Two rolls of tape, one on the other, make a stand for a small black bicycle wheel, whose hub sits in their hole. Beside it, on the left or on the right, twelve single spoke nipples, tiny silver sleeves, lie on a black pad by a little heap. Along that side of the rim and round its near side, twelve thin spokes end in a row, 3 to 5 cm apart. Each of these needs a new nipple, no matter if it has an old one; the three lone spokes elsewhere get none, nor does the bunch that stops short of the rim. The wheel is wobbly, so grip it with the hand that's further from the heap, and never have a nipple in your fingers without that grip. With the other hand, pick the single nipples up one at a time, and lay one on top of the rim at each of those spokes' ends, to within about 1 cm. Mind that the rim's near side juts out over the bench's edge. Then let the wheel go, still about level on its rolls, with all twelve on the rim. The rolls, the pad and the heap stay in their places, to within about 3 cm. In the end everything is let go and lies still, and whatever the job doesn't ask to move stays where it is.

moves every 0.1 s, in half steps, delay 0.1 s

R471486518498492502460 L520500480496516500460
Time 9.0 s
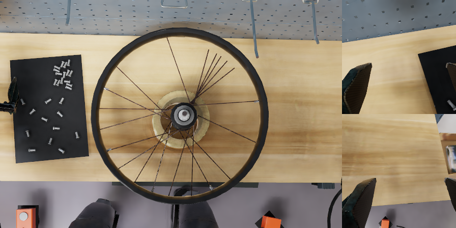C582 R602705249519566573598480493082e564654188 L429712291498553585598516492082e444664216

R443474535496484504460 L541500462490534503460
R410460554495474506468 L562496447484554503460
R397456561495470506487 L571494444482566506478
R385458566493466509500 L579498437478576506491
R379458569491462509500 L581498435478582506500
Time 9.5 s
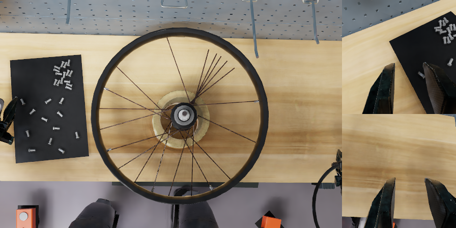C582 R588698258506568573598483509036e565653189 L438712280523561576591515461030e440662209

R377462569491460509500 L580500431476584504500
R379470563489460511500 L578502429474584504500
R388478554487462511500 L569504434476582506500
R400484547487464509500 L559502443476578506500
R424492533489470507500 L543500458480564506500
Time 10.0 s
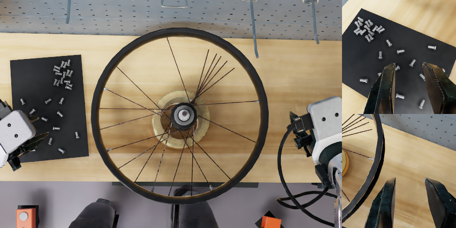C582 R564689275481571568592489538036e570653201 L455711266558573538549506413029e434657210

R444498521491474507500 L525506466482554506500
R473502508492486505500 L510506479488530503500
R486502503496494502500 L499506488494514503500
R494500501 L495504492
R496496502 L494502499
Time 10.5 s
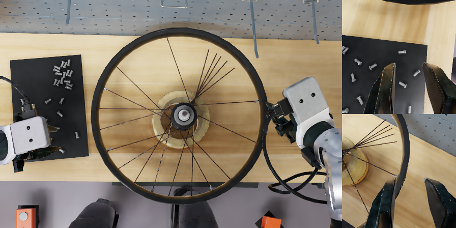C582 R555689278470574560587495550036e571652209 L460711261564576513521499402029e433656216

R496496502 L494500501
R496496504 L494500501
R498496504 L494500501
R498498502 L496500502
hold
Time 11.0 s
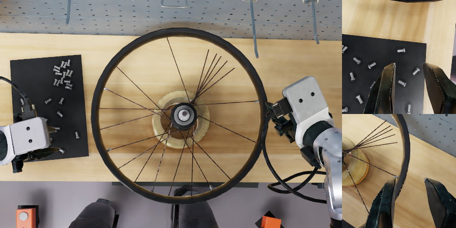C582 R555688278470574560586495550036e571652209 L459712261564576512521499402029e433656216

hold
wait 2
R489500513502500502500 L513508507500494500500
R480502524504500502500 L527518512500490500500
R475526540 L535526515500486500500
R476550548 L539530515500484500500
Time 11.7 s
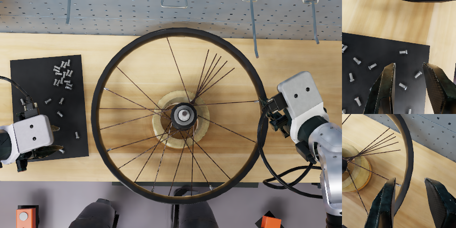C582 R551688281467572561586496551036e569653212 L461713262563576515525498403029e435657216

R478562550 L531532511500484500500
R482562544 L523534508500486502500
R487552533 L512536503500492502500
R490542527 L508536499
R495528516 L506526497
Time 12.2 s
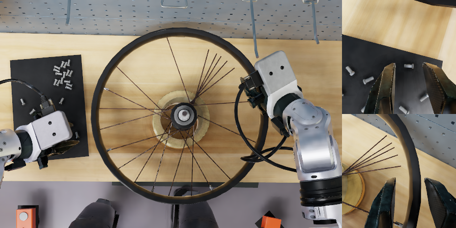C582 R546699291467572561586496550036e563657220 L466720264561577521535498406029e439661217

R495516510 L506518497
R499508506502498498474 L506510497
R498502504502498500474 L508506497
R498500504502498500486 L508502497
R496498502500498500495 L508500499
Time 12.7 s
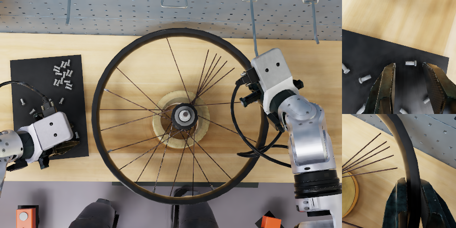C582 R546702293469572562587495550016e561657222 L466723264560577521535498406029e441661219

R496498502500498500495 L508500499
R496498500500498500495 L508500499
R496498500500498500504 L506500499
L504500500
hold
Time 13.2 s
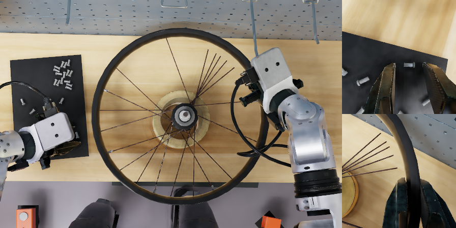C582 R546702293469572562586495550016e561657223 L467723264561577521535498406029e441661219

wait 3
L500502500
hold
L500504498
L498506498
L500506500
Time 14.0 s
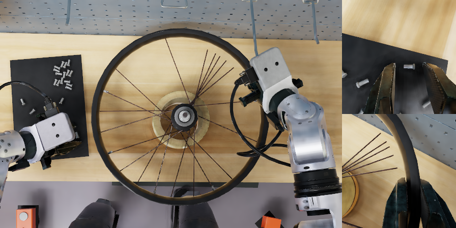C582 R546702293469572561586494551016e561657223 L467723264561577521534498406029e441662219

L500506498
L500506498
L498506500
L498506498
L498508496
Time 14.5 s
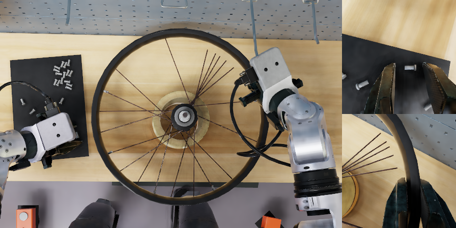C582 R546702293469572561586494551016e561657223 L467724265561576521534499406029e442662220

L500500500500500500500
hold
hold
hold
L498502498
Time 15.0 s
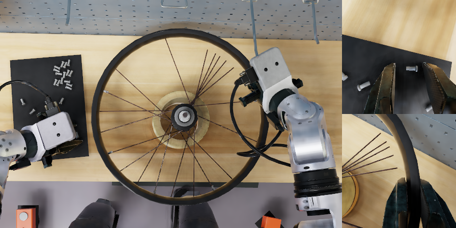C582 R546702293469572561586494551016e561657223 L467724265561576522534499406029e442662220

L496502496
L496504496500500500479
L496504498500500500479
L496504498500500500489
L496504496
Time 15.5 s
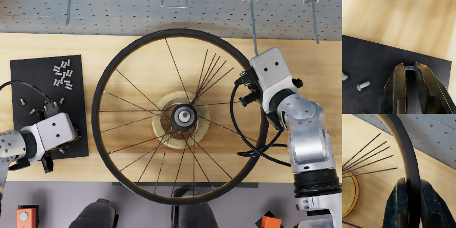C582 R546702293469572561586494551016e561657223 L467724265562575522534500406011e442662220

L496504498
L496502498
L496502498
L498502498
L498502498
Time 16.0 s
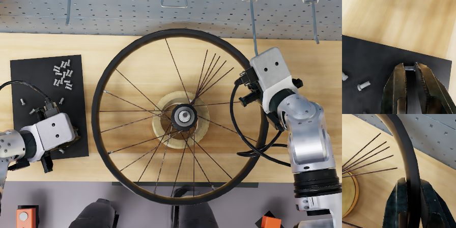C582 R546702293469572561586494551016e561657223 L467724265562575522533500406011e442662220

hold
L498488498
L498476498
L507430485500504500500
L523386482502508496500
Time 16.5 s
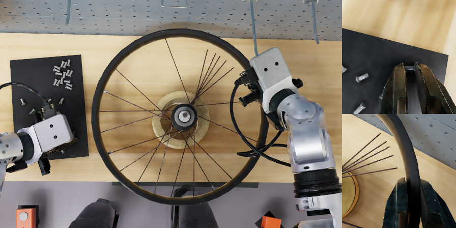C582 R546702293469572561586494551016e561657223 L465723263560578521534498406011e440661218

L548354472503512494500
L570340472505516492500
L597354462505518492500
L615370458503520494500
L637404454501520494500
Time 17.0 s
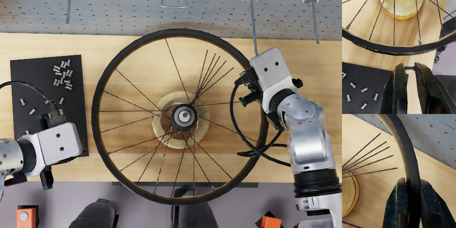C582 R546702293469572561586494551016e561657223 L476695257562576516526499403011e433655210

L648430451500522496500
L656466449498520498500
L654488447496520502500
L650514449494518504500
L647526457498518504500
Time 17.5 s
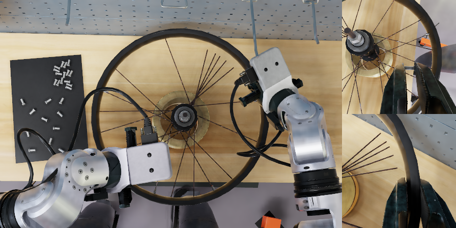C582 R546702293469572561586494551016e561657223 L511682248568573506510499401011e448662227

L632540469501514506500
L624542475502514502500
L591542486504510502500
L564542493504506500500
L534532497506504497500
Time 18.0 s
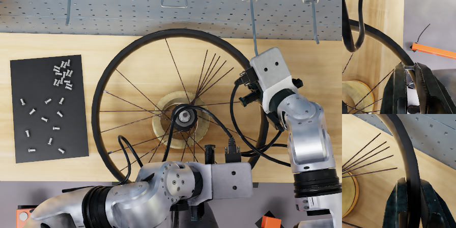C582 R546702293469572561586494551016e561657223 L536691242565576499502496400011e470665230

L522524498504504496500
L514508499504504496500
L512498499503504494500
L512490495503502494500
L512490495503502494500
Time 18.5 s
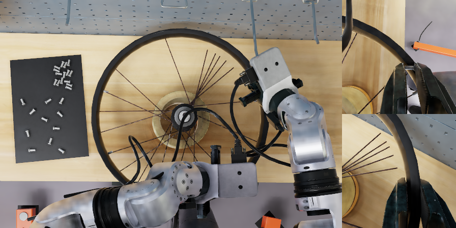C582 R546702293469572561586494551016e561657223 L538696242565576499502497400011e471666229

L512488495503502494500
L512486497503504494500
L510488497501504494500
L506492497
L504494500
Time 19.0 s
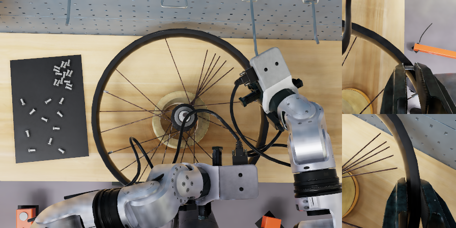C582 R546702293469572561586494551016e561657223 L539696242566575499501498400011e471666228

L502496500
hold
hold
L506508501
L508516503
L506522503
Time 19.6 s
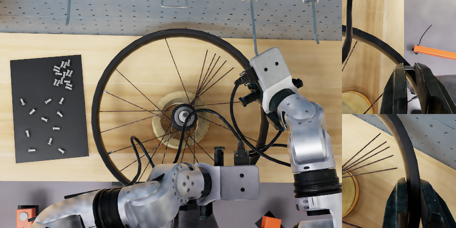C582 R546702293469572561586494551016e561657223 L540695242567574499500499400011e471666228

L502522502
L500516500
L500512498
L500508498
L498508498
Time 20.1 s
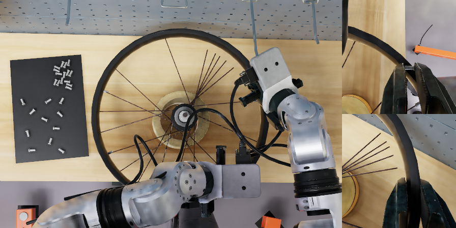C582 R546702293469572561586494551016e561657223 L541698243567574499499499400011e472666228

L498506498
L498506498
L498506498
L498504498
hold
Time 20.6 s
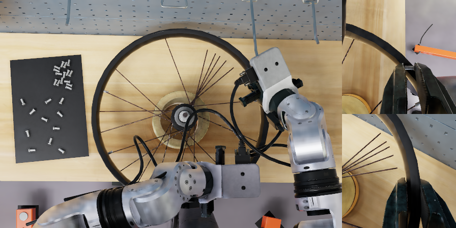C582 R546702293469572561586494551016e561657223 L541698242567574499500499400011e472666228

hold
L500502498500498500513
L500502498500498500513
L498502500500500502509
hold
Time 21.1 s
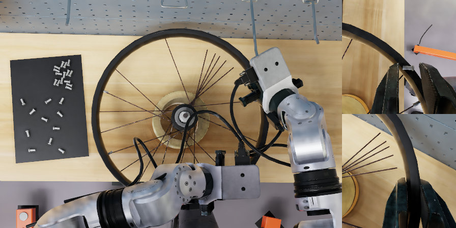C582 R546702293469572561586494551015e561657223 L541699242567574499500498400022e472666227

hold
hold
hold
L500486502
L500472502
L460460505500498500500
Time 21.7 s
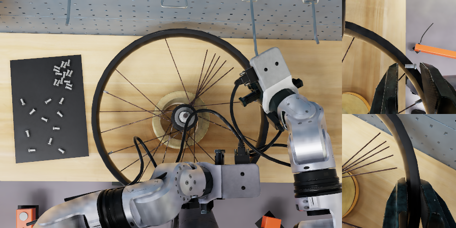C582 R546702293469572561586494551015e561657223 L540698243566575500501499400023e470666228

L421456511
L379460516500496500500
L365468514498496500500
L349486517498492502500
L355490516498492500500
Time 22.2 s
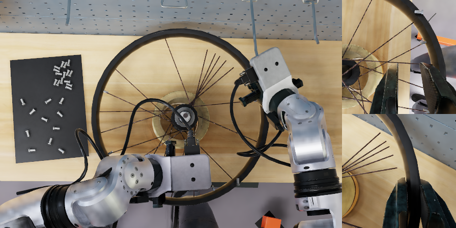C582 R546702293469572561586494551015e561657223 L516693246562579502504499400023e453664228

L355500520500492502500
L358506526502492502500
L356520530504492504500
L353530537504490504500
L353544539504490506500
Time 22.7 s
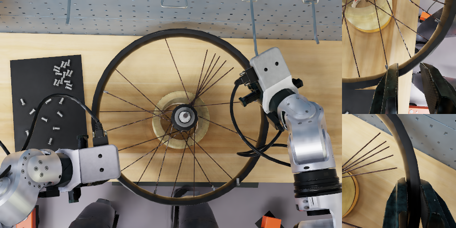C582 R546702293469572561586494551015e561657223 L483698249557582503512496401023e431653215

L349554539505488508500
L352570535505488510500
L352582529501488510500
L383578518501492510500
L410568506499492510500
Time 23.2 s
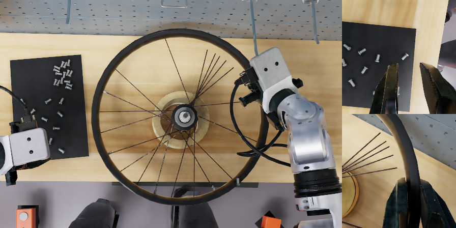C582 R546702293469572561586494551015e561657223 L454712257553584510519499402023e428650214

L447552492497496508500
L465538491497496506500
L477526492
L482522496
L484516497
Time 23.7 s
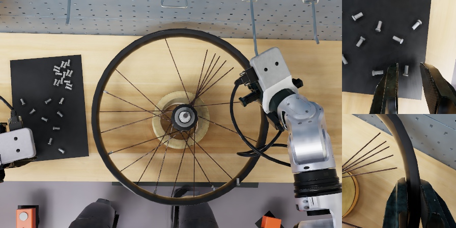C582 R546702293469572561586494551015e561657223 L447722256551586509521498402023e433655220

L484512497
L484506495
L486502497
L486500497
L486500499
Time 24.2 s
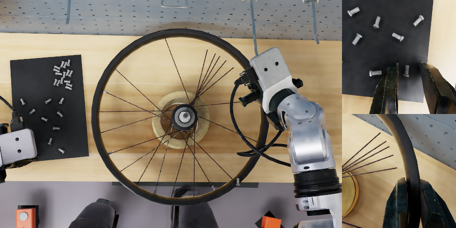C582 R546702293469572561586494551015e561657223 L447724256551586509521498402023e434656221

L486500499
L488500499
L490500499
L494500501
hold
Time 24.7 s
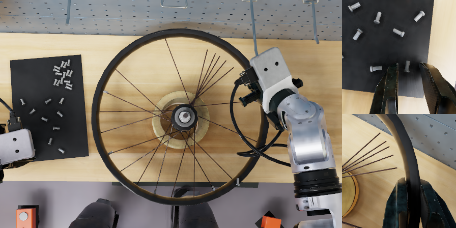C582 R546702293469572561586494551015e561657223 L446724256550586510521499402023e434655221

hold
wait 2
L498502498500500500483
L500504498500500500483
L500504498500502500491
L504502498
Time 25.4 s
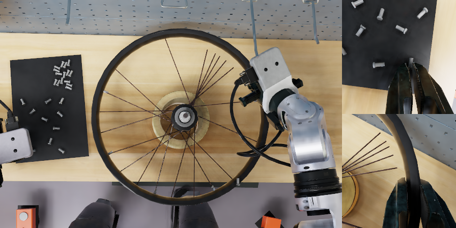C582 R546702293469572561586494551015e561657223 L445724257549586511522499402005e434655222

L504502498
L504502496
L504502496498500498506
L504502498
L504502498
L504502498
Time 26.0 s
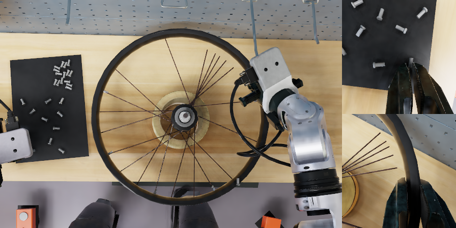C582 R546702293469572561586494551015e561657223 L445724257549586510521499402005e434655222

L504502498
L504502498
L504488498
L504476498
L538448493500504498500
L572424500506508497500
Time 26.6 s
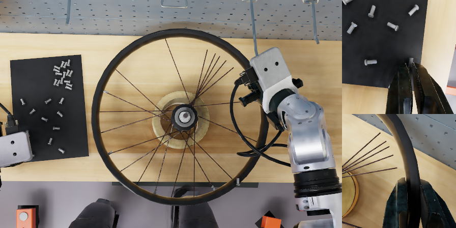C582 R546702293469572561586494551015e561657223 L445723254548587507521497402005e432654219

L616406492506514496500
L638398492505516494500
L647398487505518494500
L647406477503518494500
L650418469502520496500
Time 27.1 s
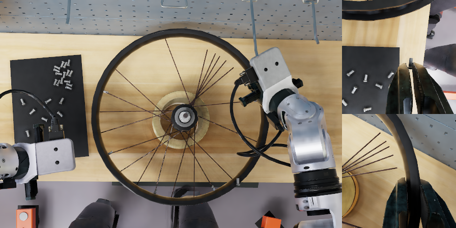C582 R546702293469572561586494551015e561657223 L469705251551586503511497401005e429650213

L651428463502522498500
L649444455500522500500
L644458452498522502500
L640476450496520502500
L636490452496518504500
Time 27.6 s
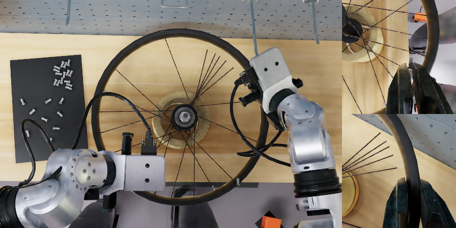C582 R546702293469572561586494551015e561657223 L504690245554584496493500400005e444659229

L617512462499514506500
L608522473501512506500
L577536483502508504500
L556540493
L530534499
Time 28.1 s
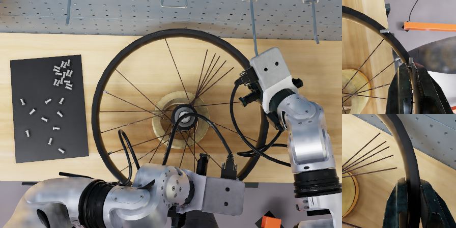C582 R546702293469572561586494551015e561657223 L528693237550586489484497401005e468663236

L520524500504502496500
L510516503504502496500
L510510501504502496500
L510502501504502496500
L510496501504502496500
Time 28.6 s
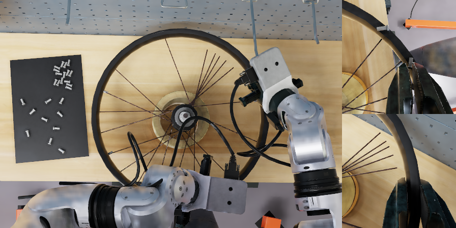C582 R546702293469572561586494551015e561657223 L529700237549586489484497401005e469664233

L510492501
L508492501
L508492501
L508492501
L508492501
L508494499
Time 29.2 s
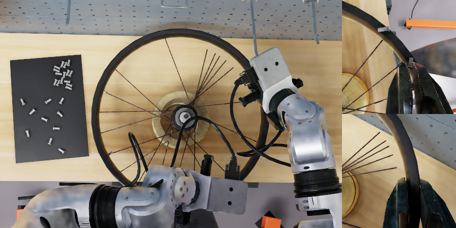C582 R546702293469572561586494551015e561657223 L530700237550586490483498401005e469664233

L506494499
L504496500
hold
hold
hold
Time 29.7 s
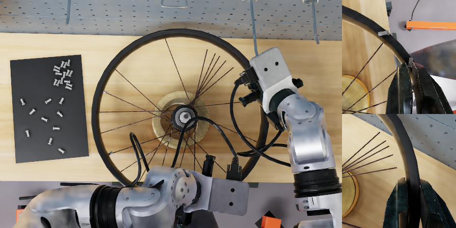C582 R546702293469572561586494551015e561657223 L530700237551586490483499401005e469664233

L500498500500500498518
L500500500500500500518
L500500500500500500512
hold
hold
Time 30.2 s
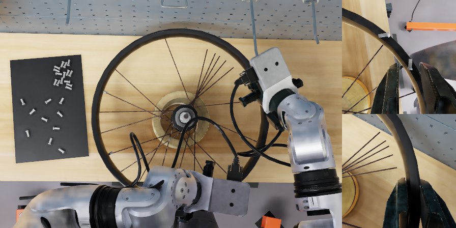C582 R546702293469572561586494551015e561657223 L531699237551585490483499402022e469664233

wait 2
L498488500
L498474500
L442462505500504500500
L386458510498506500500
L347468513498512502500
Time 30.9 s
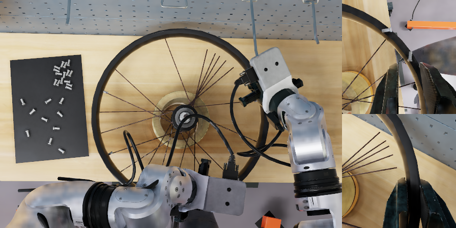C582 R546702293469572561586494551015e561657223 L524696239549587492483500401022e464662234

L346474505498518498500
L352490507500526496500
L355500516502528496500
L362522530502528498500
L365540542504526498500
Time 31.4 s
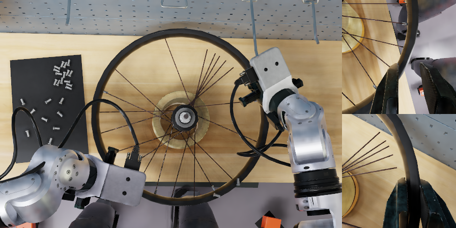C582 R546702293469572561586494551015e561657223 L487696242544589485471498404022e432651228

L376570557504524500500
L385592562502522502500
L406602556503518506500
L417602543501516508500
L444574521499508508500
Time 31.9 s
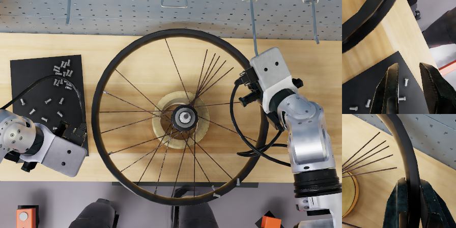C582 R546702293469572561586494551015e561657223 L466713254541589480455501410022e431648228

L458548506497502506500
L470528497499498506500
L484520501
L484514503
L486510505
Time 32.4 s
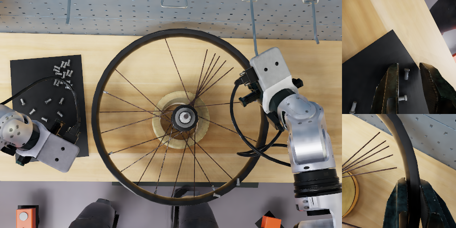C582 R546702293469572561586494551015e561657223 L461723255538590478452499412022e438653233

L486504505
L486500503
L488500503
L488500503
L488500503
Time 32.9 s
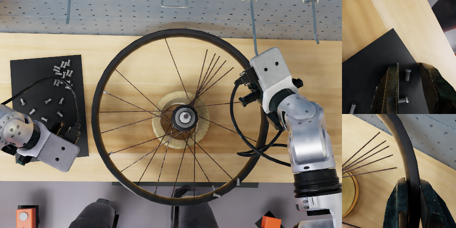C582 R546702293469572561586494551015e561657223 L461724255539590478452499412022e440654234

L490498503
L492498503
L494500501
hold
hold
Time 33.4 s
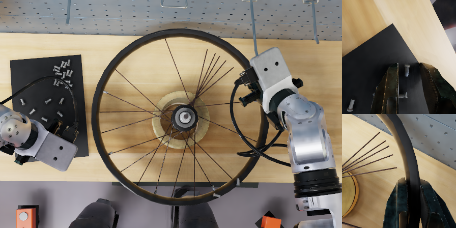C582 R546702293469572561586494551015e561657223 L460724256538590479453499412022e439654234

L498500500498500500483
L498500500498500500483
L500500500500500498492
L506500497
L504500498
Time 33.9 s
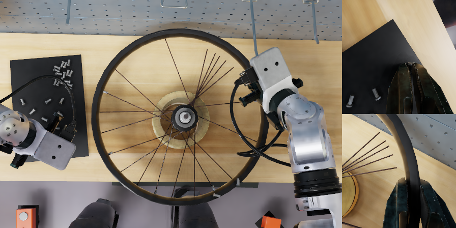C582 R546702293469572561586494551015e561657223 L459724256537590479453499412005e439654235

L504500498
L504500498
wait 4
L500488500
L500474500
L537432485500496500500
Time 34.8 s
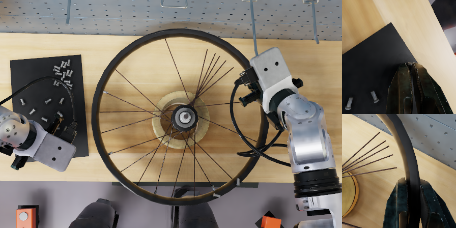C582 R546702293469572561586494551015e561657223 L459723255538590479453499412005e438653233

L576398469500492498500
L617376454499490492500
L635372458501488488500
L637384454499484490500
L634396452499482492500
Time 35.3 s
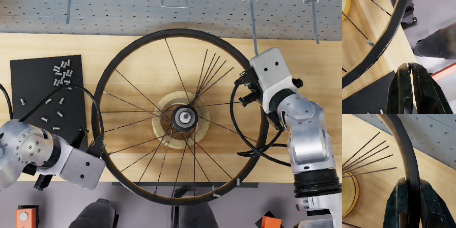C582 R546702293469572561586494551015e561657223 L477703247542588480459499409005e431648226

L644424452497482494500
L645450456500482496500
L645486456498482500500
L639510458498482502500
L596538474501486506500
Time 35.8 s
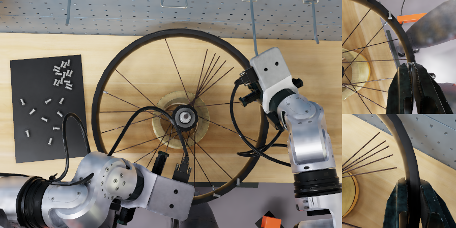C582 R546702293469572561586494551015e561657223 L513688236551584482468499405005e450659235

L554554493503488506500
L521550506504494504500
L514534505
L508520505
L506514503
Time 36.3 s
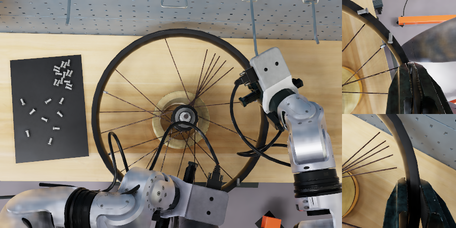C582 R546702293469572561586494551015e561657223 L522698233549586484474496403004e461664232

L506506503
L506500503
L506496503
L506494501
L506494501
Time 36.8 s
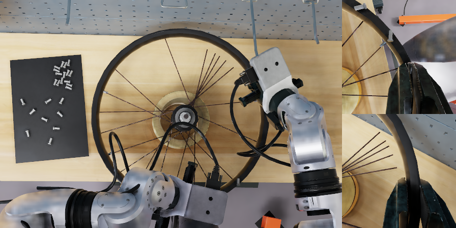C582 R546702293469572561586494551015e561657223 L522700233549586484474497403004e461665231

L504496502
L504496502
L504496502
hold
hold
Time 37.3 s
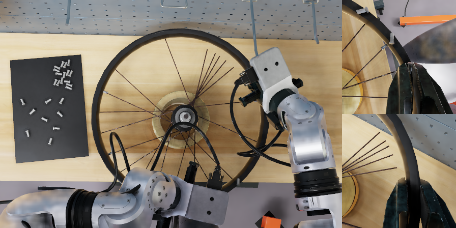C582 R546702293469572561586494551015e561657223 L522700234550585485474498403004e461665231

hold
hold
L500500500500500500514
L500500500500500500514
L500500500500500500509
hold
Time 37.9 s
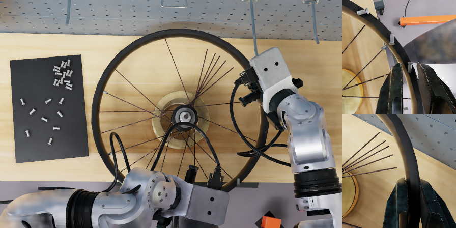C582 R546702293469572561586494551015e561657223 L523699234550585485474498403016e461665231

hold
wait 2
L500488500
L500474500
L448464525502498502500
L393462545500496502500
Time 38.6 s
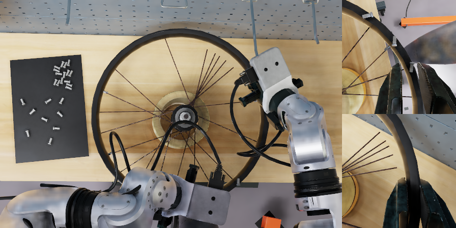C582 R546702293469572561586494551015e561657223 L522697234550585486474499403017e459663232

L355470563500490504500
L361472562498490500500
L359492564500488500500
L364502572502486500500
L360528578502482502500
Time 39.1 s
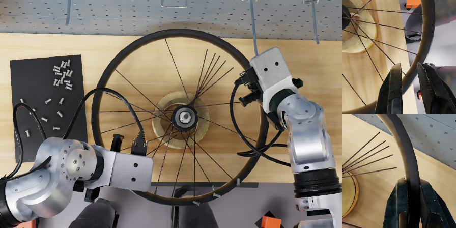C582 R546702293469572561586494551015e561657223 L490694247546588490483498401017e436655228

L365544584504482502500
L372574581502482504500
L378594577503482506500
L399604563503482506500
L414606546501486508500
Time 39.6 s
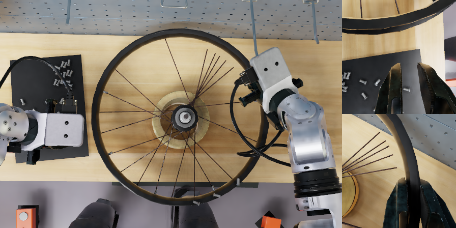C582 R546702293469572561586494551015e561657223 L465709263546589496495498400017e431651225

L442576523499490506500
L456552502497494506500
L473530494498496504500
L482520502
L484514503
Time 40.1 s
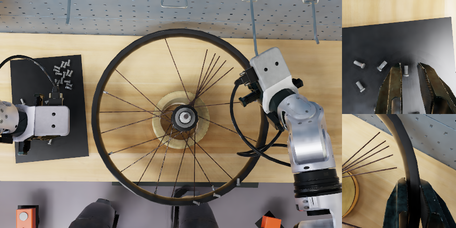C582 R546702293469572561586494551015e561657223 L458723267544590498499498400017e439655232

L484510503
L484506501
L488500503
L488500503
L488500503
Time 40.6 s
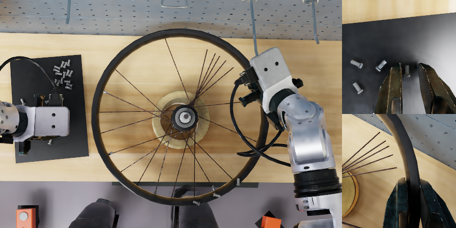C582 R546702293469572561586494551015e561657223 L458724267544590498499498400017e441656233

L486500503
L488500503
L492500501
L496500498
L496500498
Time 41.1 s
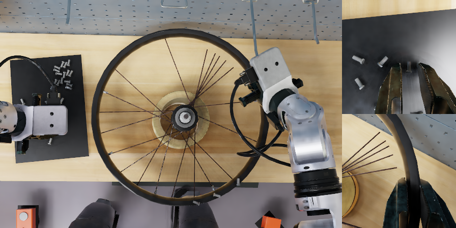C582 R546702293469572561586494551015e561657223 L457724267543590499500499400017e441655234

hold
hold
hold
L500502500500500500488
L500504500500500500488
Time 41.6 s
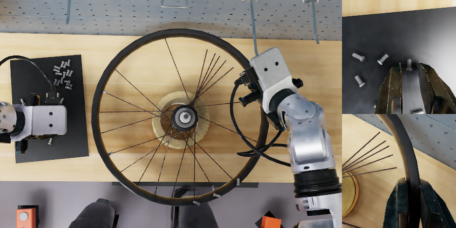C582 R546702293469572561586494551015e561657223 L456724267543590499500499400014e441655234

L500504500500500500495
L502502498
hold
hold
L502502498498500500506
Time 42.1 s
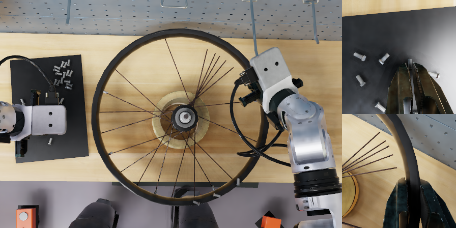C582 R546702293469572561586494551015e561657223 L456724268543590499500499400005e440655233

hold
L500490498
L502476500
L534434475500502498500
L569394460503506494500
L607374441505510488500
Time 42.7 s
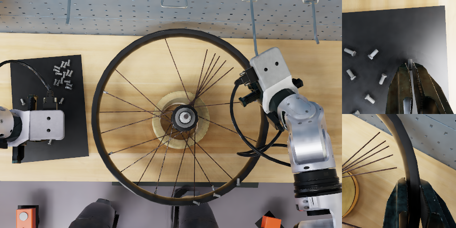C582 R546702293469572561586494551015e561657223 L456720262541591496500496400005e436654228

L628370443507512483500
L627384437505512486500
L631396431503514488500
L636422426501514490500
L640444424503512492500
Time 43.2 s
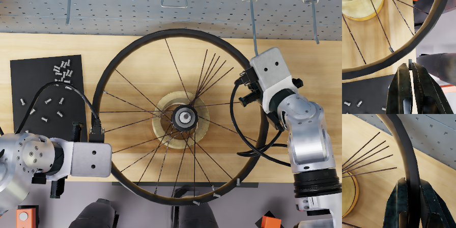C582 R546702293469572561586494551015e561657223 L482696248548587493491497400005e431652221

L632476426501510494500
L627496431500510496500
L584526451500506500500
L551542468
L517544490
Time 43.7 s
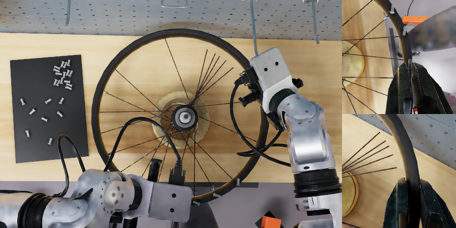C582 R546702293469572561586494551015e561657223 L509693235552585489483497401005e449662229

L514530499
L508520501
L508514501
L506504501
L506498501
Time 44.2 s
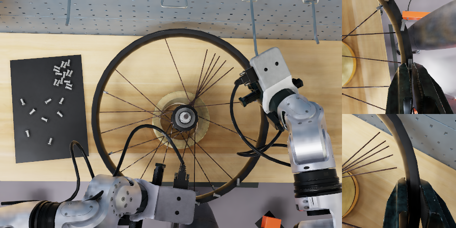C582 R546702293469572561586494551015e561657223 L511700233550586489483497401005e450664226

L506494501
L506494501
L506492499
L506492499
L506494499
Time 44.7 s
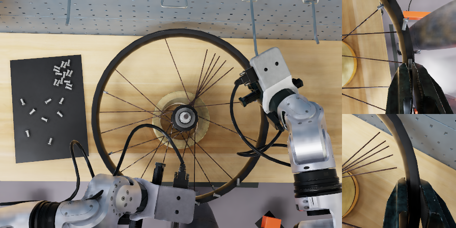C582 R546702293469572561586494551015e561657223 L511701234551586490483498401005e450664226

L504496500
hold
hold
hold
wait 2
L500500500500502500518
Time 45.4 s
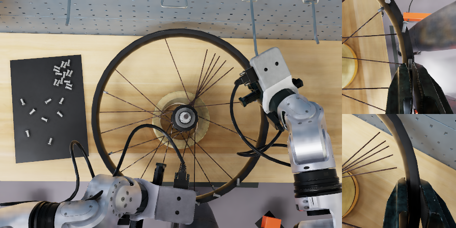C582 R546702293469572561586494551015e561657223 L511700234552585490483499401005e450664226

L500500500500502500518
L500500500500500500512
hold
hold
hold
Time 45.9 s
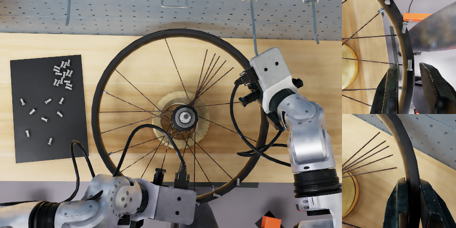C582 R546702293469572561586494551015e561657223 L511700234552585490483499401022e449664226

hold
L500486500
L500474500
L455464536500494500500
L407462568500486500500
L376472595500472500500
L382476600501466494500
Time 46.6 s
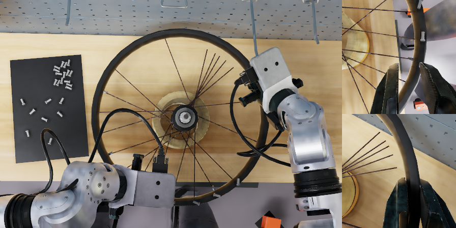C582 R546702293469572561586494551015e561657223 L500696241550586493490498401022e442660226

L379496611501454494500
L373512613502448496500
L373534613502444498500
L371552613504440500500
L378574605502442502500
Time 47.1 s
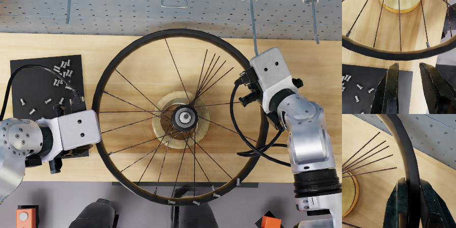C582 R546702293469572561586494551015e561657223 L473699263550586510524497403022e433654220

L384588600500446502500
L404592578500454502500
L422594553500460502500
L452570522498474502500
L469544509500488504500
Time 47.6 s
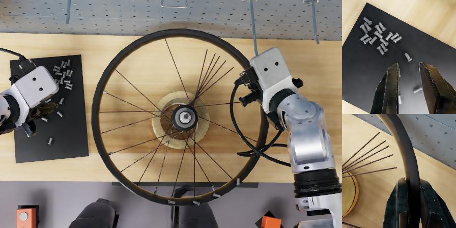C582 R546702293469572561586494551015e561657223 L456718280544586526556497417022e439657228

L482526502
L490522503
L492516503
L492512503
L492504503
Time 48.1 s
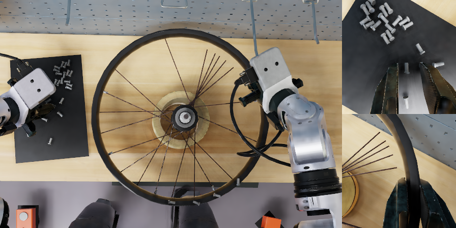C582 R546702293469572561586494551015e561657223 L453724281542586528558498419022e443658233

L494502503
L494502501
L494502501
L494502499
L494502499
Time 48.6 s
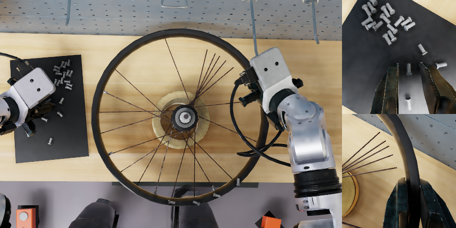C582 R546702293469572561586494551015e561657223 L453724281542586528558498419022e444657234

L494500499
L494500499
L494500497
L492500495
L494500495500498500483
L496500496500498500483
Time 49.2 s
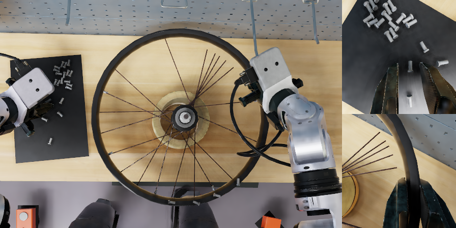C582 R546702293469572561586494551015e561657223 L452724281541587529559499419018e444657234

L500500496498500498492
hold
L502500496
L504500498
L504500498500500498506
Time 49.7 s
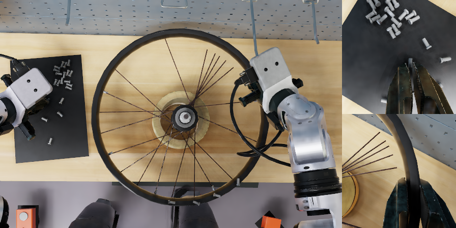C582 R546702293469572561586494551015e561657223 L451724281540587529559499419005e443657233

L502486498
L502474500
L536436473502510498500
L574402454506520496500
L607380435507532493500
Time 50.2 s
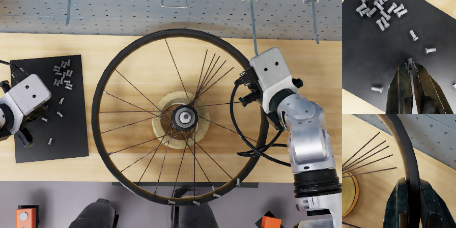C582 R546702293469572561586494551015e561657223 L453720275540588524557497418005e439657226

L623378433509538491500
L622390421509544493500
L621402411507546493500
L624420403505548494500
L624436401504546496500
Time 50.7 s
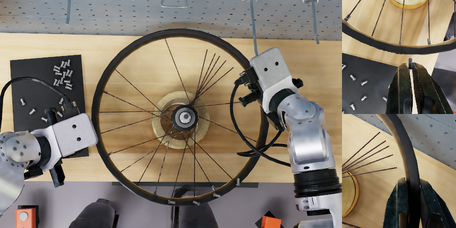C582 R546702293469572561586494551015e561657223 L477698257550586513530497405005e433655216

L626462401504542498500
L626484395502538498500
L588518420502526500500
L554538447502518500500
L518542478502508502500
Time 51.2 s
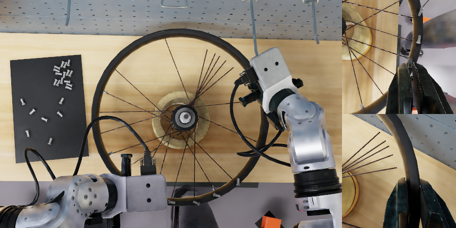C582 R546702293469572561586494551015e561657223 L502693237554584499503497400005e442661223

L511532493
L508520501
L506516503
L506508503
L506500501
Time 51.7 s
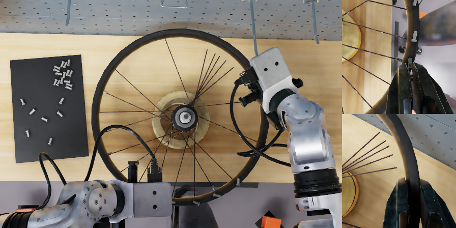C582 R546702293469572561586494551015e561657223 L503700235553585497500497400005e442662220

L506496501
L506496501
L506496501
L506496501
L506496501
L504496500
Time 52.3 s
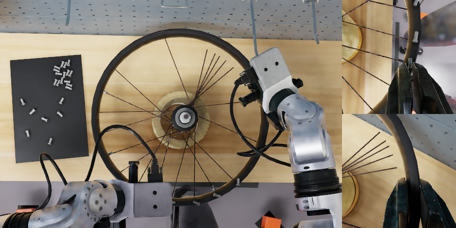C582 R546702293469572561586494551015e561657223 L503700235553585498500498400005e442662220

L502498500
hold
hold
hold
hold
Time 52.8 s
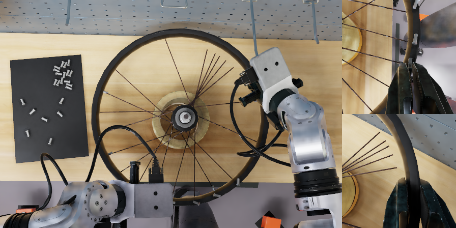C582 R546702293469572561586494551015e561657223 L504700235554584498500498400005e442662220

L500500500500498500514
L500500500500498500514
L500498500500500500509
hold
hold
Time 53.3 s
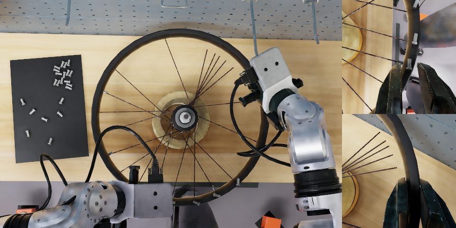C582 R546702293469572561586494551015e561657223 L504700235554584499500498400017e442662220

hold
L500486502
L500474502
L458466528500494500500
L416466553498486500500
L384486576498472500500
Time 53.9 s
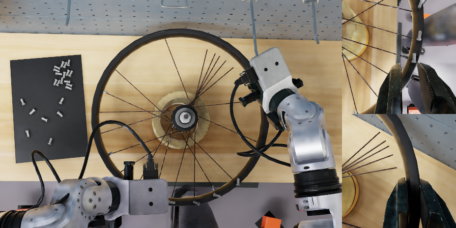C582 R546702293469572561586494551015e561657223 L499696239552585501503499400017e440660220

L385498588500464496500
L376522601502454498500
L370536603502450500500
L368550600502446500500
L366560596500444500500
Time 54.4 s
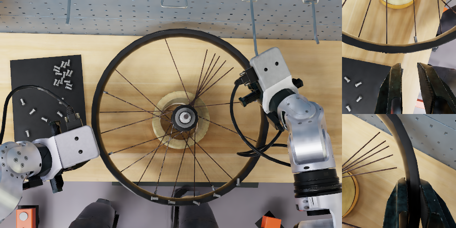C582 R546702293469572561586494551015e561657223 L473700257549586515532498405017e431653214

L367572590498444500500
L371578585498446502500
L399574561498454502500
L421570537498460504500
L455552514498476502500
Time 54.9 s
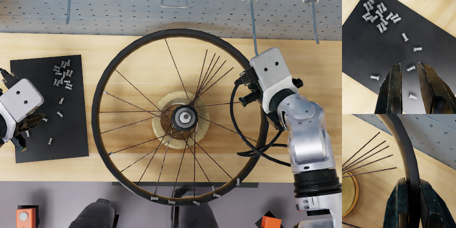C582 R546702293469572561586494551015e561657223 L450716275541586531564498423017e435656220

L472536504500488502500
L484524501
L490520501
L492516503
L492512501
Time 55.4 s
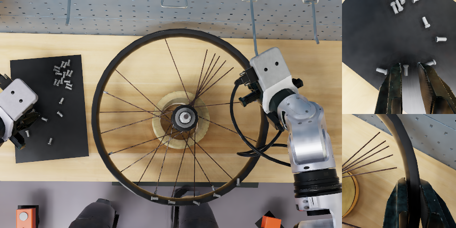C582 R546702293469572561586494551015e561657223 L447723276538586533569498428017e438658224

L492506501
L492502501
L492500501
L492500501
L492500501
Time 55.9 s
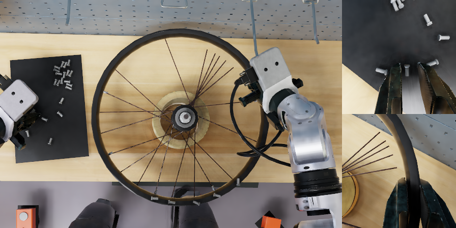C582 R546702293469572561586494551015e561657223 L446724276538586534569498427017e439658225

L492500501
L494500501
L494500501
L496500500
hold
hold
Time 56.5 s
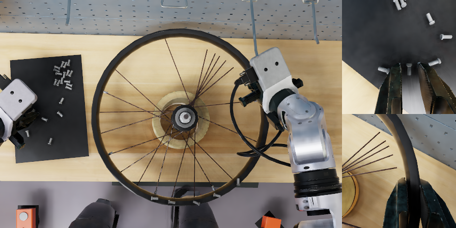C582 R546702293469572561586494551015e561657223 L446724276537586534569498428017e439658225

hold
L498500500500498500488
L498500498500498500488
L500500498498500500495
hold
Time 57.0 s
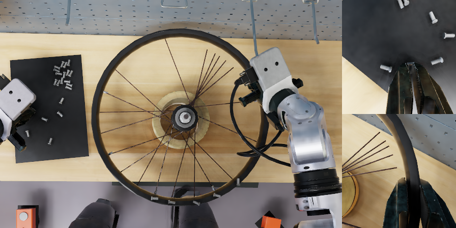C582 R546702293469572561586494551015e561657223 L445724276536587534570499429005e439658225

hold
hold
L502486500
L502474500
L535444481502510498500
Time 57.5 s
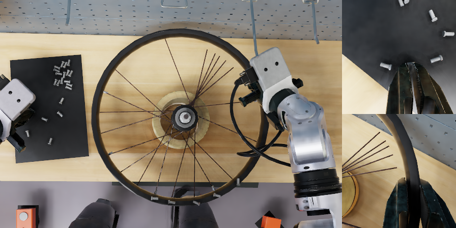C582 R546702293469572561586494551015e561657223 L445724275536588533570498429005e438658224

L565420466506518496500
L600402447505530494500
L616392446507536493500
L625396437507540493500
L628406427505544494500
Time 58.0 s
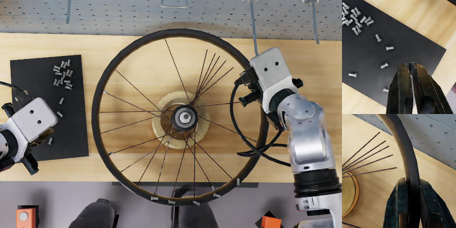C582 R546702293469572561586494551015e561657223 L460707264542587526556498417005e432655212

L632420419505544494500
L629434411503544494500
L621458415504538496500
L612478420504536496500
L581510439502524498500
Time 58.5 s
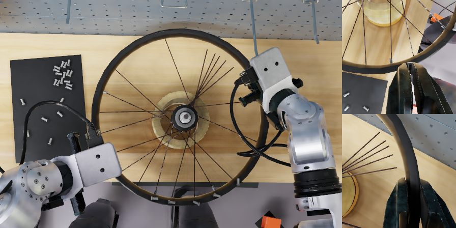C582 R546702293469572561586494551015e561657223 L487693247552584513527498404005e433655214

L552532455500516500500
L526538478500508500500
L513534493
L508524499
L506518499
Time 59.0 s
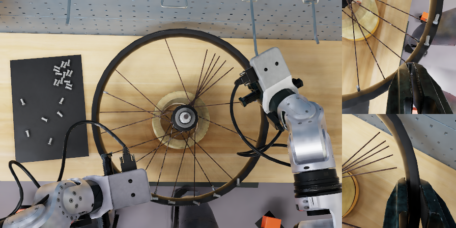C582 R546702293469572561586494551015e561657223 L495698240553585508518498402005e437659215

L508508499
L508502499
L506498499
L506498499
L506498499
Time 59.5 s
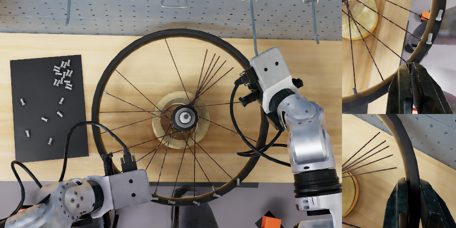C582 R546702293469572561586494551015e561657223 L495700240553584508518498402005e437659214

L506498499
L504498500
hold
hold
L502500500500500498524
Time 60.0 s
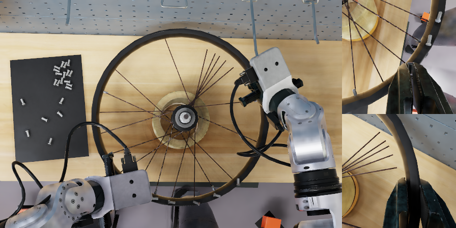C582 R546702293469572561586494551015e561657223 L496700240554584508518498402005e437659214

L502500500500500498524
L500500500500500500515
hold
hold
hold
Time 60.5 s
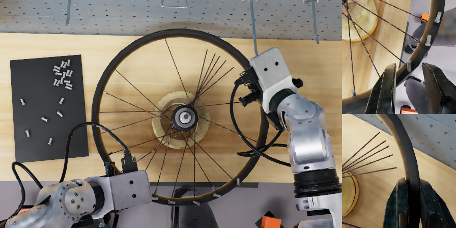C582 R546702293469572561586494551015e561657223 L496700239554584508518498402027e437659214

hold
L502486502
L502472502
L468462523500492500500
L430462546498486500500
L398486573498472500500
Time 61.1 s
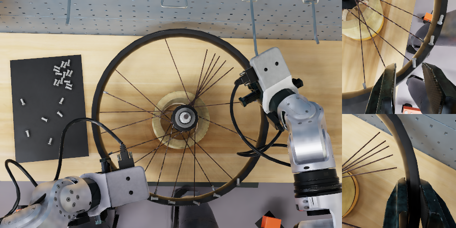C582 R546702293469572561586494551015e561657223 L492696242552585510520499402027e436658215

L390506594500464498500
L386542604498454500500
L389562612500450502500
L400584603498448502500
L408596598498450502500
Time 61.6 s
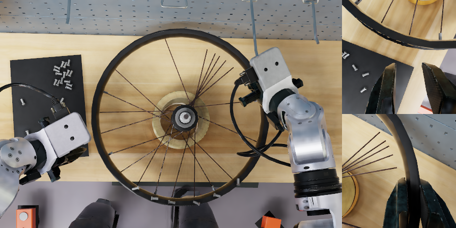C582 R546702293469572561586494551015e561657223 L470703262546585523548498412027e432655213

L428590574498456504500
L442580549499462506500
L466554521498478504500
L479536512500490502500
L485524507
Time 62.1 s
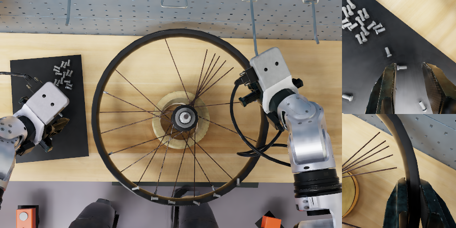C582 R546702293469572561586494551015e561657223 L460720274538586533569497428027e439660220

L492520505
L494514504
L495510506
L495504506
L494500504
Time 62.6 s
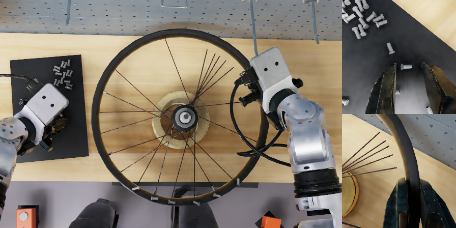C582 R546702293469572561586494551015e561657223 L459724274538586533569497428027e441661221

L494500503
L494500503
L494500503
L494500503
L494500503
L494500503
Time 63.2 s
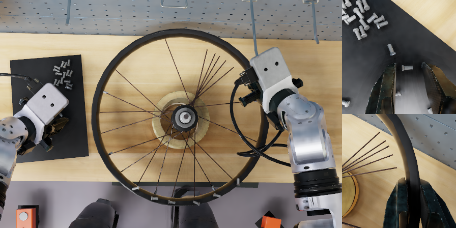C582 R546702293469572561586494551015e561657223 L459724274538586534569498428027e441661221

L496500502
hold
hold
hold
L498500500500500502480
L498500500500500502480
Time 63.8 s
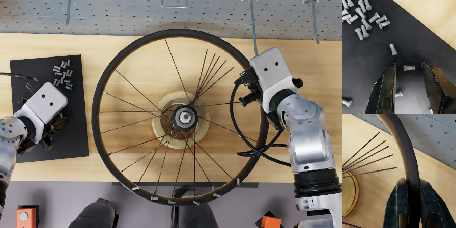C582 R546702293469572561586494551015e561657223 L459724275537586534570498428023e441661221

L502500498500500500489
L504500498
L504500498
hold
hold
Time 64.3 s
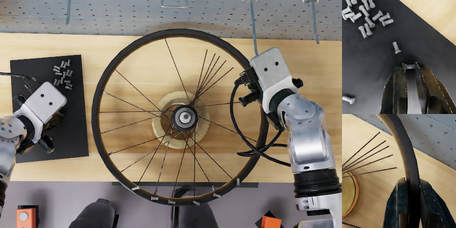C582 R546702293469572561586494551015e561657223 L458724275536587534570499429011e441661221

hold
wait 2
L502486500
L500474500
L519438484502506498500
L537410467502512498500
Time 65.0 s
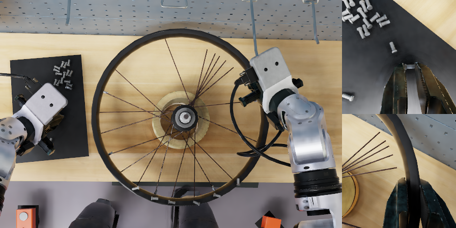C582 R546702293469572561586494551015e561657223 L459722273536587534569499428011e440660219

L567388444503520494500
L583378435503524494500
L592384424505528494500
L595398418503530494500
L591432416503528494500
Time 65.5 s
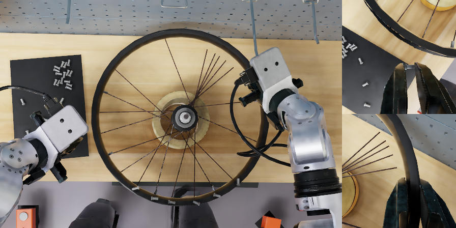C582 R546702293469572561586494551015e561657223 L473699260544585529557499418011e434657211

L583462419502526496500
L561502441502518498500
L542530456500514500500
L520538478500506500500
L509536489
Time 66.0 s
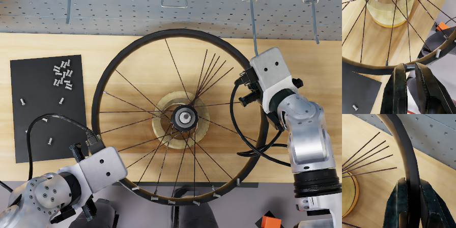C582 R546702293469572561586494551015e561657223 L487695247551583523544498410011e436658209

L502528498
L502522500
L502514498
L502508496
L500504496
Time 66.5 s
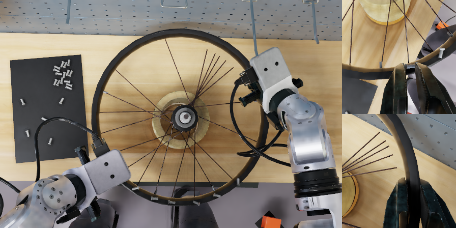C582 R546702293469572561586494551015e561657223 L488700246551583523543498410011e436659207

L500504496
L500504496
L500504498
hold
hold
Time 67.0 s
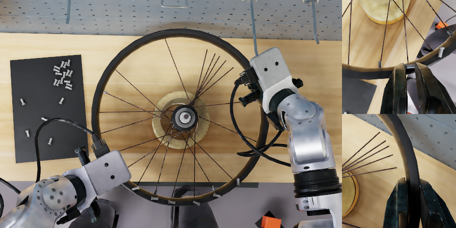C582 R546702293469572561586494551015e561657223 L488700246551583522543498410011e436659207

hold
hold
L500500496
L499500494
L500498496
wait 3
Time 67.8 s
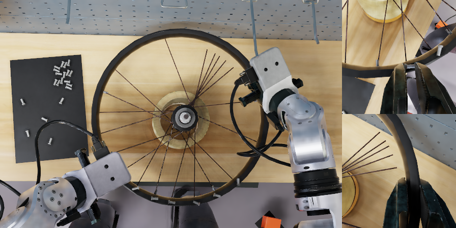C582 R546702293469572561586494551015e561657223 L488700245551583522543498410011e436659207

hold
hold
hold
hold
L500500500500500500513
L500500500500500500513
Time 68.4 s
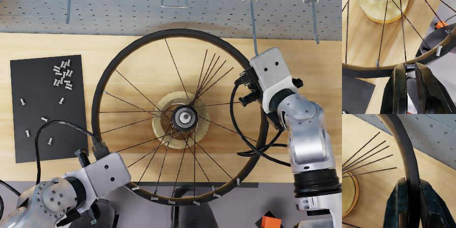C582 R546702293469572561586494551015e561657223 L488700245551583522543498410012e436658207

L500500500500500500509
hold
hold
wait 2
L500488500
L500474500
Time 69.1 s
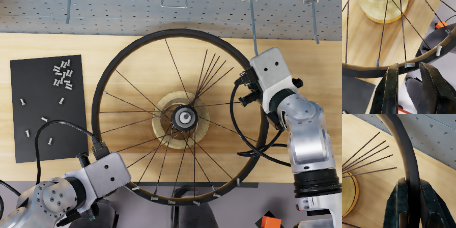C582 R546702293469572561586494551015e561657223 L488700245551583522543498410022e436658207

L457468542500490502500
L416470579498480502500
L389506612496460502500
L388536622498446500500
L402572621496436500500
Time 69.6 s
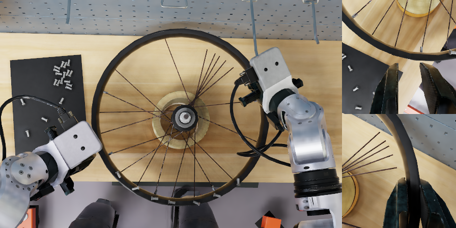C582 R546702293469572561586494551015e561657223 L475697259545585529556499417022e434657211

L410594616496434504500
L428606594495440506500
L440610571495450506500
L459580538497470506500
L475552516498486504500
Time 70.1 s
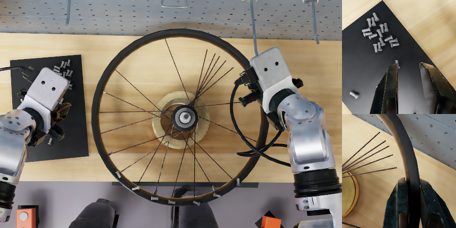C582 R546702293469572561586494551015e561657223 L461717280529586541585497447022e443663220

L488528505
L497520508
L499514508
L501510508
L501504508
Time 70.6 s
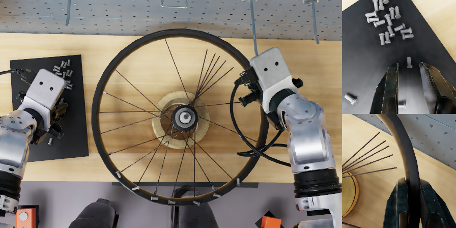C582 R546702293469572561586494551015e561657223 L459724280526587542587498450022e446663223

L501500508
L501498506
L501498506
L501498506
L500498504
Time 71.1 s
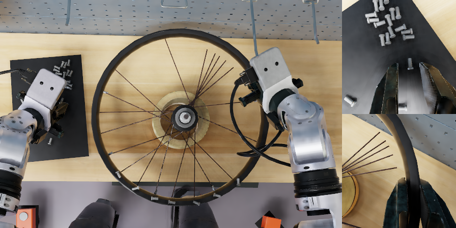C582 R546702293469572561586494551015e561657223 L459724281526587542587498450022e446663223

hold
hold
L502500502500500500483
L502502502500500500483
L500502500500500500492
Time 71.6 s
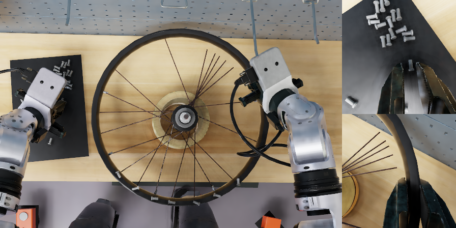C582 R546702293469572561586494551015e561657223 L459724281526587542587498450010e446663223

hold
hold
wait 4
L500488498
L500476498
L516442479502508500500
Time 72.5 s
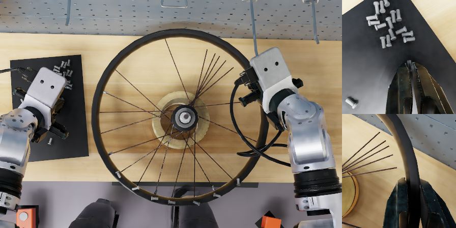C582 R546702293469572561586494551015e561657223 L459723281526587542587499450005e446663222

L533414463504518498500
L557392439505528494500
L574382429507534491500
L583394415505538492500
L587402414507540491500
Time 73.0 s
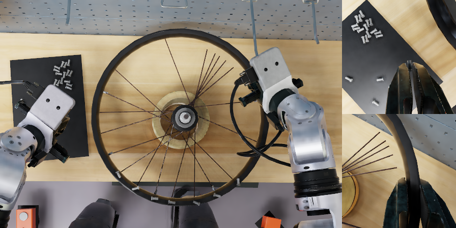C582 R546702293469572561586494551015e561657223 L466706269532586539578500437005e439661213

L581434419505538492500
L576456427503536494500
L554490449502526496500
L535510467500518496500
L515524485500510498500
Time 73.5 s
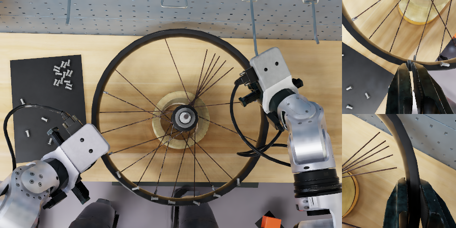C582 R546702293469572561586494551015e561657223 L481695255545583532560499420005e437660209

L506528496
L502524496
L500520498
L502512498
L502506498
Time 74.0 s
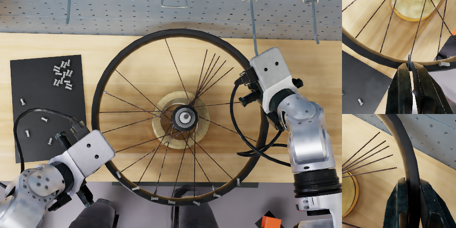C582 R546702293469572561586494551015e561657223 L482700254546583531557499418005e437659207

hold
hold
hold
hold
hold
hold
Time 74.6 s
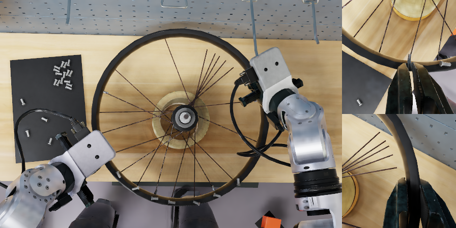C582 R546702293469572561586494551015e561657223 L482700253546583531557498418005e437659207

hold
hold
L500498500500500500518
L500498500500500500518
L500500500500500500511
hold
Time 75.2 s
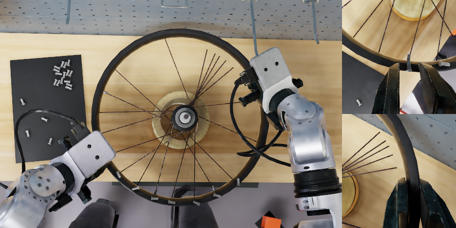C582 R546702293469572561586494551015e561657223 L482700253546583531557498418021e437659207

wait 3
L500486500
L500474500
L478472506500488500500
L459482512498478500500
L425522518496458500500
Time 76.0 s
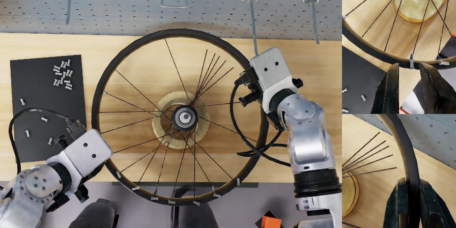C582 R546702293469572561586494551015e561657223 L480697254544584533561500421021e438659206

L406554528496446500500
L391586535496436504500
L387600538497432506500
L404596528495440506500
L425586518495448506500
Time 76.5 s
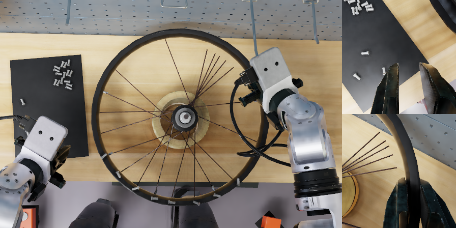C582 R546702293469572561586494551015e561657223 L461712260527586544588497453021e442661200

L457560512499470506500
L478544504498486504500
L490526501
L498516502
L500508502
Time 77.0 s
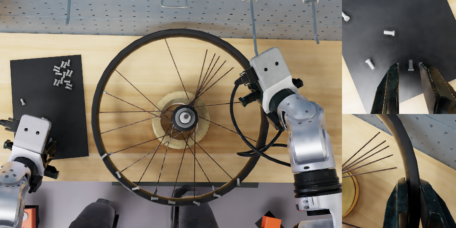C582 R546702293469572561586494551015e561657223 L454723261516587547595499470021e447664201

L500504502
hold
hold
hold
L502502502500502500484
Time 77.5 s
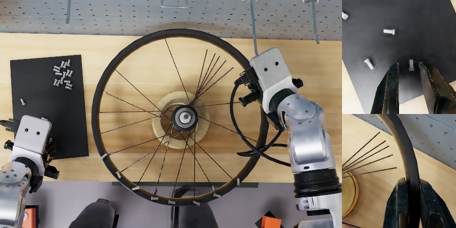C582 R546702293469572561586494551015e561657223 L454724261516587547595499470021e447665201

L502504502500502500484
L500502502500500500492
hold
hold
hold
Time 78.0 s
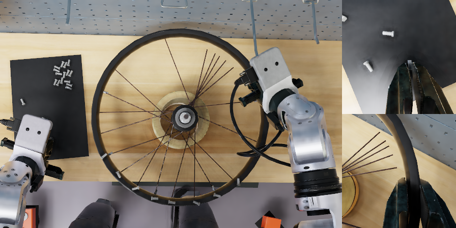C582 R546702293469572561586494551015e561657223 L454724262516587547595499469005e447664202

L500488498500500500506
L500476498
L526432502502512498500
L553396506506524497500
L585374505505540494500
L602370501505548492500
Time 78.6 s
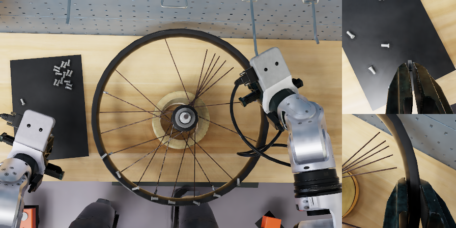C582 R546702293469572561586494551015e561657223 L458712263519586547592501461005e445663202

L602394499505552492500
L594420494503550494500
L567472490502540496500
L545508490500528496500
L523528492500516496500
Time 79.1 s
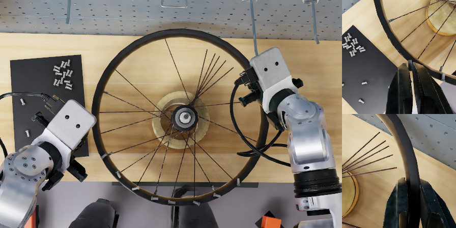C582 R546702293469572561586494551015e561657223 L476694264537583542574500433005e441662212

L512530497500506498500
L506524499
L502518502
L500510502
L500504502
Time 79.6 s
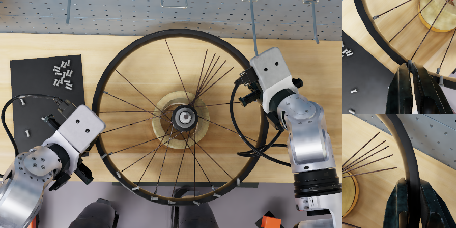C582 R546702293469572561586494551015e561657223 L479699263540583539571499430005e441662211

hold
hold
hold
L500500500500500498524
L500500500500500498524
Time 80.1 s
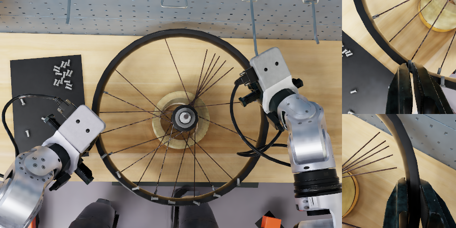C582 R546702293469572561586494551015e561657223 L479700263540583539571499429009e441662211

L500500500500500500515
hold
hold
hold
hold
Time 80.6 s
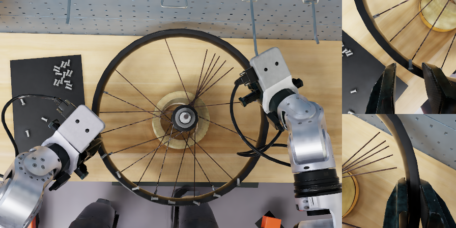C582 R546702293469572561586494551015e561657223 L478700263540583539571499430027e440662210

L502486500
L502472500
L478472506500494500500
L456480508498488500500
L425516518496478500500
L406548528494472503500
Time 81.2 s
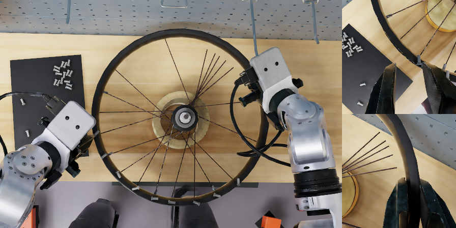C582 R546702293469572561586494551015e561657223 L474697264537583541574500433027e439661211

L393586537494466503500
L393606543494466504500
L413604534494468504500
L434594524494472504500
L461566513498484504500
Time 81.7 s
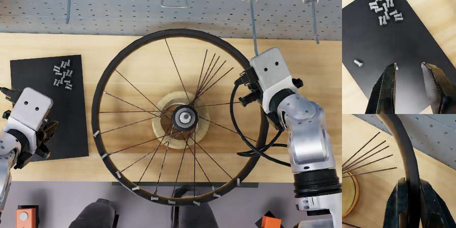C582 R546702293469572561586494551015e561657223 L455715271527586543587497452027e440662211

L476546506500492504500
L488528501
L496518502
L496508504
L496502502
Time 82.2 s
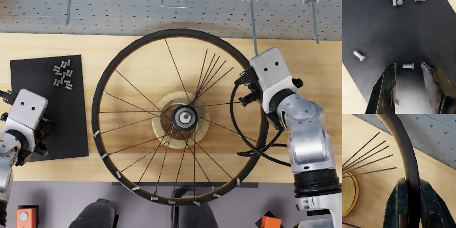C582 R546702293469572561586494551015e561657223 L452724272523587544590498456027e442663213

hold
hold
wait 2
L498500502500500500480
L498502502500500500480
L498502500500500500490
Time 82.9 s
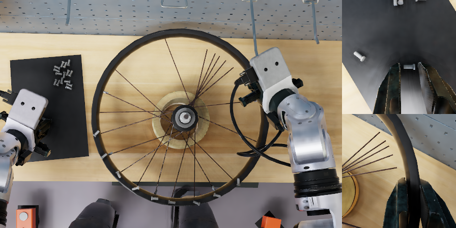C582 R546702293469572561586494551015e561657223 L452724272523587544590498456015e443663214

hold
hold
hold
L500488498
L500476500
L534430501502506498500
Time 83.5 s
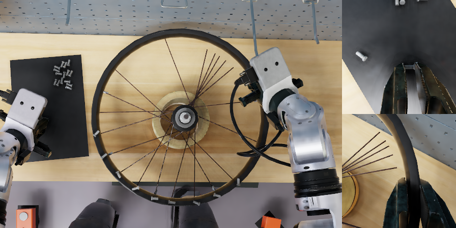C582 R546702293469572561586494551015e561657223 L451723272522587544590499456011e442663214

L566394502504512496500
L597370502505520494500
L604370501505524494500
L604394497506526496500
L596418496504526496500
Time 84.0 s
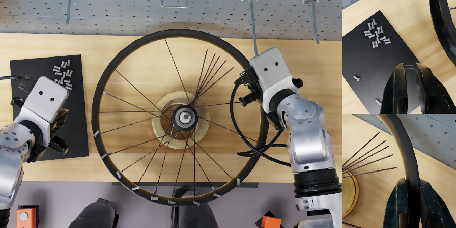C582 R546702293469572561586494551015e561657223 L466700274530584545584499446011e441662215

L568470492502520496500
L543508490500514496500
L521528492500508498500
L512530497
L506524499
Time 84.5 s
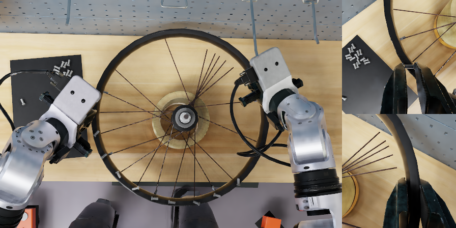C582 R546702293469572561586494551015e561657223 L477696273536583542577498436011e443663220

L504520502
L504510502
L504506500
hold
hold
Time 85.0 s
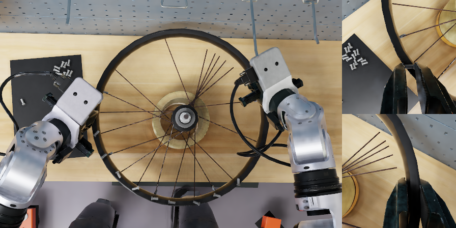C582 R546702293469572561586494551015e561657223 L478699273536583542577499436011e444663219

hold
hold
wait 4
L502500500
hold
hold
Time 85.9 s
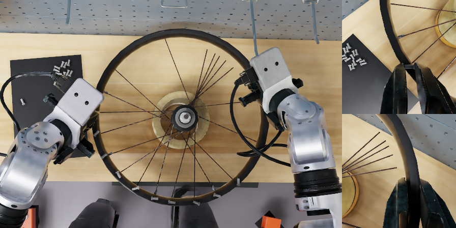C582 R546702293469572561586494551015e561657223 L478699273537583542577498436011e444663218

hold
hold
L502498500500500500513
L500498500500500500513
L502498500500500500509
hold
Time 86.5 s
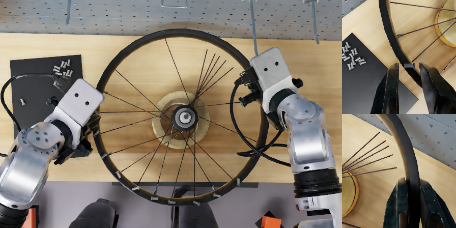C582 R546702293469572561586494551015e561657223 L478700273537583542577498436022e444663218

hold
hold
hold
L500486502
L500474502
L478474496500490500500
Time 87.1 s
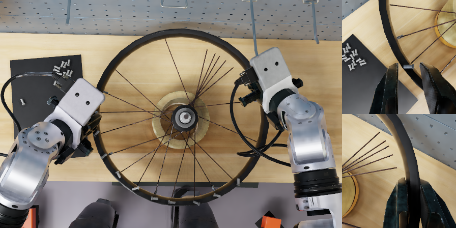C582 R546702293469572561586494551015e561657223 L478698273536583542577499436023e444664218

L457484490498478500500
L426512482496460498500
L410536480494446499500
L394558481496432500500
L382572484496426504500
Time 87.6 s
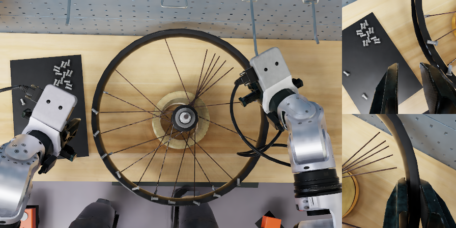C582 R546702293469572561586494551015e561657223 L467700270526584547590496457023e446665212

L384584482494426504500
L388586481493428507500
L418578481492438505500
L438568483492448505500
L467552491496470504500
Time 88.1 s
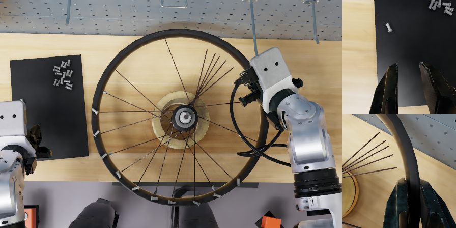C582 R546702293469572561586494551015e561657223 L447716267498586550600497508023e455668205

L483544491498488502500
L491530493
L497520494
L500512496
L500506498
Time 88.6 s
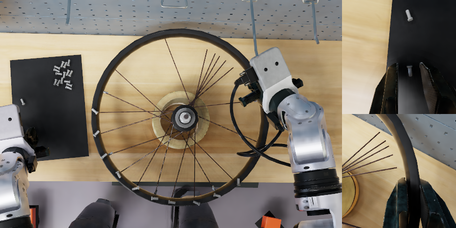C582 R546702293469572561586494551015e561657223 L443723266492587549598499518023e457668206

L502504496
L502504496
L502504496
L502504496
L502504496
L502504496
L500502496
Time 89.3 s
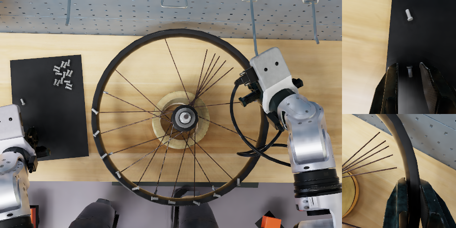C582 R546702293469572561586494551015e561657223 L444724267492587549598499517023e457668206

hold
hold
hold
hold
L500502500498500500482
L500502500498500500482
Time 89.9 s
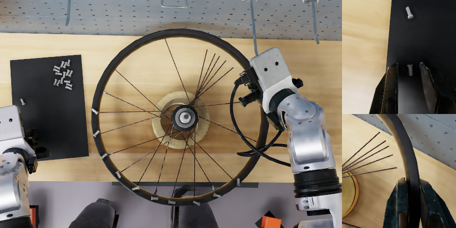C582 R546702293469572561586494551015e561657223 L444724266492587549599499517018e457668206

L500502500500498500492
hold
hold
hold
L500502502500500500506
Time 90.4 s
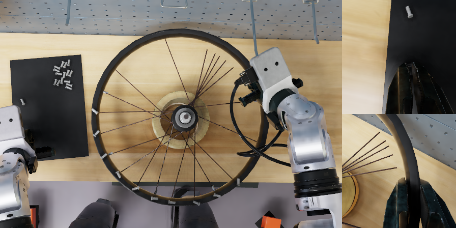C582 R546702293469572561586494551015e561657223 L444724266492587549598499517005e457668206

L500488500
L500476500
L525438512502516500500
L550408526504530500500
L579386537506550499500
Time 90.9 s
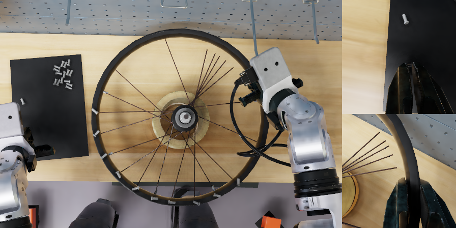C582 R546702293469572561586494551015e561657223 L445718267493587549599500513005e456668207

L604382543506562496500
L616388546506568496500
L626402543504572496500
L616436538502566496500
L613464532498564496500
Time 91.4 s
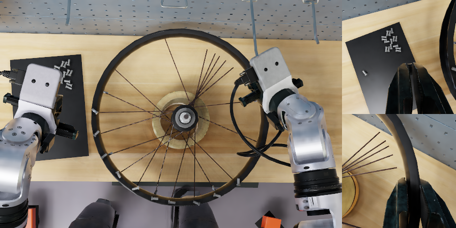C582 R546702293469572561586494551015e561657223 L466693280518583553595501467005e450665220

L586508521496546496500
L555534513498530498500
L533542505498514496500
L515532507500506498500e486492501
L503520508e486492499
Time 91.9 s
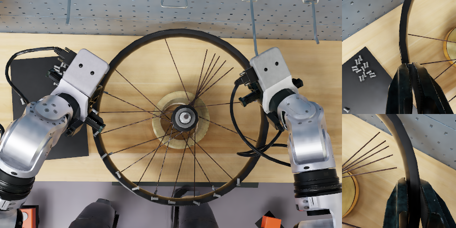C582 R546702293469572561586494551015e561657223 L480696283532584545582499443005e447662229

L506516501
L506506503
hold
L500496504
L500496502
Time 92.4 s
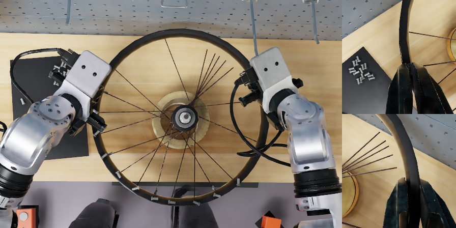C582 R546702293469572561586494551015e561657223 L480699283532584544582499442005e445661229

L500496502
L500496502
L500496502
L500496502
hold
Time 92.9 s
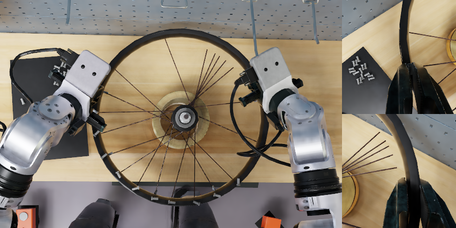C582 R546702293469572561586494551015e561657223 L480699284533583545582499443005e445661229

hold
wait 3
L500500500500500500521
L500500500500500500521
L500500500500500500513
hold
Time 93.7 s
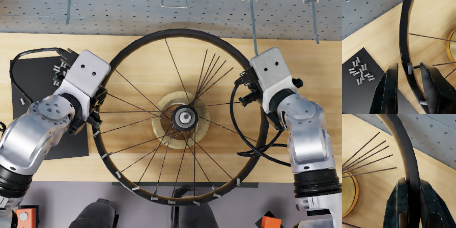C582 R546702293469572561586494551015e561657223 L480699284533583545582499443024e445661229

hold
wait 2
L500488500
L500474500
L457468492500486500500
L414468485498472500500
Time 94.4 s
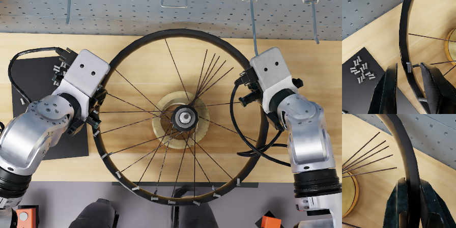C582 R546702293469572561586494551015e561657223 L479697283532583545583498444024e445661228

L378512482496448500500
L367550489496432500500
L367586497496422500500
L364602504494418504500
L386602504494426504500
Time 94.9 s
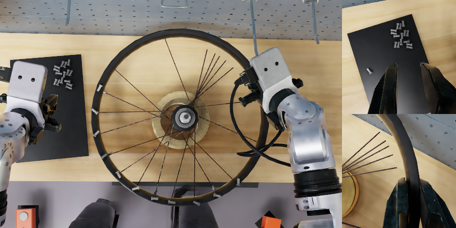C582 R546702293469572561586494551015e561657223 L455705280512585551599496483024e444663219

L405600498492436505500
L446572497496462504500
L472548496498484504500
L490530497
L498526500
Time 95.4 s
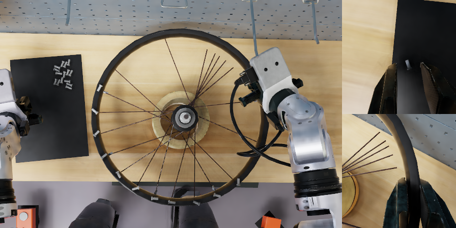C582 R546702293469572561586494551015e561657223 L440721281492587549598498519024e449666219

L504520500
L506516499
L506508499
L504506500
L504504500
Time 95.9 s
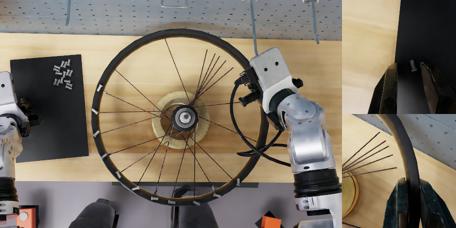C582 R546702293469572561586494551015e561657223 L440724280491587549598499519024e449666220

L504504500
L504502500
L504502500
hold
hold
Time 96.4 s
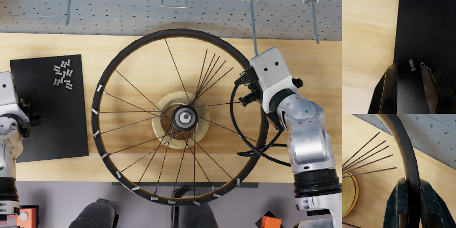C582 R546702293469572561586494551015e561657223 L440724280492587549598499518024e449666220

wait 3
L500502500
L500502500500500500481
L500504500500500500481
L500502500498500500491
hold
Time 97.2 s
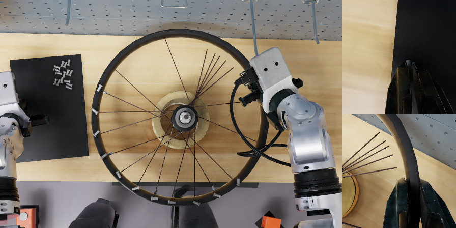C582 R546702293469572561586494551015e561657223 L440724281492587549598499518005e449666220

hold
hold
L500502498500500500506
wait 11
L500488498
L498476498
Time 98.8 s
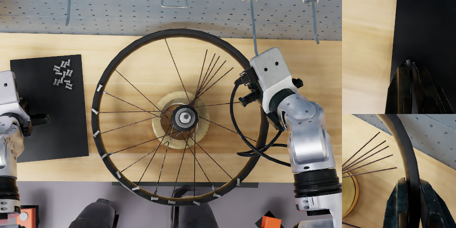C582 R546702293469572561586494551015e561657223 L441724281492587549598499517005e449666220

L514450501500510500500
L529426512506518499500
L552410516508530499500
L566404516508538497500
L580402519508546497500
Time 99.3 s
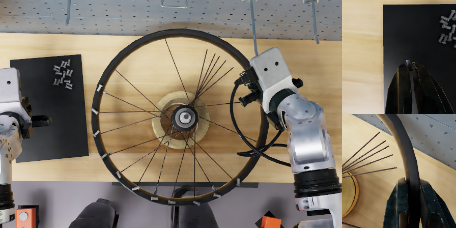C582 R546702293469572561586494551015e561657223 L446713280498587549600500505005e448665219

L590404518506550497500
L602414523508552495500
L602426523506552497500
L602446523506552497500
L601460528506550497500
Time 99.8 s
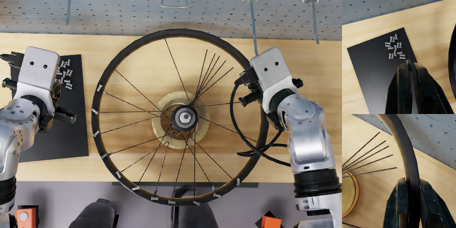C582 R546702293469572561586494551015e561657223 L465696285517585550595499470005e446662226

L593480532504542498500
L587494537504536498500
L565510533502524498500e508476544
L547514530504514498500e507480532
L528518520502506496500
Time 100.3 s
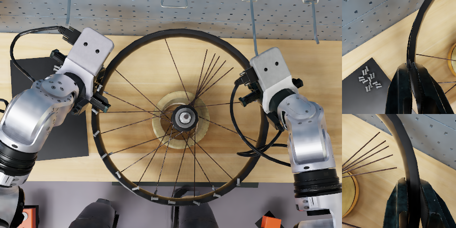C582 R546702293469572561586494551015e561657223 L482694291531584545583499444005e448658237

L517516515
L509510511
L505506512
L503500512
L503494510
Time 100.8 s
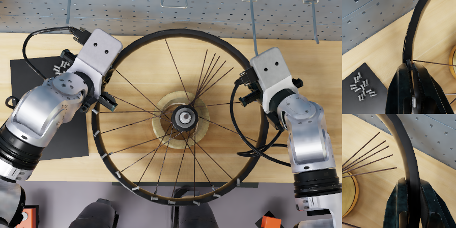C582 R546702293469573561586494551015e561657223 L485699292532584544582498443005e449657238

L501492508
L503492508
L503492508
L501492508
L501492508
L503492508
L501492506
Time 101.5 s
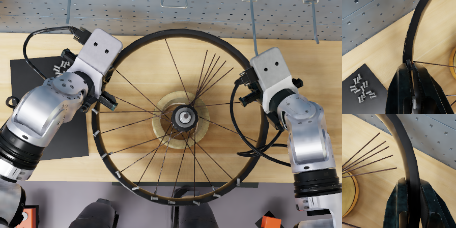C582 R546702293469572561586494551015e561657223 L485699292532584544582498443005e449657238

L501494506
L500496504
L500496502
hold
hold
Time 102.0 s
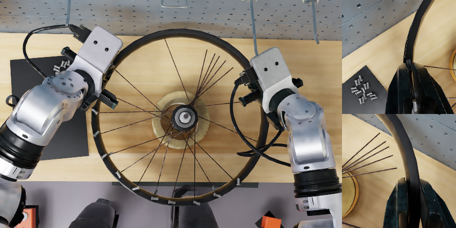C582 R546701293468572562586494551015e561657223 L485698293533583545582499443005e449657238

hold
hold
L500500500500502500514
L500500500500500500510
L502500500500500500505
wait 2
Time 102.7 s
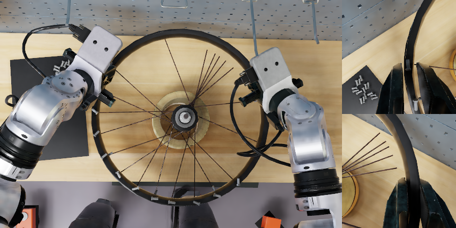C582 R546702293469572561586494551015e561657223 L485698293533583545582499443015e449657238

hold
L500488500
L500474500
L481470488
L462474473
L436488451
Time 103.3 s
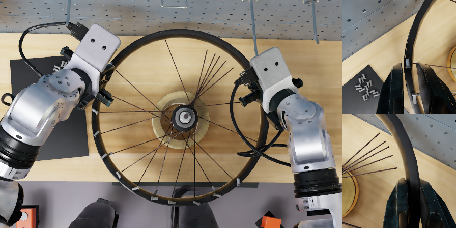C582 R546702293469572561586494551015e561657223 L483695292532583545582499443015e447656237

L425498440
L433500445
L450498458502502496500
L476496480
L491496493
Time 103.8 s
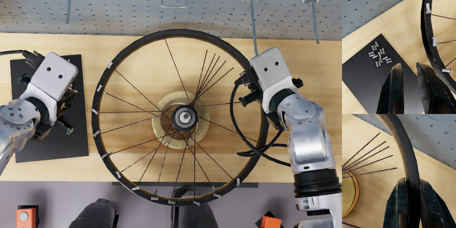C582 R546702293469572561586494551015e561657223 L468695281531584545582500443015e435655226

hold
hold
L498502496
L498502496
L496502496
L498502498
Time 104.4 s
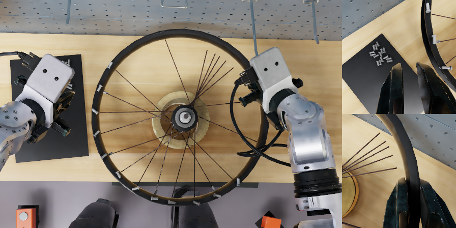C582 R546702293469572561586494551015e561657223 L468694281532583545582499443015e434654225

hold
hold
hold
R500500500500500500508
hold
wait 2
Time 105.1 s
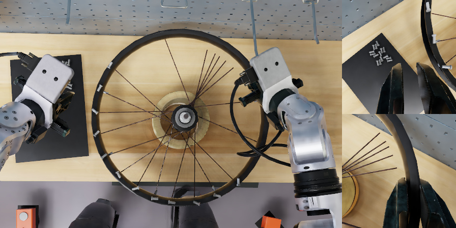C582 R546702293469572561586494551015e561657223 L467694281532583545582499443015e434654225

hold
R500500500500500500514
hold
R502500502500502500495
R502500502500502500488
R502500502500502500493
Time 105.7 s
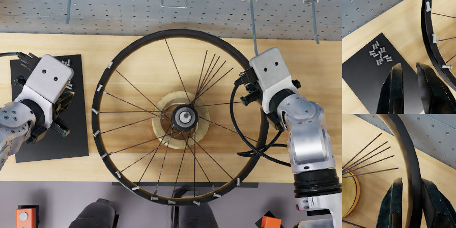C582 R546702293468572561586495551020e561657223 L467694281532583545582499443015e434654225

hold
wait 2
R500500500500500500507
R500500500500500500507
R500500500500500500505
hold
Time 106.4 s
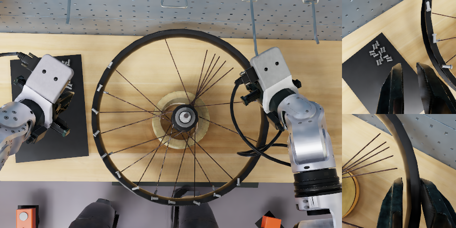C582 R546702293468572561586495551022e561657223 L467694281532583545582499443015e434654225

hold
hold
R500500500500500500512
R500500500500500500512
R503492492500500500507
R507482483
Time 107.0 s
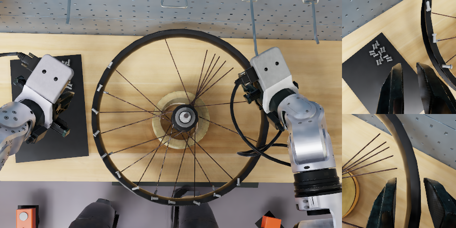C582 R546701293468572561586495551034e562657222 L467694281532583545582499443015e434654225

R515462467
R524448456
R530436453
R530434455
R531442467
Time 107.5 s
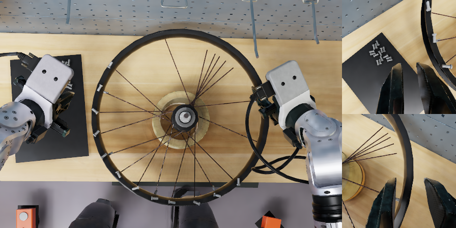C582 R551693285469573561586495550035e567655215 L467694281532583545582499443015e434654225

R528454476
R521470486
R517482490
R510492495
R508498495
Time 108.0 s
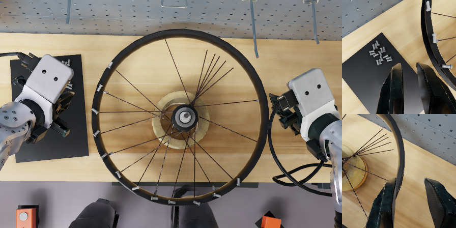C582 R555685281468572562586495551035e571651211 L467694281532583545582499443015e434654225

R506500497
R506500497
R506500497
R506500497
R504502498
hold
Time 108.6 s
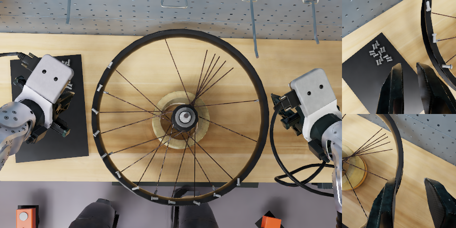C582 R556685281468572562586495550035e572651211 L467694281532583545582499443015e434654225

hold
hold
hold
hold
hold
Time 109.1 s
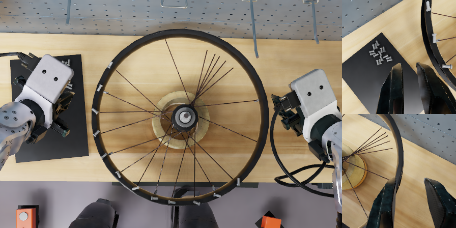C582 R556685281468572561586495550035e572651211 L467694281532583545582499443015e434654225

hold
hold
hold
hold
hold
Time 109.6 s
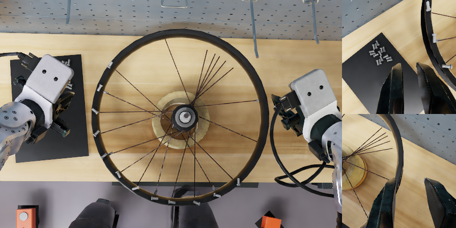C582 R556685281468572561586495550035e572651211 L467694281532583545582499443015e434654225

hold
hold
hold
hold
hold
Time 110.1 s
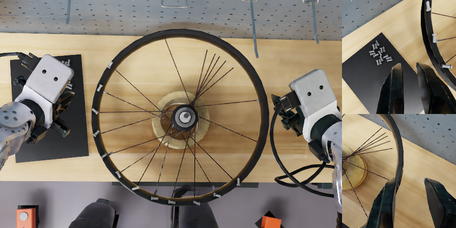C582 R556685281468572561586495550035e572651211 L467694281532583545582499443015e434654225

done
